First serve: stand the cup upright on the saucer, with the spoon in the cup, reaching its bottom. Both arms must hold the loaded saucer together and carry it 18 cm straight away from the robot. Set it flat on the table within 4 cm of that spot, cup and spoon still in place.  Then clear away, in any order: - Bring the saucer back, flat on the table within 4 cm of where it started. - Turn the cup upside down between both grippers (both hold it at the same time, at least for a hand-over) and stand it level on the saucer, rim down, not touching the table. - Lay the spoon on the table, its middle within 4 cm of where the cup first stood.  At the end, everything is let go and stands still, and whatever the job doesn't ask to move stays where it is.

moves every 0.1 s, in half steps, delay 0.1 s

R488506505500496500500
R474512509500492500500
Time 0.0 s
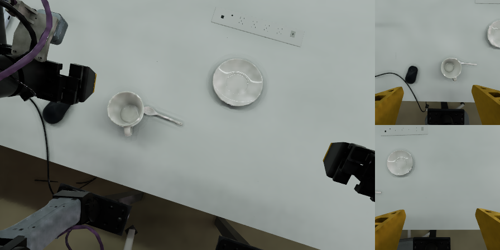C578 R572613256514588544596499471093 L438616299510590542596502473093

R450524521499486502494
R434526529502482501494
R431520530506484500500
R433516531511484499495
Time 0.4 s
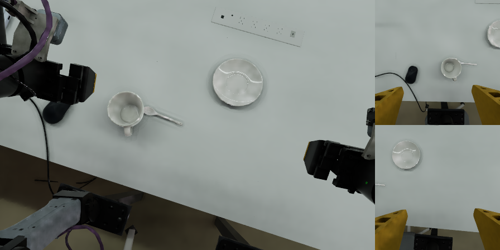C578 R564619259507591541598501482088 L438616299510590542596502473093

R435514531511486499495
R432518535511486499500
R451508528511492499500
R453508528511492499495
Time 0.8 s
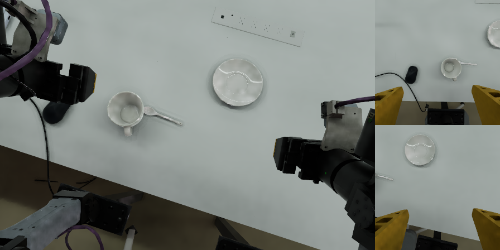C578 R552625263501591541600501494084 L438616299510590542596502473093

R448510531513490499495
R431518537510484501500
R448510529510490501500
R450510531510490503495
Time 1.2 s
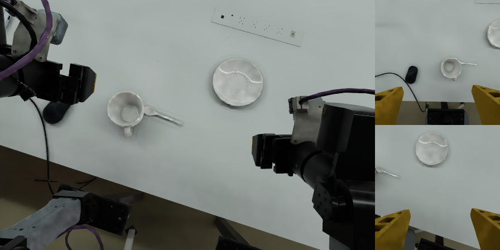C578 R542629267497591542600502503080 L438616299510590542596502473093

R446518537508490502495
R430530541505484504500
R446526535504490501500
R448526537506490502494
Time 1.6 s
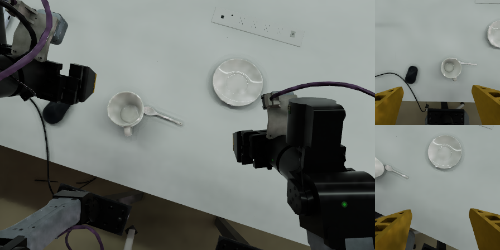C578 R534631270493590543599503511075 L438616299510590542596502473093

R441524539506488502494
R427532544505484504500
R444526536503488503500
R444528536503488503495
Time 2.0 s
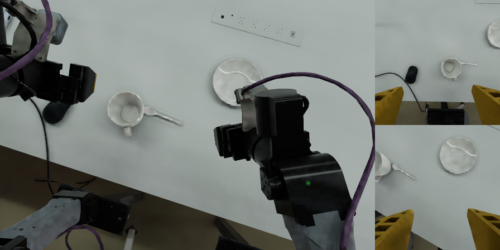C578 R524637274488590542598503522070 L438616299510590542596502473093

R438526536505486504495
R422532540505482505500
R439526533503486505500
R440526535505486505495
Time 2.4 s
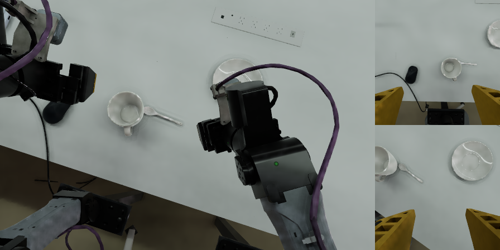C578 R515642278484590541595503530066 L438616299510590542596502473093

R434526535505484505495
R416530539504480507500
R431524532502482507500
R429516536506482508495
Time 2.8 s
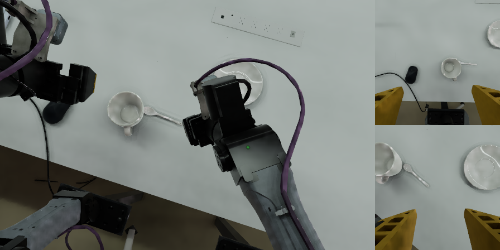C578 R506649282481591538593504537062 L438616299510590542596502473093

R423508543508480509495
R407510549509476511500
R422506540507478510500
R423508536507478510495
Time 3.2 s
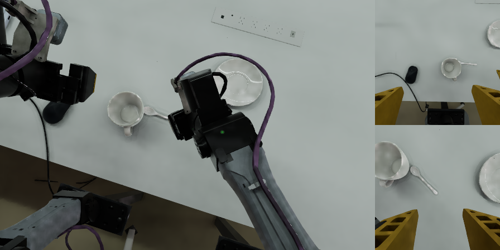C578 R497654286477591535590505544057 L438616299510590542596502473093

R420508540508476509495
R404514545508472509500
R419510535506476508500
R427512529506478508495
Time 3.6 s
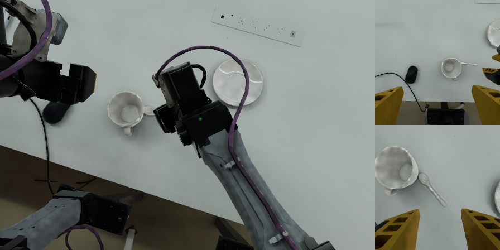C578 R489658290474590534586506551053 L438616299510590542596502473093

R434508529506480510495
R431506532506480510500
R432508528506480510500
R440506520504482507500
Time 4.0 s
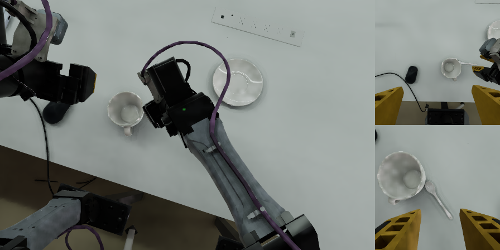C578 R481662294470590531581507558049 L438616299510590542596502473093

R449500517504484507500
R456498517504486507500
R458498515504488507500
R461500514504488507500
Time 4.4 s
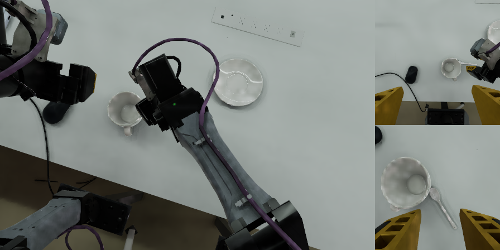C578 R476664296467590530578508562049 L438616299510590542596502473093

R459502511502488507500
R459500513502488507500
R461500514505488505500
R466498509503490505500
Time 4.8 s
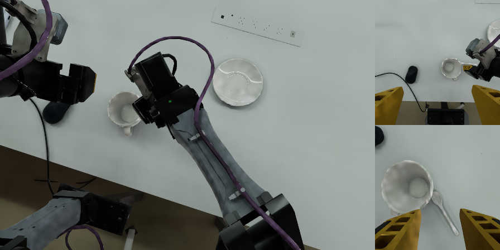C578 R473665298466589529576508564049 L438616299510590542596502473093

R472498504503490505500
R476494506503492505500
R478496504503492505500
R476494504502492507500
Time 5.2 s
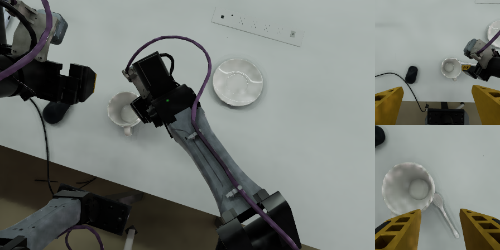C578 R472665298466589529576508565049 L438616299510590542596502473093

R476496504502492507500
R480496505503494505500
R484498504
R493498502
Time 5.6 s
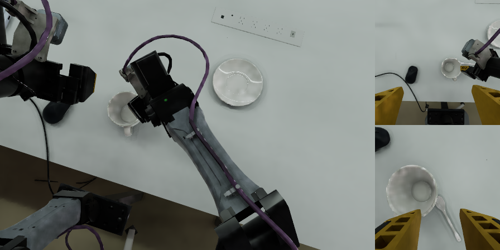C578 R470665298463588529574509567049 L438616299510590542596502473093

hold
hold
hold
hold
R491514508500502500488
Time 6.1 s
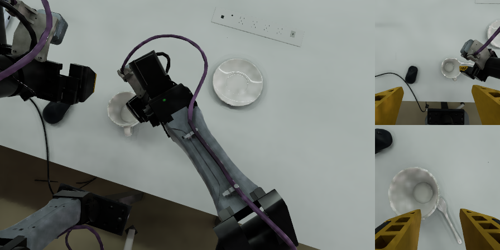C578 R469665298462588529573509568049 L438616299510590542596502473093

R481528515500500500488
R473546521498502499487
R467556522498502499493
R474546518
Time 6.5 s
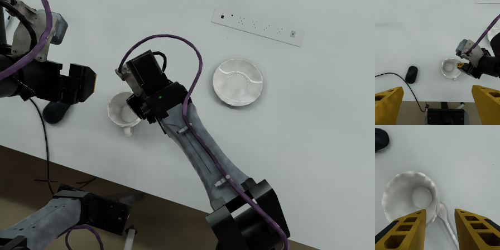C578 R466670301462588528572509568033 L438616299510590542596502473093

R482530513
R493510510
R497498510504506501500
R498496508
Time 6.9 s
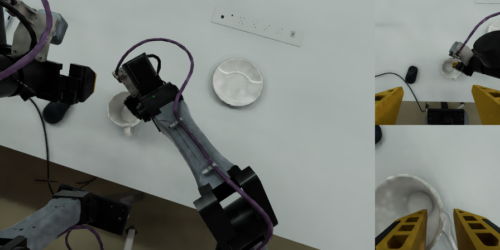C578 R464675302462588527571509569032 L438616299510590542596502473093

R501498504
hold
hold
R503500503
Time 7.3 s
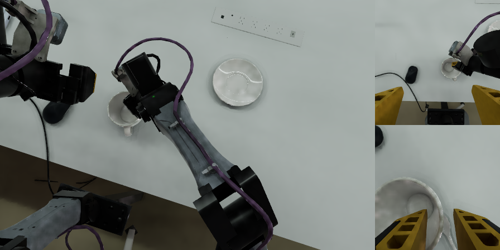C578 R463675302462588528572509569032 L438616299510590542596502473093

R503500503
R503500503500502500468
R504500501500502500468
R502500501500500500488
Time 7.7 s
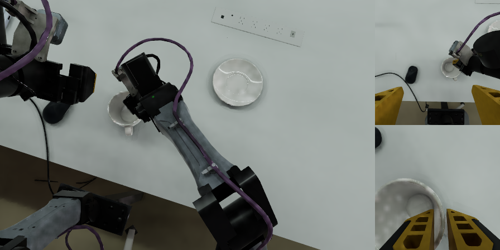C578 R463675303462588529573509568011 L438616299510590542596502473093

R502500499498500499492
R502500499498500499492
R501500498498500499492
R501488498
R502476499
R504446499 L504506499499504502500
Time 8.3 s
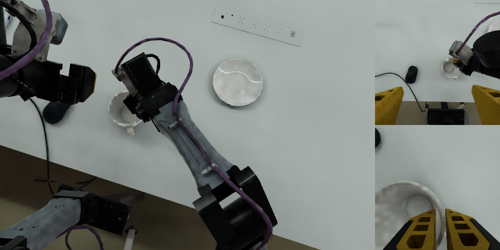C578 R463675303463588529573508568009 L438616299510590542596502473093

R508420500 L509510498499510502500
R509428498 L509510498499508502500
R539440501499508502492 L520520497498520506500
R567452498498512499492 L532528499498530508500
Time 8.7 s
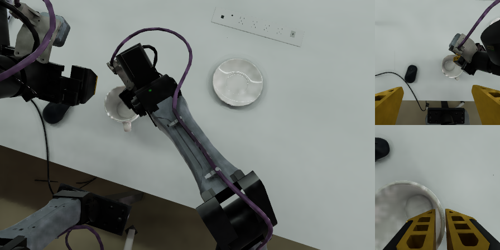C578 R463668304463588530573508568009 L438618298510591540596502472093

R571454499498514499492 L530526498500530508500
R588448504501518502492 L529524500502530509492
R593442508505520504492 L530522502504530507492
R598442507505520505492 L533526501502534509495
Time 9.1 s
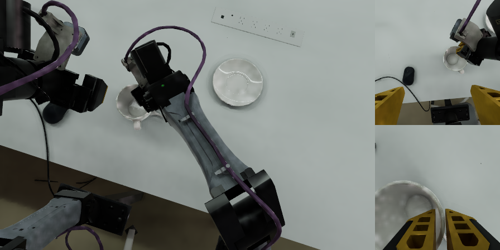C578 R472669305467590529578509562009 L443623298512593535591504459088

R574444509507516506492 L525518501504526507500
R574448511509516507492 L525516501504528507500
R576452509509516507492 L527522501502530507500
R587452510509518505492 L531526500502534509500
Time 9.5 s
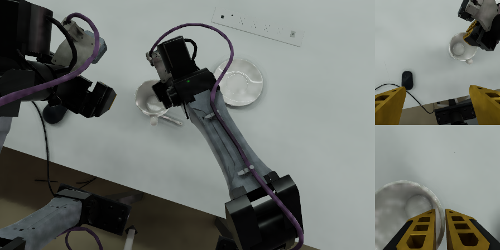C578 R483668307470590531583509555009 L447627297513594533586506449086

R570446516512516508492 L525522501502526507500
R572444518515516506492 L527524501502528509492
R574444519515516506492 L528528504500528508492
R584446520515518506492 L532534503499534510500
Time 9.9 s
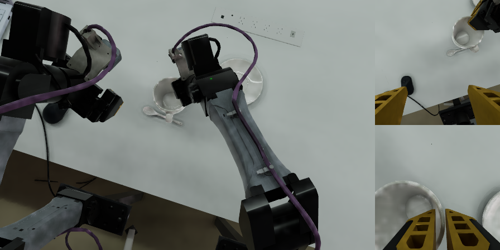C578 R495668309474591531588509547009 L451630297514594530578508438082

R570448518515514506492 L524528503498526508500
R572448516515516506492 L524532505497526510500
R572448516515514504492 L526534503497528510500
R582448517515516504492 L531540500497534512500
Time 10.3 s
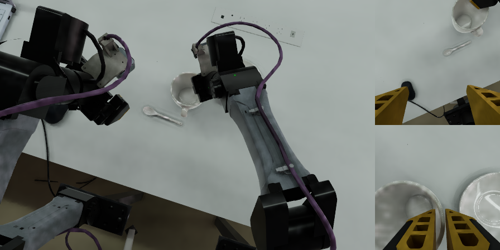C578 R509668311477591534592509537009 L456634296515595527568510427078

R567448515515512504492 L525534501497528510500
R570448516515514504492 L524534503497528510492
R572448516515514504492 L526536503497528510492
R582448517515516504492 L531542500495532511500
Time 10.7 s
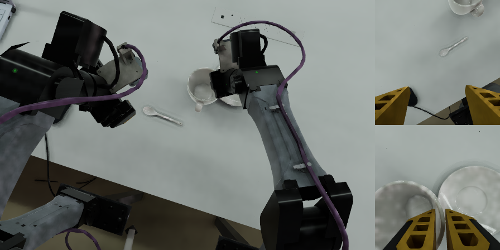C578 R519668314480591536595509529009 L459638296515596524558511420074

R568448515516512502492 L525536501495526509500
R570448516516512502492 L525534501495528509500
R569448520516512502492 L525536499497530510500
R581448523516514502492 L532542497495534511500
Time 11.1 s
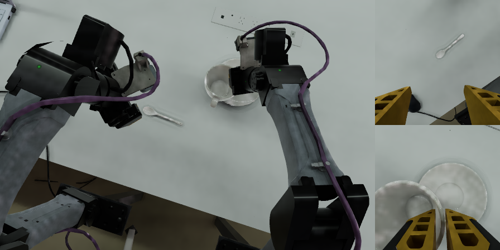C578 R532668315484591538598509518009 L464643295514597520546511412070

R562448522516510502492 L524536496495526509500
R558450523516508502492 L528542497495532511493
R546458519512506501492 L535550495494540513493
R531462517512502501492 L546562492491550516492
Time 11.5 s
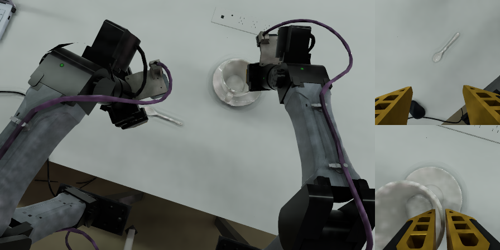C578 R543666317488590541599509510009 L469648295513598516532511406066

R513468512510498501492 L548568493491552518495
R509476507508498502492 L546566492493554519494
R505478505506496502492 L544564492493554517500
R505478505506496502492 L542562491493552517494
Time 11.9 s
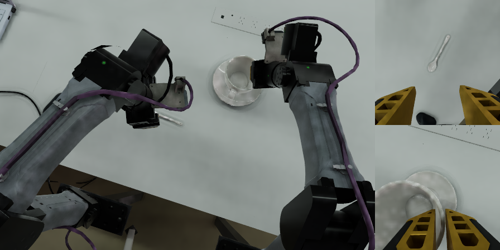C578 R544664318489590543599508509009 L477657294509599509507509401057

R505478505506496502492 L538560492491548516495
R503480503506496502492 L527548493494540515500
R502484501 L524538494495534511500
R498486499 L521528498497530510500
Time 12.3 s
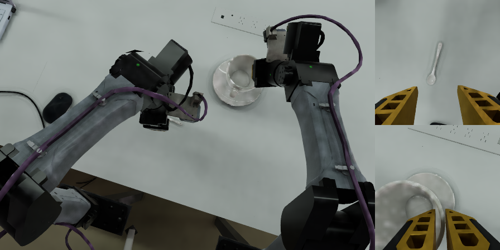C578 R546663319489589544599508509009 L484665292504600504485505401052

R496488501 L521524498495528509500
R496488501 L519522499495524509500
R498488499 L516516501496520507500
R498490499 L515510500498516506500
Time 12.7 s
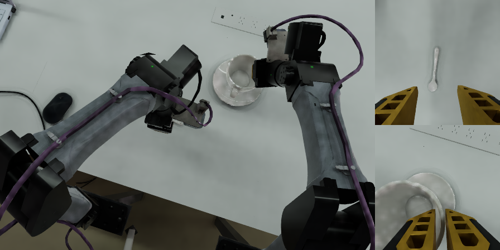C578 R545663319487589544599509511009 L486669292501600502474502404052

R500490500 L513510499498516506495
R500490500 L515512498498516506495
R500490500 L515514498496518505500
R500490500 L513512499496514505500
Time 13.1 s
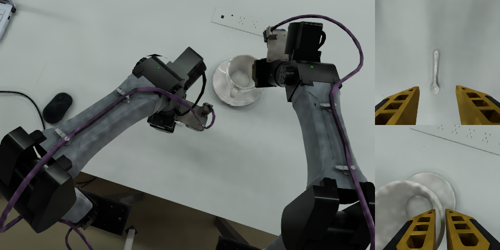C578 R545663319487589544599509511009 L488671291500600502468502405047

R500490500 L508508500496510505500
R500492500 L506504500499506504500
L504502499499506504500
L502502499497506503500
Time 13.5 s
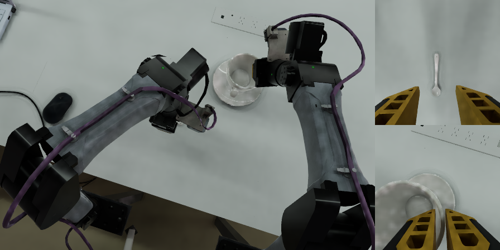C578 R545662319487588545599509511009 L489672292500600502465502406047

L503502497497506503500
L501502496497504503500
L498502493
L495502495
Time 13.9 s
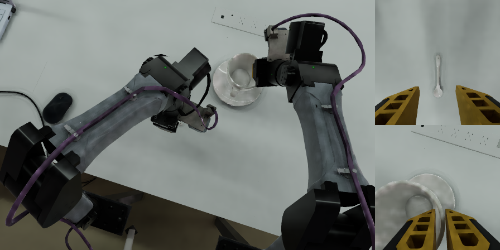C578 R545662319487588545599509511009 L490672292500600502463502407047

L495500495
L495500495
L493500494
L495500495
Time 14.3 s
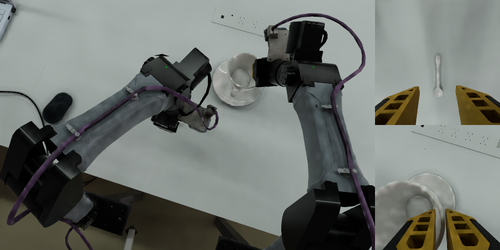C578 R545662319487588545599509511009 L490672292499600502463501407047

L497500497
hold
hold
hold
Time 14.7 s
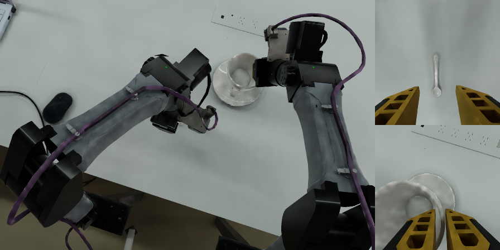C578 R545662319487588545599509511009 L489672291498600501463500407047

hold
R499512502 L500514500500500500493
R499520502 L502530501500500500493
R501540504 L504558501500502500485
R502562509 L506586502500502500488
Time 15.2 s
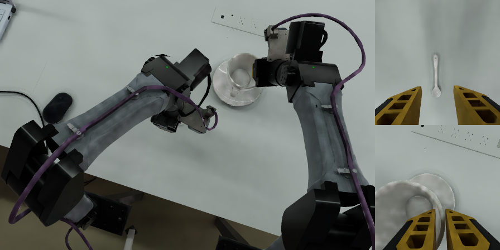C578 R545662319487588546599509511009 L489674291498600500463499407038

R502560507 L505574504502502499493
R502560509 L509560507505502495500
R502562509 L511542512509502492500
R502562507 L512536510508502494500
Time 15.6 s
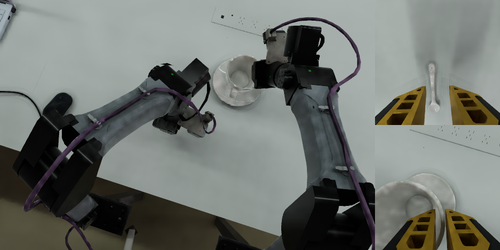C578 R545665319487588547599509511009 L489683290495600498463496407028

R501564504 L509534507505502495500
R501558502494502500492 L507526504504502495500
R501556502494502500492 L503520503
R500558500491500502492 L501514502
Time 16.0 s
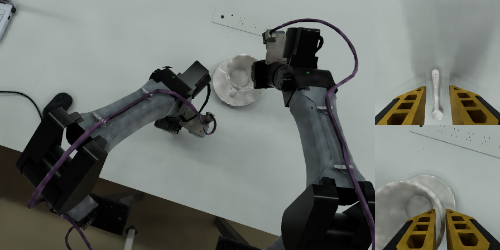C578 R545666320487587549599508511009 L490686291497600500462498408028

R500556500491500502492 L502514501
R500556500491500502492 L500514500
R501550498491500502492 L500514500
R501532496 L500510500
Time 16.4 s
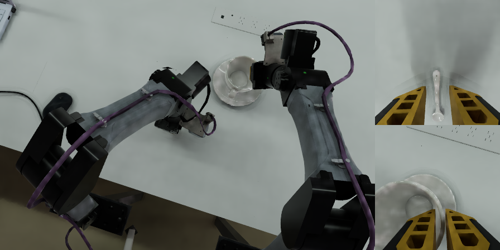C578 R545670320487588547599509511009 L490687291497600500462499408028

R500508500 L501506502
R499498502502500501520 L503502503501500498472
R500500500500500500520 L502500501501500498472
R501500498500500500516 L501500498500500500491
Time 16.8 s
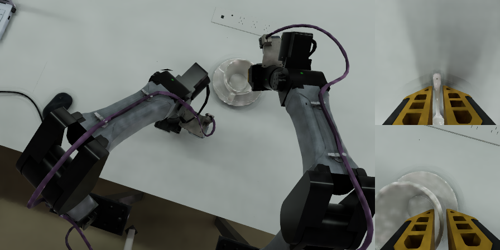C578 R545672321487588546599509511019 L490688291498600501461500408009

R502504492 L500500500500500500494
R503504490 L500500500500500500494
R503504490 L500500500500498500494
R503490488 L500484500
R503476488 L500468500
R505446481498502501500 L507436504501494496494
R507416475497504503500 L514404508502490494494
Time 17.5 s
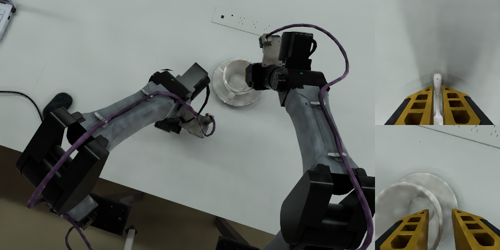C578 R545673321486588546599509511027 L490688291498600501461500408007

R512398466501512513500 L533386522502478484494
R515384461509520521500 L546382530505466476494
R516402452510526530500 L553390527503458474494
R511434447507530535500 L551398527502454471494
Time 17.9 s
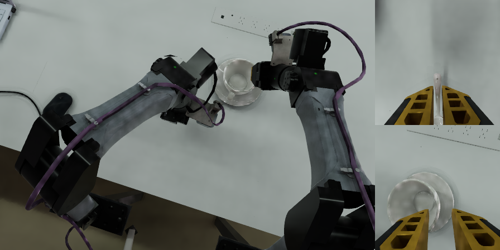C578 R548663317484586548599515506027 L496676297504600505469506405007

R502468457501524532500 L537418517498462477494
R498490470505524533500 L539424517498462477494
R499496481511524534500 L542422522498458477494
R501488490513522529500 L538430521498464479494
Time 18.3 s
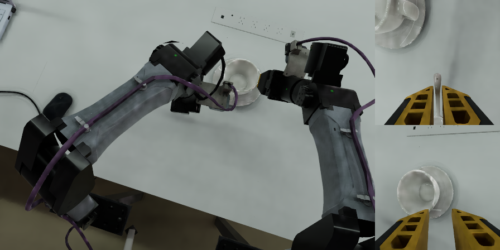C578 R549662309478585548595530492027 L503666302515599509486511402007

R504486499519524528500 L545430525498462477494
R503490505523526529500 L547438526496460476494
R501490502520522526500 L542448522495466480494
R505494505521526529500 L548448528498464477494
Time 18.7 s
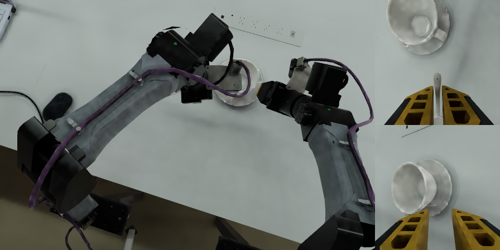C578 R550669305472581552588543480027 L510657308524596515504515401007

R506496510523528529500 L553446532497460474494
R504492509520522524500 L547454526498466479494
R507492510521524527500 L558458531499464475494
R508492515525526528500 L569462534502462471494
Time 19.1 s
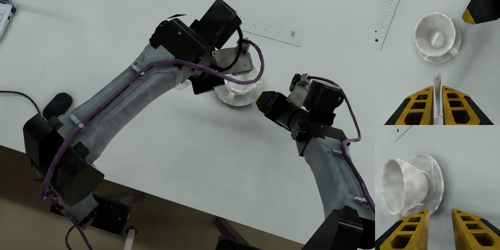C578 R551675302469576557578555470027 L515651313529594520522514403007

R507492510521522522500 L564466533503468476494
R505486512517518519500 L575468544506466471494
R507478521518514516500 L580468556509462469494
R505480518518510511500 L572468554510466472494
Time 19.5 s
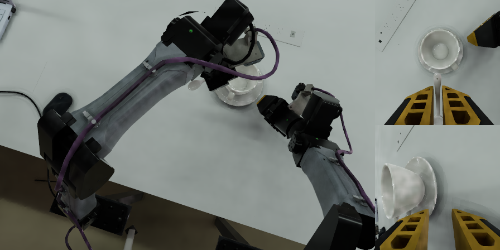C578 R551678301468569564568564465027 L522650316533592523537510408007

R502484513512506508500 L577468559513462470494
R502482513510502503500 L576468561515460471494
R501484511508502502500 L572464562516462471494
R502488509506500502500 L569466559516466471494
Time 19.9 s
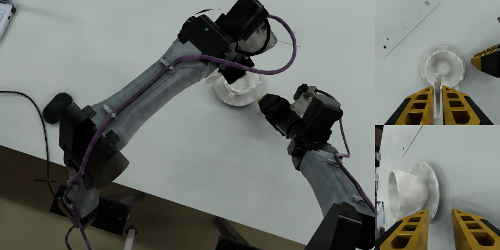C578 R552678302468566568565568465027 L531651322537588529551507414007

R502488509 L559466554515468475494
R500490506 L556462551515470475494
R501492504 L551462548515474477494
R501494502 L545462540514478479494
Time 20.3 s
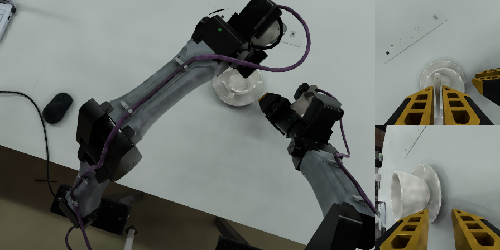C578 R552677303467565569564569466027 L537651327540585536562504421007

R501496502 L538464536514480481494
R501496502 L534464533513482483494
L535464531513484483494
L537464531513484483494
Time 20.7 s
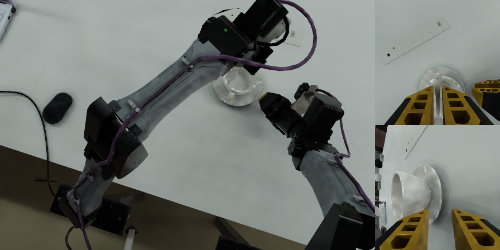C578 R552677303467564569564569466027 L540651329540583539567503425007

L535466531513484483494
L532466528513486485494
L526466524512490487494
L523464523514492487494
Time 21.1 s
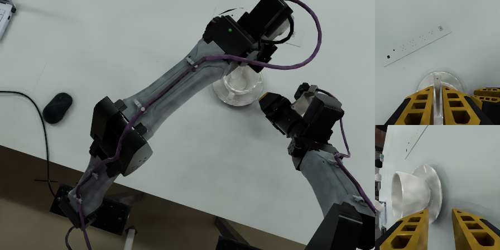C578 R552677303467564569564569466027 L542651331540582541570501429007

L519466520513492489494
L520466518513492489494
L520466518512494489494
L518470516511496491494
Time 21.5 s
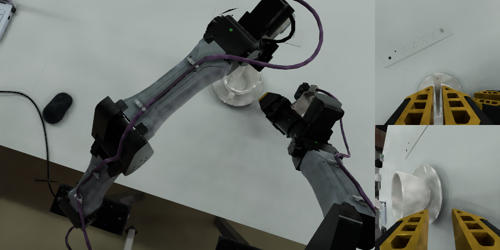C578 R552677303467564569564569466027 L543650332541581543571502430007

L513478512509496492494
L506492508503498497494
hold
hold
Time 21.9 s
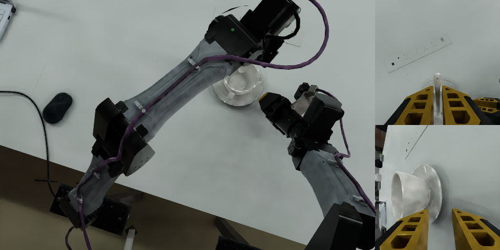C578 R552677303467564569564569466027 L545646334543577547573502431007

L497504497
L497502497
L497502497
L497502497
L497502497
L497502497
L497502497
L497504497
L495522496502500499494
L495540496505500497494
L493562494509500492494
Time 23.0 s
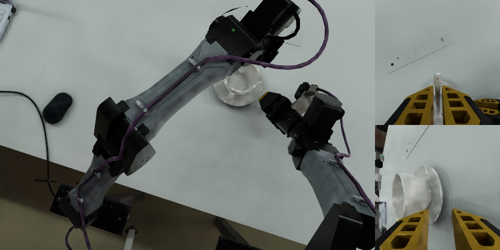C578 R552676303467564570564569467027 L545650334542578546573502431007

L499540498518500482494
L509486507527500472494
L518450516530500469494
L517462513524500476494
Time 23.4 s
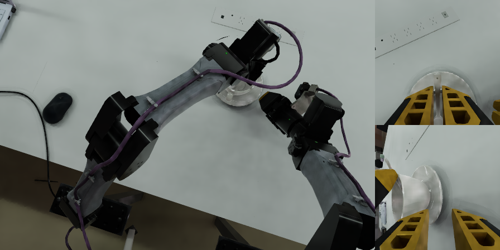C578 R552676303467564570564569467027 L542668331540579545573502431007

L516466511520500481494
L509472505516500486494
L506474502512502489494
L502474499511502491494
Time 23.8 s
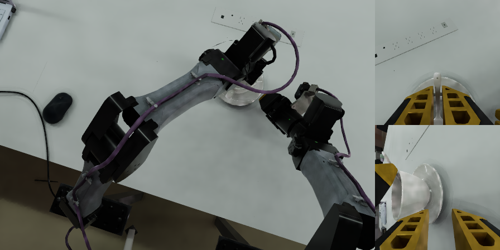C578 R552676303467564570564569467027 L544668333545574550573502432007

L501474498509500492494
L501476496508500494494
L499476496505500495494
L499476496505500495494
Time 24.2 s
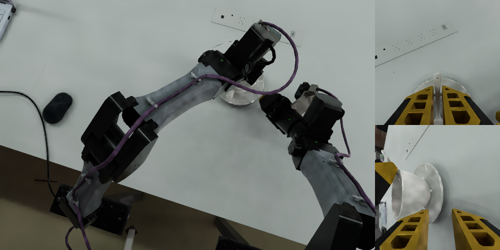C578 R552676303467564570564569467027 L544667333546573551573501432007

L499476498505500495516
L501476498505500495516
L502476501505500495512
L503476503505500495500
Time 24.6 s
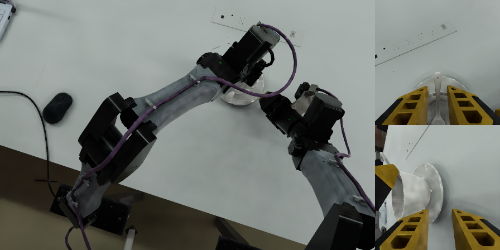C578 R552676303467564570564569467027 L544667332547572551573501432022

L503480505
L501488502
L496482499497500503500
L493472494493500509500
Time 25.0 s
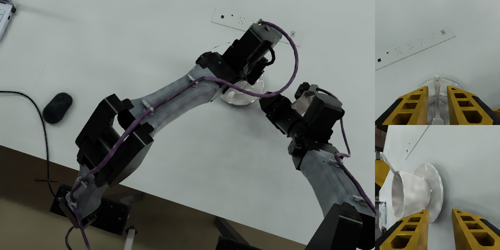C578 R552676303467564570564569467027 L544664333548570553573501432022

L481448486485498508500
L468428481479496509500
L438446468472488496500
L415472461465480486500
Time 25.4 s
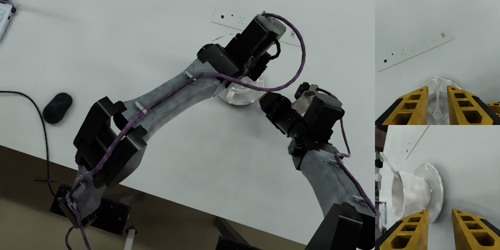C578 R552676303467564570564569467027 L543656332547572552574501432022

L426502467466484488500
L426522475464482481500
L429532473461480476500
L442534471466484480500
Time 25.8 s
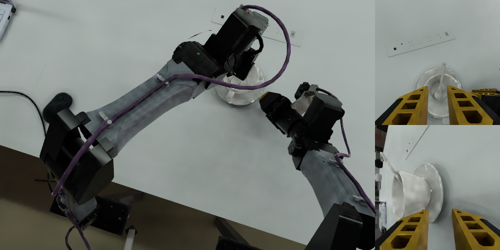C578 R552676303467564570564569467027 L531652327548573549579488440022

L450516479471482471500
L455506483473480463500
L449528481466476457500
L452542486464472457500
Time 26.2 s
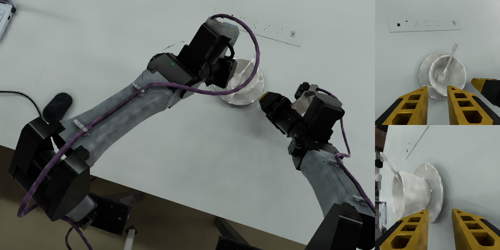C578 R552676303467564570564569467027 L520656322550575544583472452022

L471560492465472455500
L485566494467476455500
L499550498475482462500
L503536503481484465506
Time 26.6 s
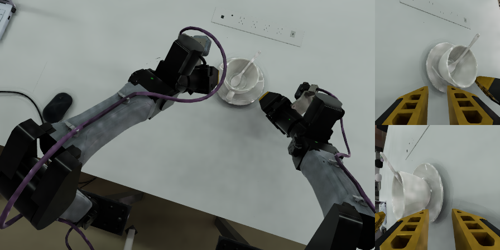C578 R552676303467564570564569467027 L512666319555573541584455469022

L505532505483486470506
L501538504482488474500
L497544503481490478500
L498546501482492482500
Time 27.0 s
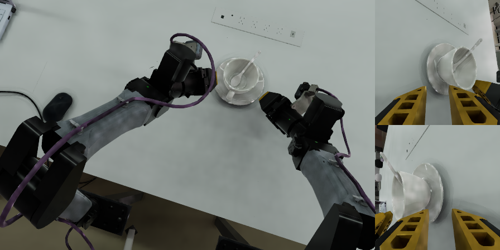C578 R552676303467564570564569467027 L512670319561567543578441480027

L498546501483496487500
L498550499482498489500
L496556499482498491500
L493562496479496492500
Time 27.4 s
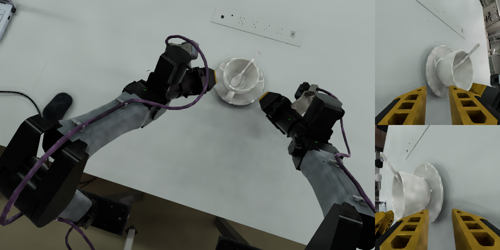C578 R552676303467564570564569467027 L512670319564563544574435484027

L493564494479496494500
L493556494481498495500
L495550496484500498500
L495546496486502498500
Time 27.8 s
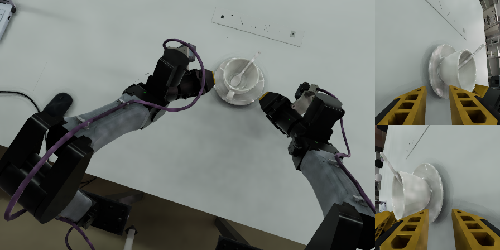C578 R552676303467564570564569467027 L511673319565562543573432488027

L497546497485502500500
L495548495485502500500
L493550494485502502500
L493542494487502502500
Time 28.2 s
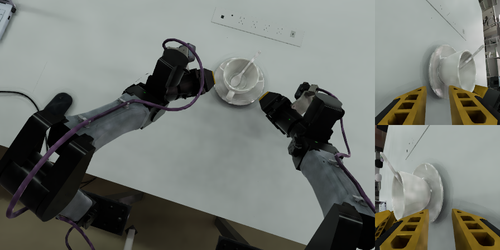C578 R552676303467564570564569467027 L511675319566562543572431489027

L497526495491502502500
L501510496
L501504496
hold
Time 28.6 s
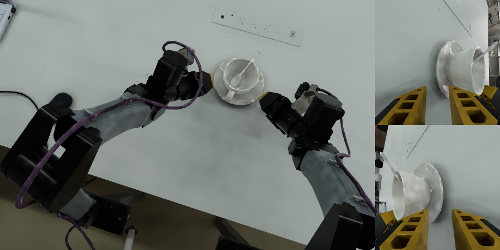C578 R552676303467564570564569467027 L511679318566564539572431492027

hold
hold
R498508508 L507508504
R496514515 L516514509
R493524525500500500496 L525518513
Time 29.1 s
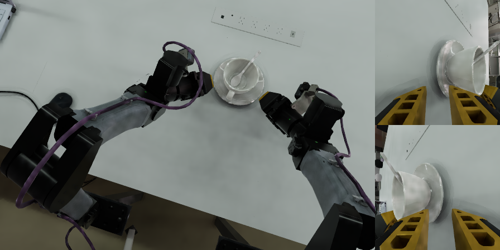C578 R552676303467564570564569467027 L511680318566565539572431492027

R494532529 L534508520
R490544528 L539494525507500496500
R489544524 L540484526510500494500
R489538524 L536488521509500496494
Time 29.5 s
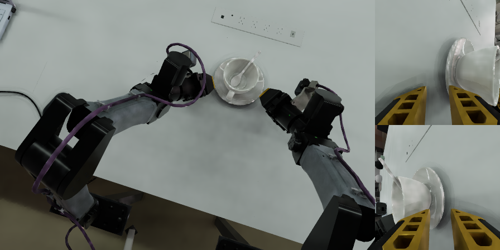C578 R552677306467564570563570466024 L512685319564567537573432495027

R491532524 L530492519509500498494
R490530526 L528496518507498498500
R491530524 L526496518506498500500
R492530523 L523498515506498500500
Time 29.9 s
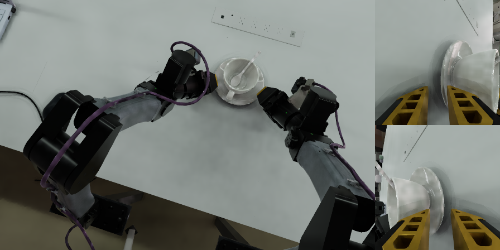C578 R551679308467564569563570466024 L516685321566565537572431493022

R492530521 L521500512506498502500
R493528517 L516502509506498502500
R494526513 L514502508
R495526511 L510502507
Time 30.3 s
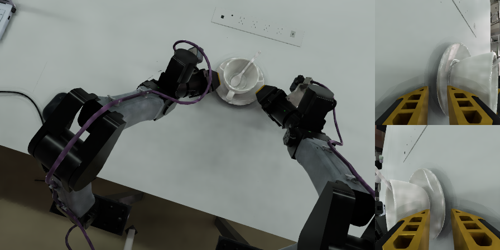C578 R551680309467564569563570466024 L517685322567564538571430492022

R495524511 L509502507
R495526511 L509502507
R495522509 L509502507
R498510506501502498476 L507502504503498503479
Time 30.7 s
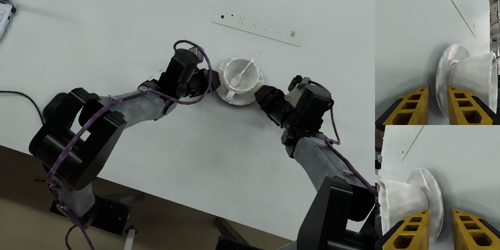C578 R550682310467564570563569466024 L518685322567564538571430492022

R498508501501502498476 L503502503501498504479
R499506498498500499492 L499498502501498502493
R499506498498500499492 L499500502501498502493
R499504498501500498492 L499500502501498502493
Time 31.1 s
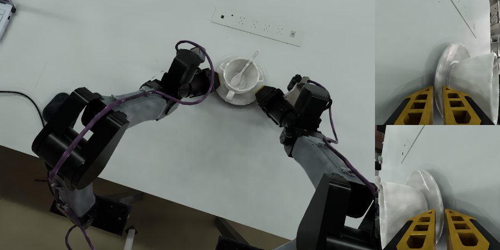C578 R550682311468564570563570466009 L519685323567564538571430492008

R499506498
R499504498
R497504497
R497504495
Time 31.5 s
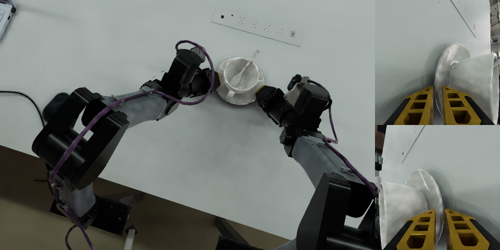C578 R550682311468563570563570466009 L519685323566564539571430492008

R497504495
R497504495
R497504495
R497504495
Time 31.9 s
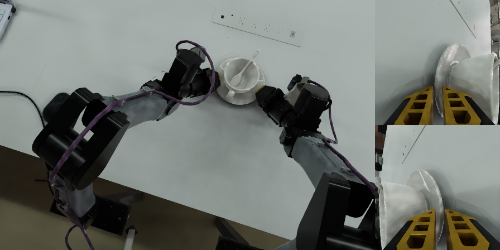C578 R550682311468563571563570466009 L519685323566564539572431492008

R497504495
R497504495
R497504495
R497504495
R497504495
R498494499 L499490502
R499484502 L501480504
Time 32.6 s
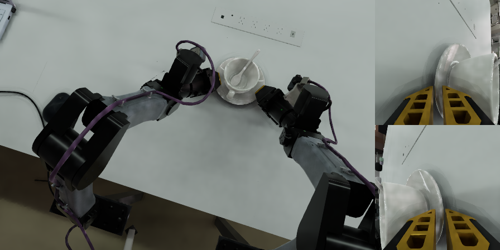C578 R550682311468563571563570466009 L519685323566564539572431492008

R502464515 L503462518
R507446527 L508442529
R516444554 L517442557
R523444581 L524442584508502494493
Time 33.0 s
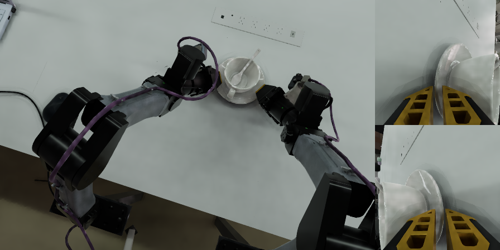C578 R551682312468565569562569463009 L519684324564568537574433495008

R524454584507496498492 L526452584510502493493
R525470582 L527470582509504492493
R523482579 L525480580506504493493
R526480584 L528480585507506491493
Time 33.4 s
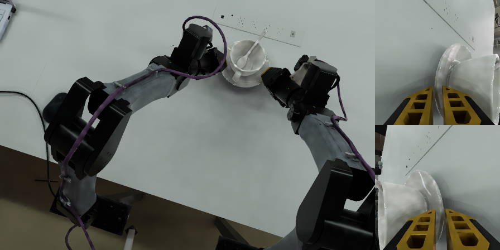C578 R554678323469565570563569464009 L522681334563568538575434496008

R529474589504496499492 L533474590509506490493
R528470585506496500492 L531468588511506491493
R528468579507496498492 L531468582512508489493
R519470551506496500492 L522468556511506491493
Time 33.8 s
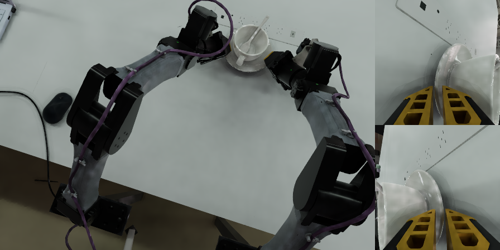C578 R557681336469566568562568462009 L526683347562569538575434497008

R516478540504496499492 L518476545509506490493
R515482535504496499492 L516480540509506490493
R517480542506496500492 L518480547512506489493
R515476535508496500492 L518474540512506489493
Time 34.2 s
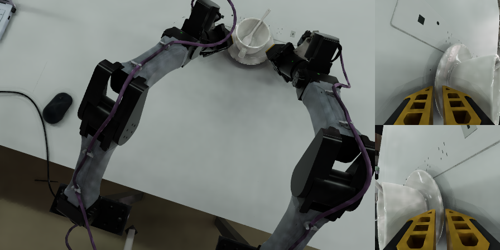C578 R559682342469566568562568462009 L528684353561570537576435498008

R512484524506496500492 L514482531509508490493
R510492517 L510490522509508490493
R508496515 L509494519509506490493
R506502514 L507500519509506490493
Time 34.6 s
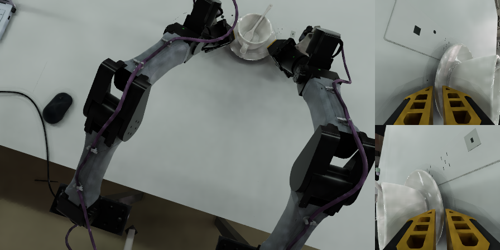C578 R561682346470565569563568463009 L529684357562569538575434497008

R507502512 L508498517507506490493
R505506512 L506504516507508491493
R506510510 L506508514507508491493
R506510508 L506506514507508491493
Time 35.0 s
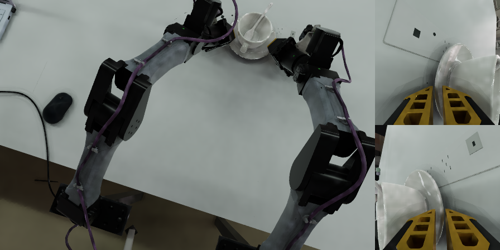C578 R561682347470565570564568464009 L530685358562568539575434496008

R505510505 L505506512506506493493
R505510505 L503506511506506493493
R505510505 L504506509504506493493
R503510503 L504506507504508493493
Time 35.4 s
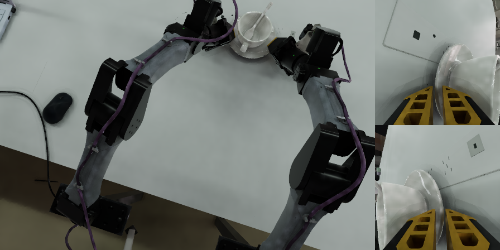C578 R561682348470564570564568465009 L530685359562567540575433496008

R503508497 L505506505504508493493
R504508495 L506506502502508492493
R502508492 L507504498502508494493
R502508492496500505514 L505504495501508496514
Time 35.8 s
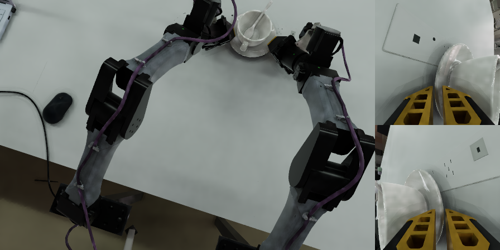C578 R561682349469563571565569467009 L530685360563566541574433495008

R500508492495500503513 L504502495499506498514
R500506494495502503511 L504502495499504498512
R504506495495506503500 L501502496
R506506493495506503500
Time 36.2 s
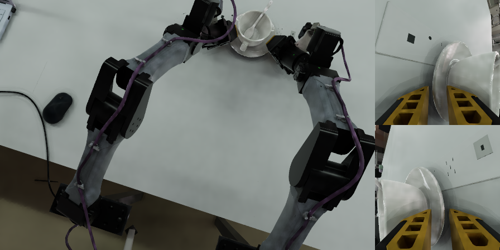C578 R561682349467563571565569469020 L531685360566564539572432490021

R506506493495506503500 L498504499
R504506495495506503500 L498504499
R502506494495504503500 L498504499
R502506494495504503500
R502506494495504503500 L498504499
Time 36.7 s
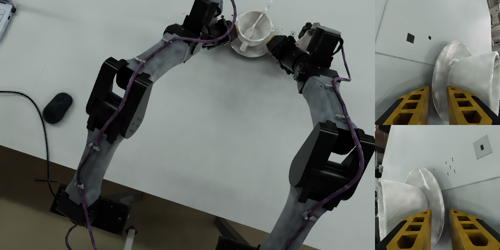C578 R561682349467563571565569469020 L531685360566564539572431491021

R501506496 L498504499
R501504496 L498504499
R501504496
R501504496 L498504499
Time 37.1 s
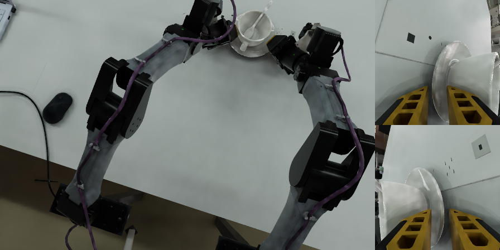C578 R561682349467563571564570468020 L531685360566564539572431491021

R501504496
R501504496
R499504498
R499502498
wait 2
R499502498
R499502498
R501502498498500499480 L498502499499500502479
R501502496498500499480 L499502498499500502479
R501500498501500498491 L498498499499500502492
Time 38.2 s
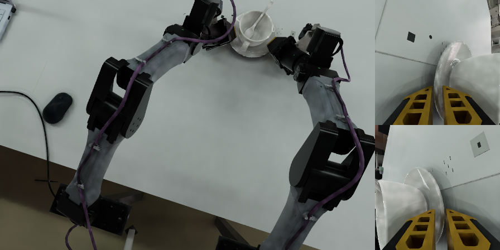C578 R561683349467563570563570467009 L531686360566564539572431492009

R500500500501500498491 L496500499499498502492
R500500500501500498491 L498500499499498502492
R502490499 L497492497
R501482496 L495484496
R499462489 L494462492
R496440484 L492440485
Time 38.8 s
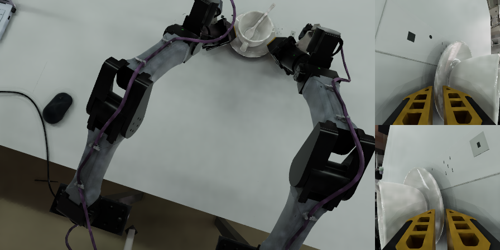C578 R561683348467563570563570467009 L531686360567564538571430492010

R490428468 L484426468
R483416456 L476414454
R480418440507498498491 L469416439510496501492
R478418440514496496491 L469414439517496499492
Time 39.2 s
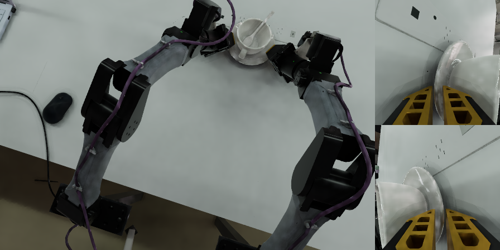C578 R560683342467567566561569461010 L530686353566568533572431496010

R483420456521496493491 L476416454524496496492
R486424463526498491491 L478420459528496496492
R486426467530498490491 L480422461533496493492
R486428467530498490491 L477424462533494493492
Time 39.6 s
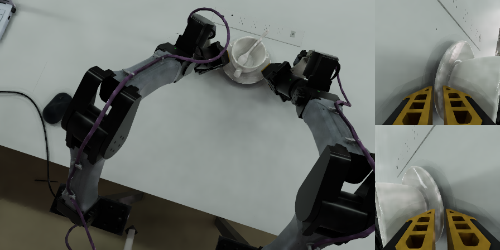C578 R554682325465571561560567456010 L525686336565571527574433500010

R486434469530498488491 L477430464531494492492
R490438478532498488491 L481434472531494492492
R493440490532498488491 L484436483531494494492
R497448503530498488491 L487444494531492494492
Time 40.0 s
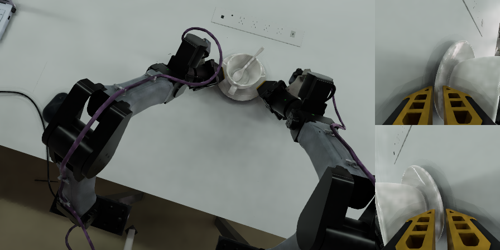C578 R551683314465571561560568456010 L521686326565570527574432499010

R499456510528498489491 L489452503529492494492
R500462515526498489491 L490456507528492496492
R501470517524498490491 L490464512524492496492
R502474521522498490491 L490472514521492498492
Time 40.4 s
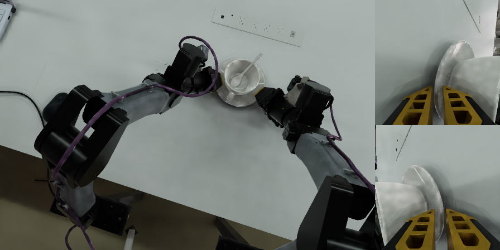C578 R550683309465568564560569459010 L520686321567568530572431496010

R502480521519498491491 L490478512519492499492
R503486520517498492491 L490484512518492501492
R501490517515498492491 L490486512516492502492
R501496517512498493491 L489492509516494502492
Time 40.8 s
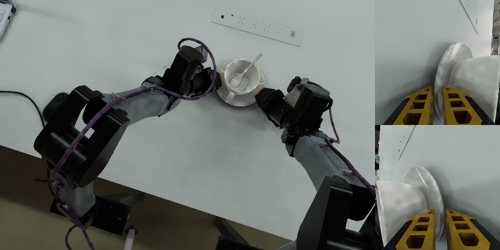C578 R550683309466566567561570462009 L520686322568566533571430495009

R502500515512498493491 L490498507515494504492
R502500515510498493491 L490498507515494504492
R502500515510498494491 L490498507513494506492
R500500515508498494491 L490498507513494506492
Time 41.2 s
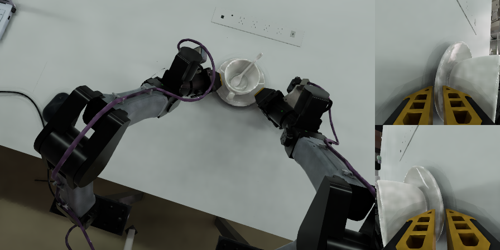C578 R550683309466565568561570464009 L520686322569565534570429494009

R500500515508498494492 L490498507513494506492
R500500515508498494492 L490498507513494506492
R502500515508498494492 L490498507513494506492
R500500515508498494491 L490498507510494507492
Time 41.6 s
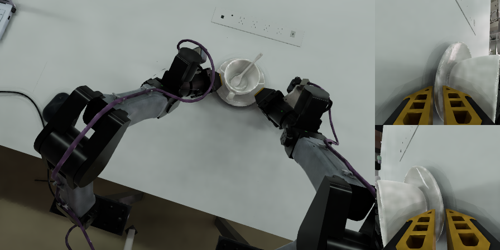C578 R550683309467565568561570464009 L520686322569564534570428494009

R500502515508498494492 L490498507510494507492
R500500515508498494492 L490498507509494507492
R501500513506498493492 L490498506509496507492
R501500511505498495492 L490498506506496508492
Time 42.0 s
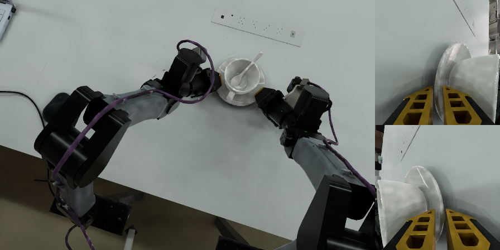C578 R550683310467564569561570464009 L520686322569563536569428493009

R501500511504498495492 L490498506506496508492
R502500509504498495492 L491498504506496508492
R502500509504498495492 L491500504504498507492
R500500508504498495492 L491500504505498505492
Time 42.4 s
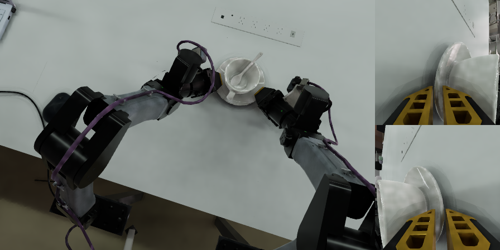C578 R550683310467564570562571465009 L520686322568563537570429493009

R500500508504498495492 L491500504503498505492
R502500507502498494492 L491500502
R502500507 L491502502
R503500505 L493502502
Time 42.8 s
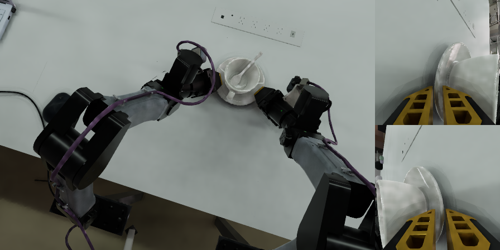C578 R550683310466563570562571466009 L520685322567563539571430493009

R503500505 L493502502
R503500505 L496502501
R503500505
R503500503
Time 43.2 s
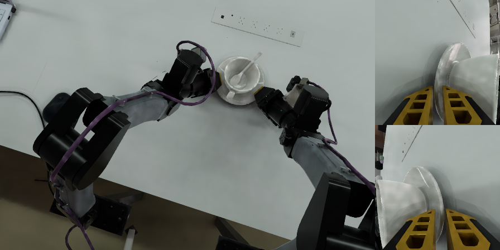C578 R549683311466563570562571466009 L520685323567564539571430492009

R503498503
R505498504
R505496504
R506498502501500496514 L501502498500502500514
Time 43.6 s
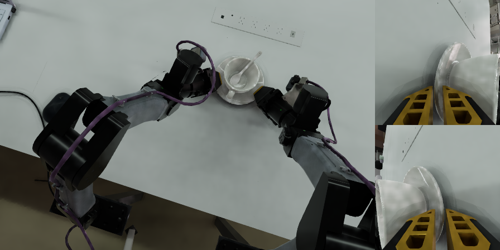C578 R549683311466563570562571466009 L519685323566564540571430492009

R506498502503502497513 L501502496500502500513
R504498499502502501510 L501500496497502497511
R504502493497506510500 L507502491490500491500
R503504490495506511500 L510502488485500487500
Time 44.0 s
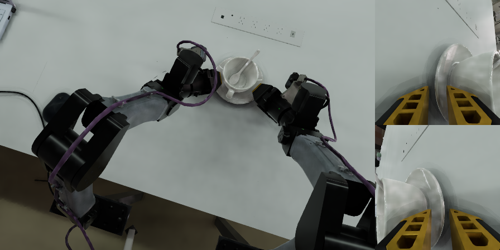C578 R549683312469564571568567470020 L518685324563565543575436487020

R502504492495506511500 L512502489485500487500
R505496483497506512500 L504494485485500487500
R508488477496506513500 L495488482487500488500
R512464466496506513508 L484464475488500490507
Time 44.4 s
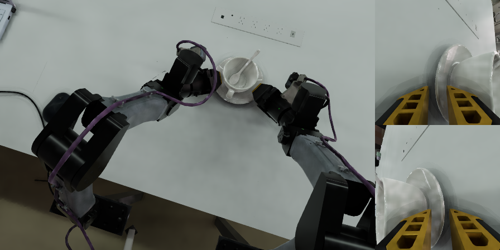C578 R549683312469564571568566470020 L518685324563565543575435488021

R513440454496506513508 L478440469490502491507
R527418458492504506508 L488410478499506496500
R537398473490500499500 L504380493511514499500
R546384499495492488507 L523360507527522501500
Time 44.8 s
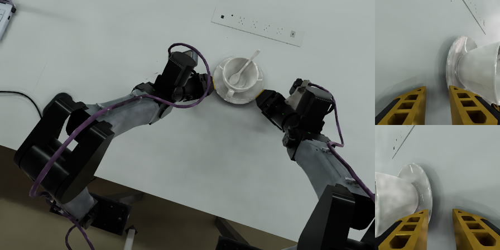C578 R553682305474572564570560462029 L511684318559571538579439494027

R556374516497488480505 L532354518538528507500
R563378514497488474508 L542364522545530511500
R565388506493488473505 L546380521546532515500
R563402499491488473507 L563398520547534517500
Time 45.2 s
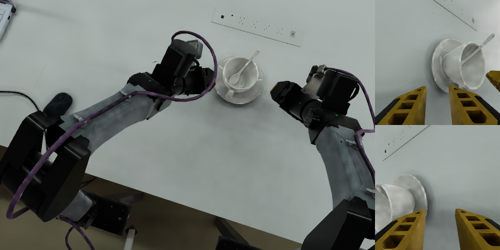C578 R562674307483581557580545461037 L511673319557573538582446481027

R563412499491490474505 L576408524547534517500
R548434499492492483505 L587424529549532516507
R534452499494496492500 L595444533547530517507
R515464500 L595468533544528521506
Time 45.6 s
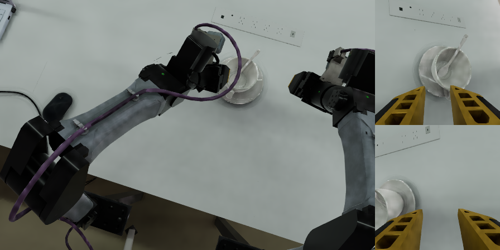C578 R574663307499588547591520465045 L519663321553573543583466457032

R504464507507502510500 L589470531540526520500
R500460515515506515500 L575462530535522510500
R498456522520506516500 L568454530532518505500
R499454525522508517500 L565452529529516500500
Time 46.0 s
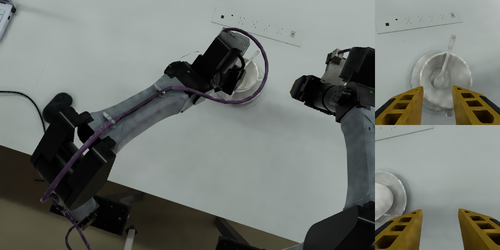C578 R575664304501592540593514466045 L528664323547575546580485442036

R499452527522508517500 L566454525527514499500
R497454526523508515500 L563458520524514496500
R489458526521504514500 L559458519522512496500
R483464522519502514500 L555458518519508491500
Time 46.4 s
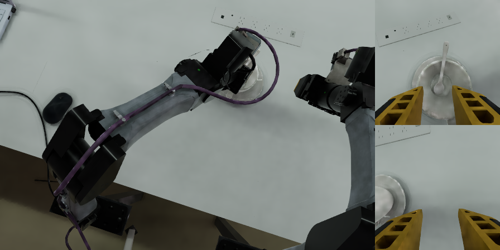C578 R577663305501591541592515464045 L531664325545575549577495437036

R484466520516500511500 L555456518517508490500
R489470516513500506500 L557456518517508490500
R495474511510498501500 L561456519517510490500
R498480506506498500500 L556458516516508488500
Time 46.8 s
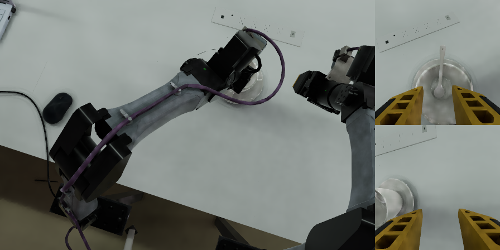C578 R575661307496589546590522464045 L534664326543575550575501434036

R499490504 L548460514515506485500
L542458512511504484500
R501504498 L542458512511502482500
R501506498 L544458513509502482500
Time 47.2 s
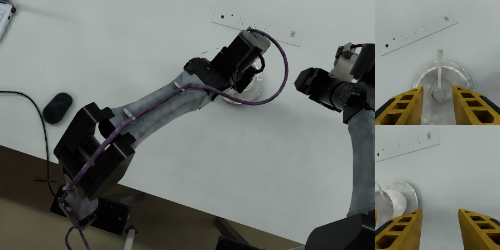C578 R575658308496587548591524465045 L535664326543575551573504432036

R501506498 L544458513509502482500
R501506498 L540460511509502482500
R501506498 L531468509508502486500
R501504498 L523478508506500487500
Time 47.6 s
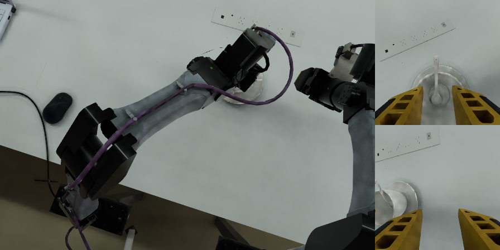C578 R575658308496587548591524465045 L538661327545572552573504431036

R501504498 L514484508503500490500
R501506498 L509490505502500492500
R501506496 L504496501
R499508496
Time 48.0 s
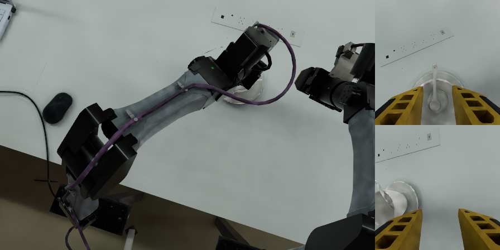C578 R575658308496587549591524465045 L540658328548569554573503432036

R501508496
R501506496 L499506498
R499506496 L497506497
R501506496 L499506498
R501506496 L499506498
R501506496 L497506497
R501506496 L497506497
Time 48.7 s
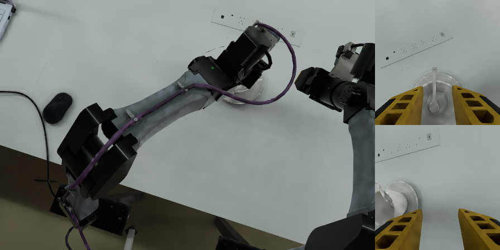C578 R575658308496587549591524465045 L541658328549568555573502432036

R499506496 L497506497
R499506496 L496506499
R499506496 L496506501
R499506498 L495510503497504503500
R499506498 L494512507497506503500
R499504498 L496514507496508505500
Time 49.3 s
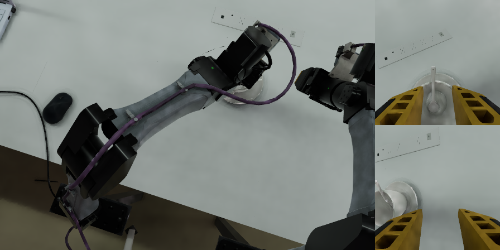C578 R575658308496587548591523465045 L541658328550568554572501431036

R499504498 L494516513496508505500
R498504499 L501522525498506506491
L514526533498506506491
L521524535501504504493
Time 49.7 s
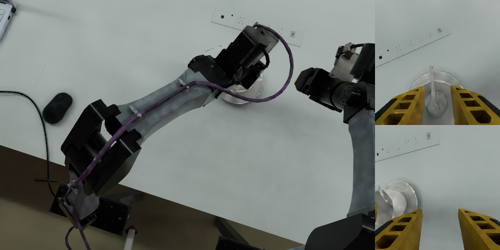C578 R575658308496588548591523465045 L542662329551570551570500429031

L520520531
L510512522
L507502521
L502494515
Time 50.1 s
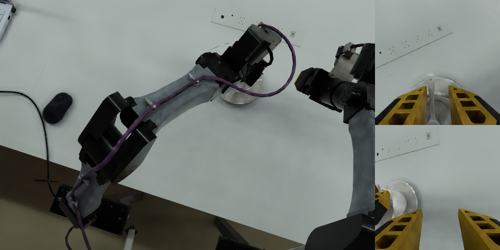C578 R575658308496588548591523465045 L545667332550571549570501428026

L500488515
L499488512
L499488512
L498488514
L499488512
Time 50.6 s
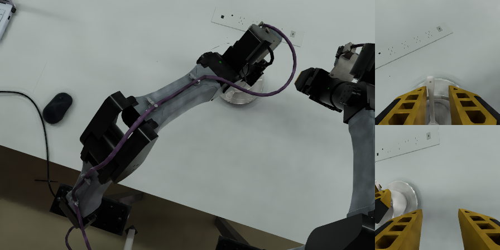C578 R575658308496588548591523465045 L546667333551571550569501428026

L497492510
L493500504
L494506500499500504474
L497508497498500501474
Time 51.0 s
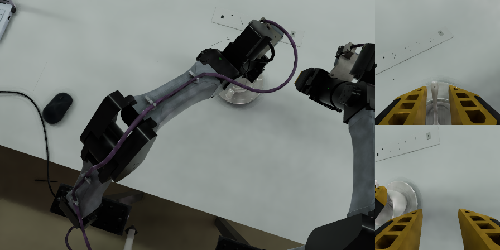C578 R575658308496588548591523465045 L546666335551570551569502428018

L499504498500500500492
L501504498500500500493
L499504498500500500493
L507476498501500498493
L515450498504500495493
L522420504504500495493
L526400510506500493493
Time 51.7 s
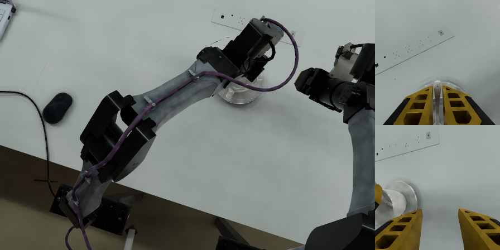C578 R575658308496588548591523465045 L546663335551570550569502428009

L526394511504500495493
L516430502
L502448494492496506493
L491454489486492513493
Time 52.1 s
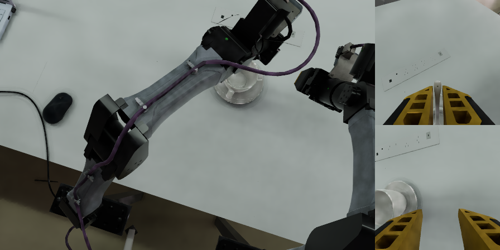C578 R575658308496588548591523465045 L550645339554565554569502428009

L489454488486492513493
L460482478484488512493
L428522467481486515493
L407548461479482517493
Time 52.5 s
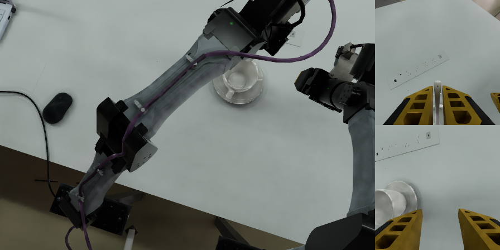C578 R575658308496588548591523465045 L549640338551569551570501429009

L421504471488484507493
L425456485499482496493
L426436489505482491492
L416450482504480495493
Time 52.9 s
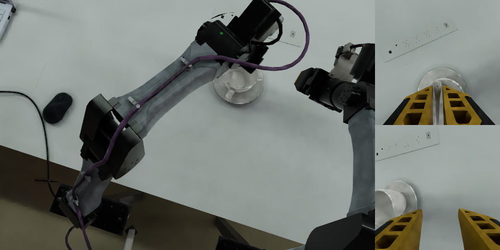C578 R575658308496588548591523465045 L538654332540581542573500432009

L438452491506484493493
R491502502501500498500 L440462493504484493493
R482502503499500496500 L434470492504484495492
R476502504 L419478485501482496493
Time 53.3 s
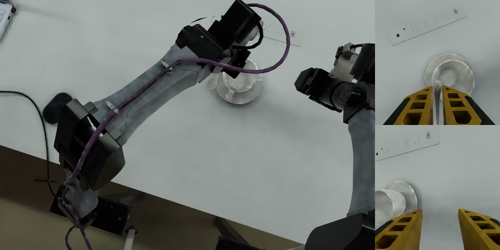C578 R575659307497588548591523464045 L526656328534585540577499436009

R475498507 L435466494505482495493
R455496512500498492500 L440464493506484493493
R439494518499498489500 L436470490505484495493
R421494521498498485500 L419482483501482498493
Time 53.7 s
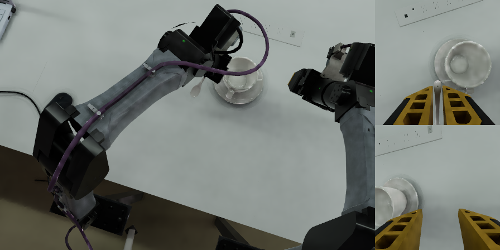C578 R572660308498589546591521465045 L516659326529588538581499441009

R437490517499500487500 L436476490503484497493
R442490515498502487500 L436478490503484497493
R442492515498504485500 L434484483501486498493
R431492518497504482500 L421492478498484499493
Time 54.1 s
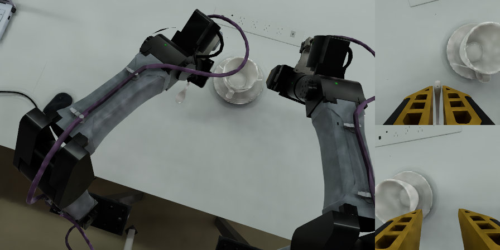C578 R558661310502590543594513468045 L503663323523591535584499446009

R436490519498502487500 L438484484501486498493
R438488522498504487500 L437488482501486498493
R442488521498506485500 L434492477498488499493
R431488522497506482500 L421500471496486501493
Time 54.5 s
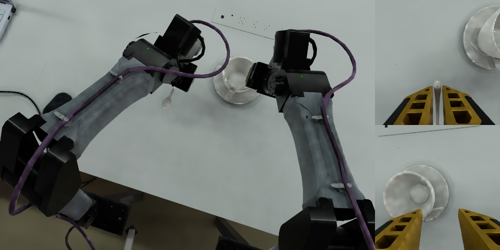C578 R546662312507592540595506470045 L492667320518593532588499452009

R441488517496504484500 L437492480500488500493
R439490516496504486500 L438494476498490499493
R442490515496504484500 L435498473498490501493
R433490516495504482500 L419504469495488503493
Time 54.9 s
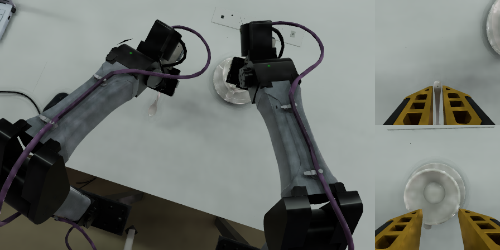C578 R535662316512592537596498472045 L481670317514595528591499458009

R441492510496504484500 L434498475497492503493
R457490504497504489500 L441498475497494503493
R482490499497506489500 L446500472497494503493
R489488501498506491500 L443502467495494503493
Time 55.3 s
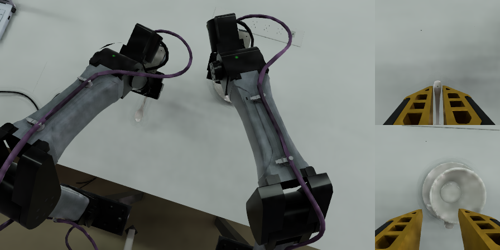C578 R524663318517592536596492474045 L471674314509596525593500464009

R491490504498506491500 L446500470495494503493
R485490502500504494500 L457494475
R485490502500502494500 L468492474499498502492
R492490500 L474492476
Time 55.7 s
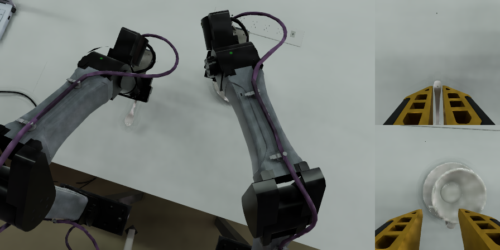C578 R523663319520592534596490473045 L463677312507597521595501468009

R498488501 L477490477499500502493
R499488502 L476490481
R497488503 L476488481499498502493
R497488503 L475490478
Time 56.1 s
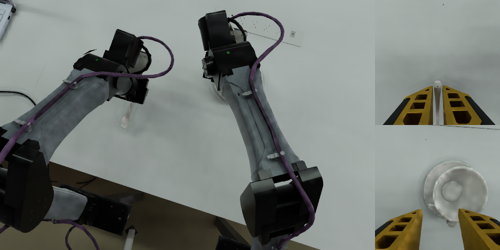C578 R522663318521592533596488473045 L460678311505598520595501468009

R497490503 L476490476499498502493
R498496499 L479490478
L487486480
L490484483
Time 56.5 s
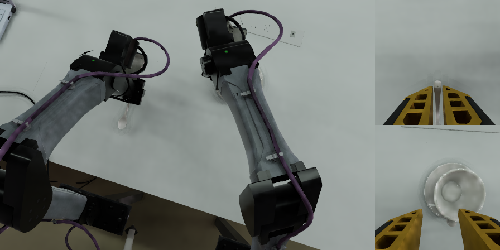C578 R522662319522591534595488472045 L458679310505598519595502469009

L491484481
L491484481
L490484483
L493484488
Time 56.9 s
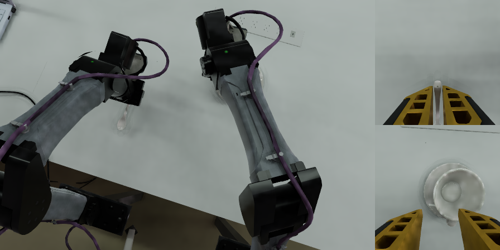C578 R522662319522591534595487472045 L458679310505598519595502469009

L496492493
L496502491
L496506493
L497504495
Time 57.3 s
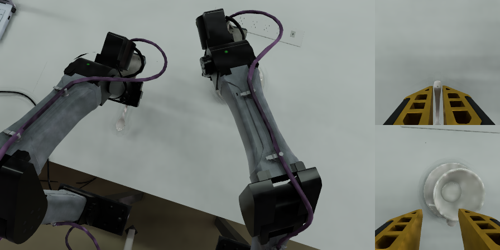C578 R522662319522591534595487472045 L457676309505598521595502469009

hold
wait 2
R498500499 L499516502
R498502501 L499532502
R497504503 L499548502
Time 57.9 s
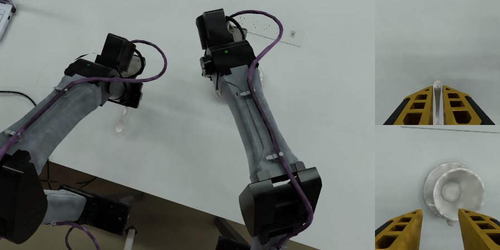C578 R522662319522591534595487472045 L457677308505598520595502469009

R495506505 L503554511
R492508506 L505546520
R491508508 L507538525
R496520515502500501491 L507524525507500498493
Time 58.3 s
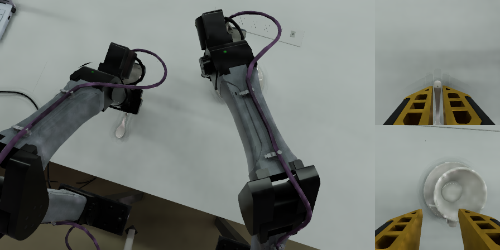C578 R522663319522592533595487472045 L456683305504598517595502469009

R500530521504502501491 L506518523
R505542526504502501489 L505516518
R509550534506502502494 L504516516
R512544532506502502500 L504516514
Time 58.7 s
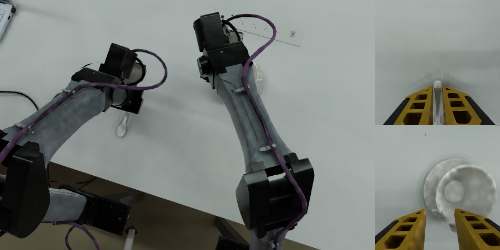C578 R521668319523592531595486472033 L456684306504598519595502469009

R511536528506500502500 L504516514
R510522522506500502500 L503514511
R512512518506500502500 L504508509
R512510516 L502506509502498501517
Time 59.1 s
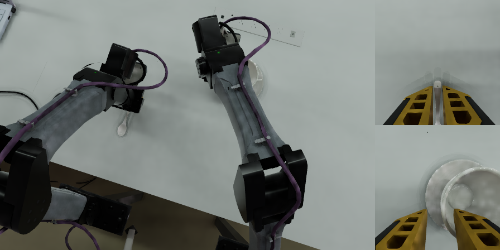C578 R521672321523592532595486472032 L457686307504598519595502469009

R511510513 L502502507502498499517
R511510512 L502500507502498499513
R511510512
R510510509 L499498496
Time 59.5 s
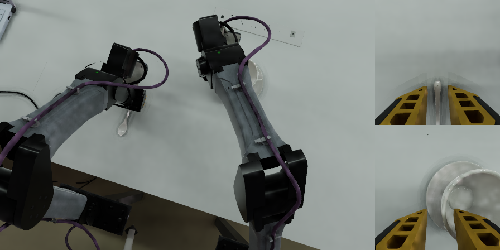C578 R521672322523592533595487472032 L457686309505598521595502469024

R506506508 L497498495
R501502504 L497480495
L497464495
R496498501 L505438497495500495500
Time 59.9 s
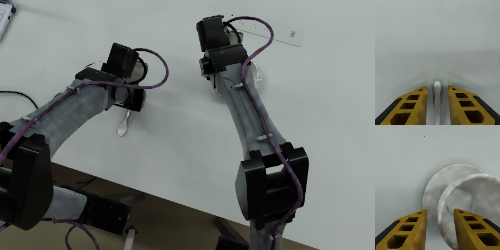C578 R523673323523591533595487471032 L457686309505598520595502469024

L514410502497498489500
R496498499499500502468 L537408510497496472509
R496498499499500502468 L555422505494496457509
R496484499499500502487 L565444500488496447511
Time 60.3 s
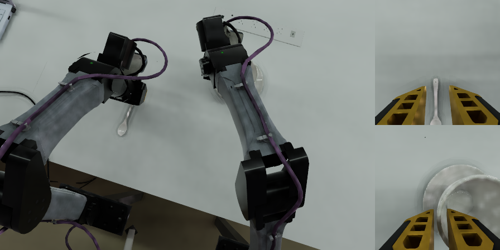C578 R523673323523591534595487472010 L459679311510597520595496470030

R499468498499500502494 L571452497483496441507
R499438496501500504494 L580452502485496437510
R499410496504500509494 L585452508485496437507
R505406497508502523494 L585458508483496435510
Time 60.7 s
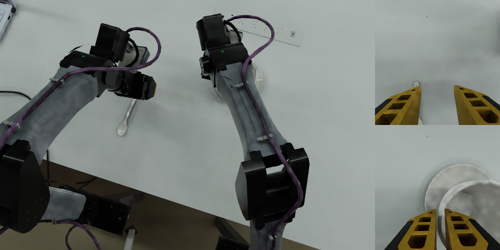C578 R522672323521592533595489472007 L468674311533593516592472474044

R510412493513502535494 L587456514485496435507
R512414487518502545494 L587452523490496433510
R510402488525502551494 L590446528492496431507
R497384503536502558494 L589444530492496431510
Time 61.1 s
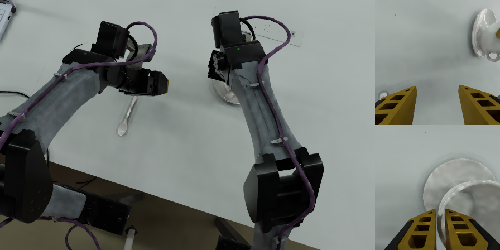C578 R525670320507595530596502471007 L478672312556582510582446482057

R487378517541502560494 L586446526492496431507
R482382520543502562494 L585448522491498431510
R482386518543502562494 L585452516491500431507
R482386518542502564494 L585452514491500431510
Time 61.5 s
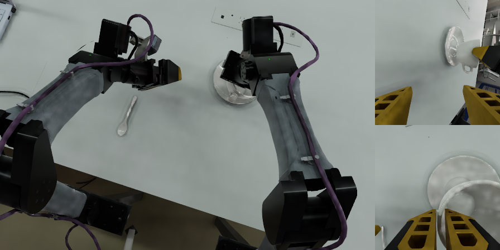C578 R527665319485592537591528469007 L489668316576564511564424489069

R482382518542500564494 L585448514491500431507
R481374522544500564494 L590442513493502429510
R482370520546500565494 L589436515497504431507
R481368517548500566494 L585432514499504431510
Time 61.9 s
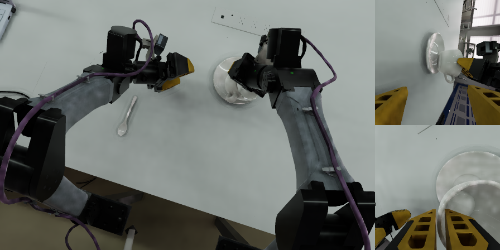C578 R528663318463582544578553467007 L499667318591540512541409500082

R481368515547498563494 L577428514502504434507
R481372517542496549494 L559428506507506448500
R483372516544496550494 L546430500508506457500
R487372509545496552494 L536434498510506463500
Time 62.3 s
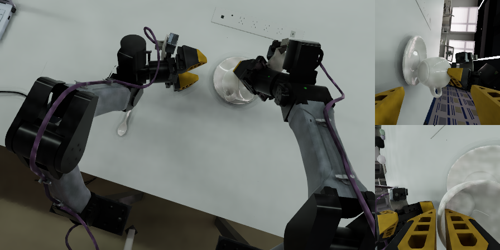C578 R529660318447567552561573469007 L509664322598517514516402506090

R494378500548496559494 L529450494510506474500
R500380500548496559493 L522466490509506482500
R496378505545494546494 L515470490510506488500
R493372504547492540494 L513476491510506493500
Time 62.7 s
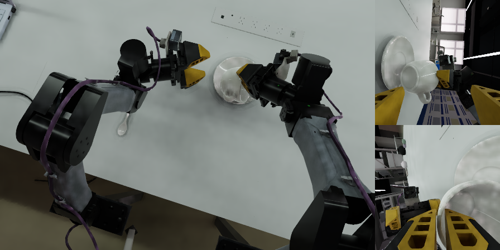C578 R531659316436549559539587471007 L512659322599506514505400506090

R493372504548490536494 L513484491508506494500
R495384496545490538494 L513488491507506496500
R497392495539490530494 L512490493507506496500
R497398497539490525494 L508492494505504497500
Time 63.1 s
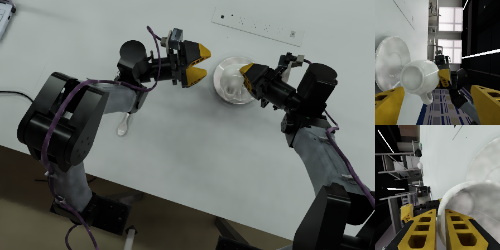C578 R532656316431533564524594477007 L513658322599504514503400504090

R497408497535490522494 L504494499
R495420495531490517494 L502494501
R493434494524490511494 L501496502
R493444496521492506494 L501496502
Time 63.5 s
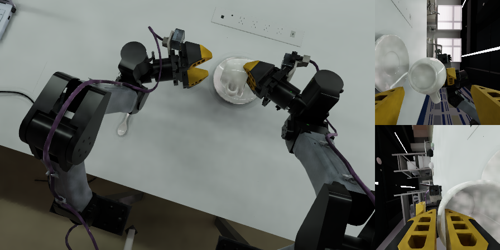C578 R533650316428520567513598486007 L513657321599503512502400502090

R493452496518492503494
R493456496516492502494
R493458496516492501494
R494460498515494500494
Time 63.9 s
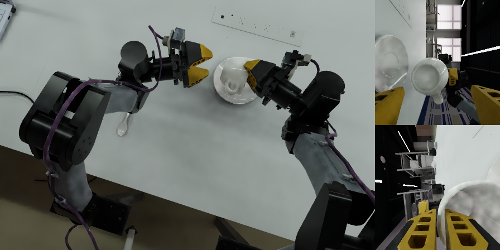C578 R533648316427516566511599489007 L514657321599502512502400501090

R498466499513496499494
R500472500509498498494
R501478502507500498494
R501482502
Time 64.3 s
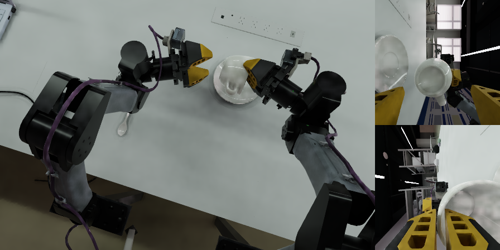C578 R532646315425513565510599492007 L514657321599502512502400501090

R503482503
R503482503
R501484502
R501484502
R501484502
R501488502
R501496502
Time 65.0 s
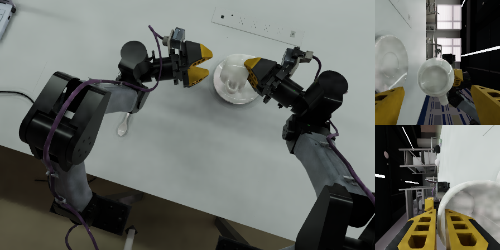C578 R532644315425512565511599494007 L514657321599502512502400501090

hold
R502506501
R502506501
R502506501
R502506501
R502506501
R500506500
R500506500
R500506500
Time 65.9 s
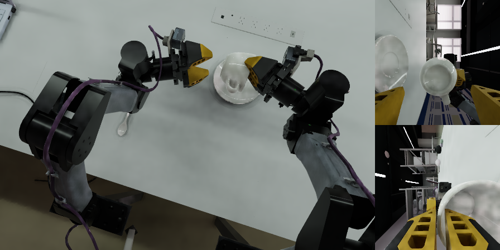C578 R532643315425512565511599495007 L514657321599502512502400501090

R500506500
R500506500
R500506500 L505500497
R500506500 L509500496
R500504500 L521498491
R500504500 L532496488
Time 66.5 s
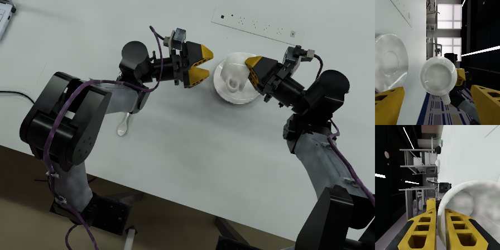C578 R532643316425512565511599495007 L515657320599502511502400502090

L539496488
L537494494
L527494501500492500500
L521496506500492500500
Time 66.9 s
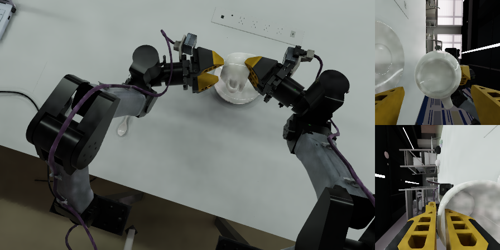C578 R532643316425512565511599495007 L521657316600503508502400502090

L518496509502490501500
L518496509502492501500
L517498507502492501500
L512500508502492501500
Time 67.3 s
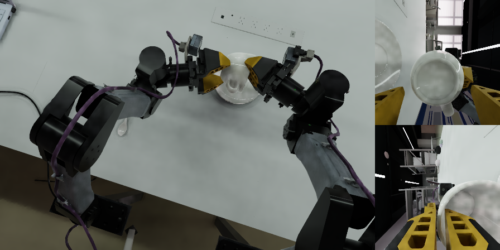C578 R532643315425512565511599495007 L524656316600503508503400502090

L513500506502492501500
L515500506502492501500
L510500509502492499500
L506500510502494499500
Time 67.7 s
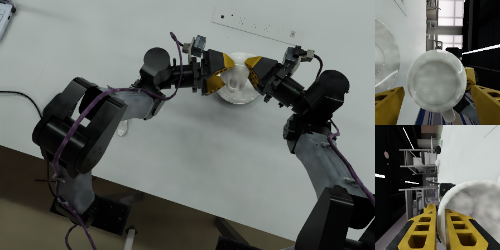C578 R532643315425512565511599495007 L527656315600503508503400502090

L501502513502492501500
L499502512502492501500
L499502512502494501500
L499502510502494501500
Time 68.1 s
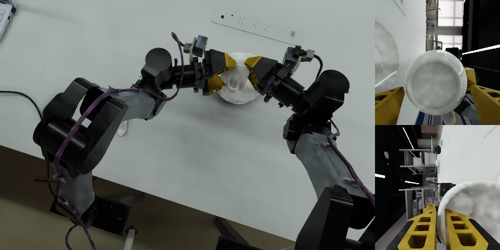C578 R532643315425512565511599495007 L527656315600503509503400502090

L500502508502496499495
L498502506502496501495
L499502504502498501490
L499498502502498499490
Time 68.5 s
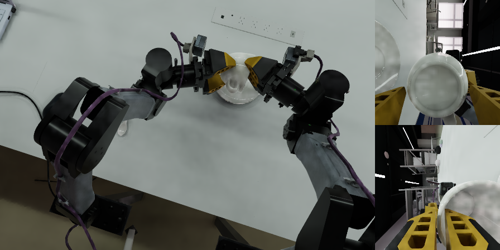C578 R532643316425512565511599495007 L527657316599503511503400502085

L500498500502500499490
L500498500502500499495
L500498500502500499495
L500498500502500499495
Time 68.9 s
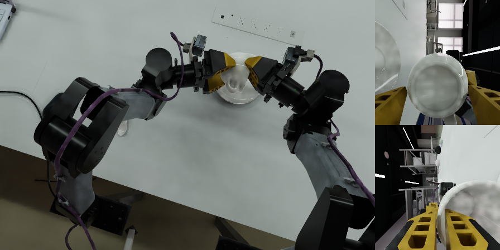C578 R532643316425512565511599495007 L527657316599504511503400502083

L499498502502500499505
L500498500
hold
hold
hold
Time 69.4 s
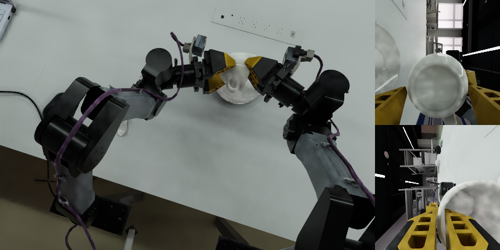C578 R532643316425512565512599495007 L527657316599503511503400502083

R500502500499500502526
R500502500499500502526
R500502500499500502520 L500496500
L498488499
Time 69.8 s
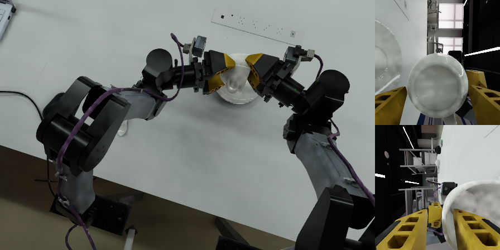C578 R532643316425512565512599495031 L527658316599504512504400502083

L498484499
L498484499
R528504489 L498486499
R555506480 L498486499
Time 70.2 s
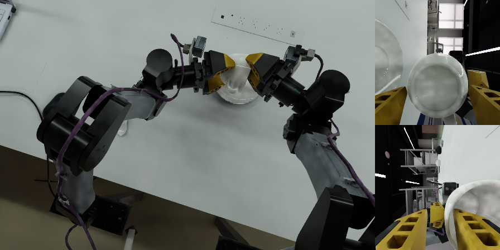C578 R533642316425511566511599496032 L527658316599504512504400503083

R577502470498504493505 L500486500504500501500
R579498464496506486505 L502486499505500504500
R570492458492504483500 L502486499504500507500
R544480463496500484500 L502484501505500505500
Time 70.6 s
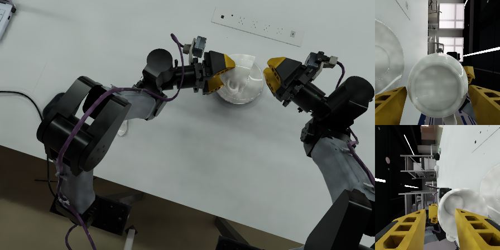C578 R545644314430513570512599494036 L527659316599505512504400502083

R545472459497502480507 L506480502507500510500
R549478453493504479507 L510482503512500518500
R560482449490508476500 L512482503512500522500
R547484453491506481500 L512480501513500520500
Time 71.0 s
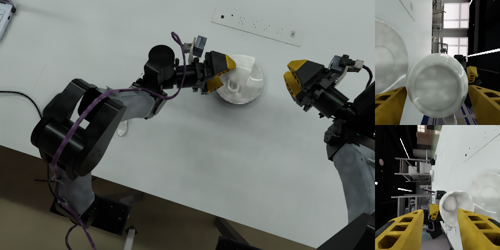C578 R557640310436521574522597493042 L527659317599511512512401500083

R545486452491508481506 L513486498512502522500
R547490451489508480506 L513494498511502526500
R560486449488512476500 L513496498512502530500
R550486456491510481500 L511492497511502526500
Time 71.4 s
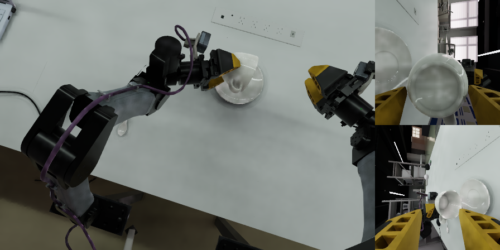C578 R568638305443528577531594489047 L528659318597522513523403495083

R537486458491508481500 L512490495514502531500
R526490460490506485500 L514492496516502538500
R513492468491504489500 L516492496518504547500
R501492473494502492500 L514492494521504550500
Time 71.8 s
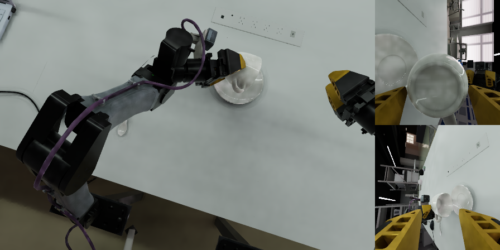C578 R577636301451534580539591485047 L530659319592536515538408488083

R490492478495498496500 L509500492520504554500
R485490481 L501510490520502555500
R484490483 L497516489517502557500
R486488484 L494518490517502557500
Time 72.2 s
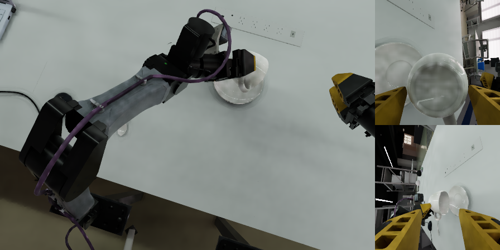C578 R578636300452536580540590484047 L533659320583552519556420479083

R489488487 L494522492517502557500
R492492491 L493530494517500559500
R495498495 L493544494514500560500
R497504497 L491560493511498563500
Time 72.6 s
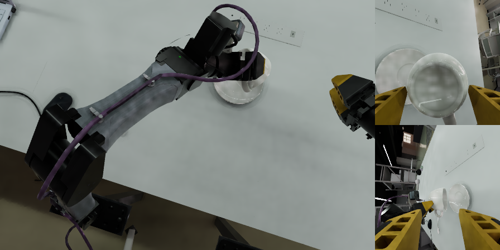C578 R577634299452537579542589484047 L534655320569567527572438469083

L489568495511498565500
L485568496511498565500
L482560497512496566500
L482554497513496564500
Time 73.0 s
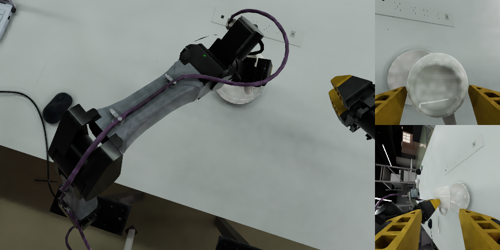C578 R577635298451537579541590483047 L536659320548580534586464463083

L480550498513496564500
L478552496513496564500
L472550496511496557500
L468550495506494552500
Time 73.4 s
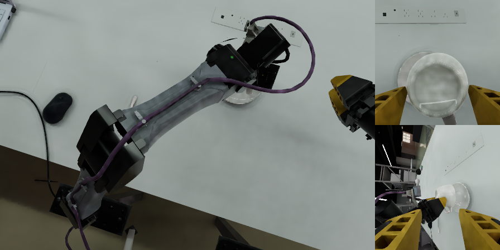C578 R577635298451537579541590483047 L538660321530585543591488461083

L466542495501494540500
L468536495500494529500
L471532494498496522500
L475532493496498520500
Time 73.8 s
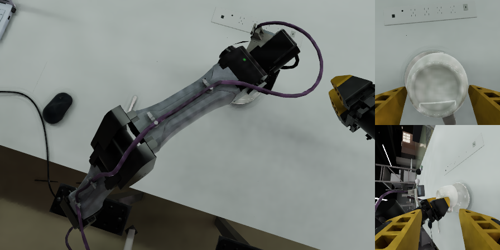C578 R577635298451537579541590483047 L537662321519587546592500461083

L477532492495498517500
L478532490495498517500
L482530491496498515500
L488526492497498512500
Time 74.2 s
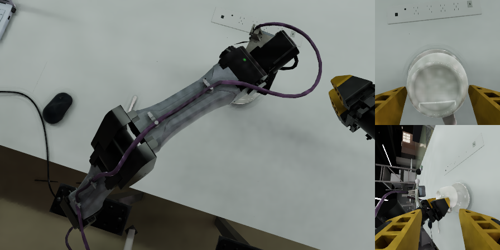C578 R577635298451537579541590483047 L535662321517587546592503462083

L493516494498500508500
L499504498
hold
L501494502
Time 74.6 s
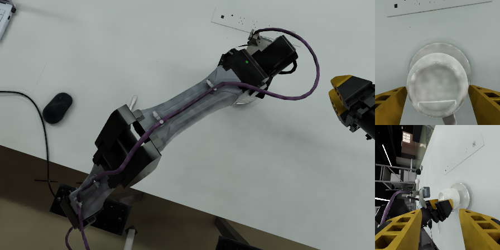C578 R577635298451538579541590483047 L533666320511589545592508462083

L501494502
L503494503
L501496502
L501496502
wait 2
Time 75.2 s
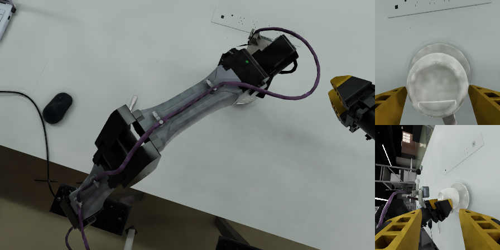C578 R576635298451537579541590483047 L533666320511589545592508462083

L501514502
L501530502
L501542502
L501554502
L501546502
L505536505
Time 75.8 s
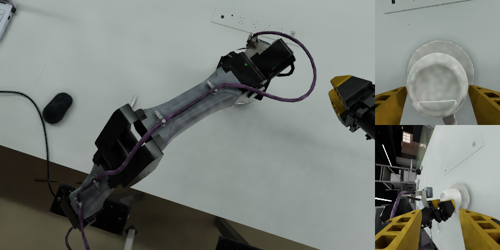C578 R577635298451537579541589483047 L533670320511589544592508462083

L505526505
L505522505
L501522502
L499522502
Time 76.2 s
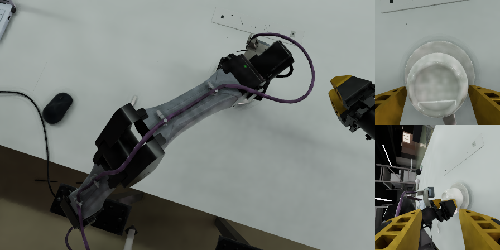C578 R577635298451537579541589483047 L534671320512589545592508462083

L499522502
L500522500
L499518502
L501512502
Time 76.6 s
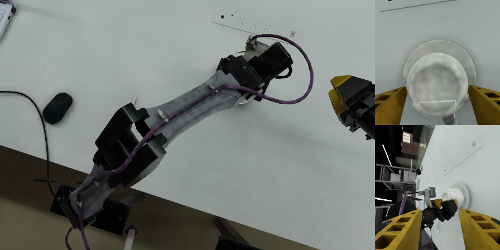C578 R577635298451537579541589483047 L533672320511589545592508462083

L501506502500498500514
L500500500500498500511
L498500499498500499508
L497502497
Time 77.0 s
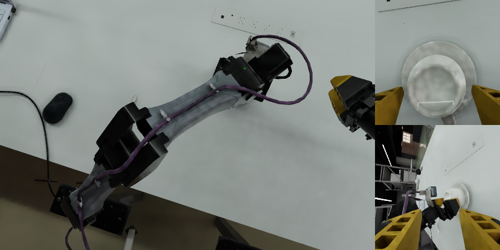C578 R577635298451537579541589483047 L534673321512588546592507462093

L495502495
L498502493
L498490493
L497476495
L493442494498500501500
L491410495
L460394493507500498500
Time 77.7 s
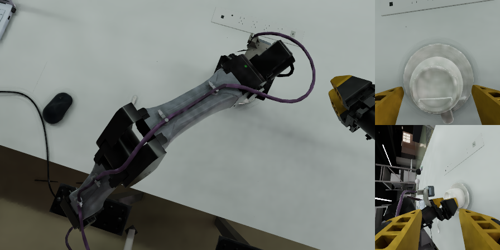C578 R577635298451537579541589483047 L535671321512588546592507462093

L428390490516502494500
L412406488520502497500
L426398504526500489500
L465412519525500484500
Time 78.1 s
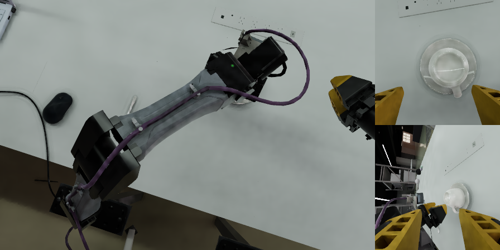C578 R577635298451537579541589483047 L527661318511588547592509461093

L485442517518500488500
L496464513512500493500
L495472509509500496500
L493474509507498496500
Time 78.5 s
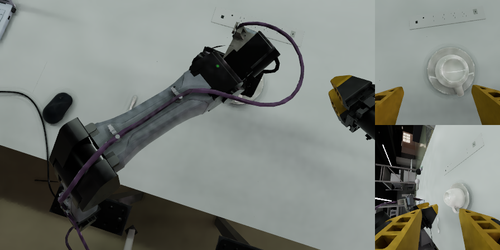C578 R577635298451537579541589483047 L523653319516583554592507461093

L492474506507498496500
L493476504505498495500
L493476504505500497500
L496478505
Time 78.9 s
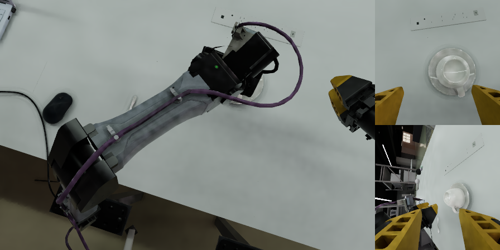C578 R577635298451537579541589483047 L523653320516582555592508462093

L499486504
L502494501
hold
hold
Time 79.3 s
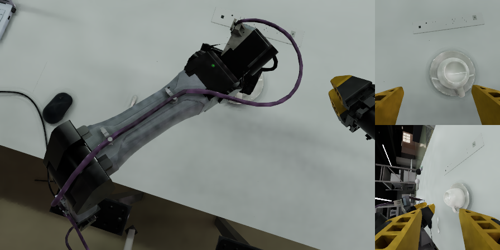C578 R577635298451537579541589483047 L522650320517581556592508462093

hold
hold
hold
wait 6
L501504498
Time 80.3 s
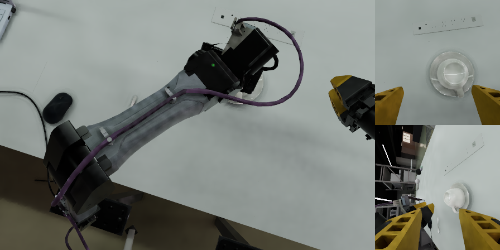C578 R577635298451537579541589483047 L523650321517580557592507462093

done
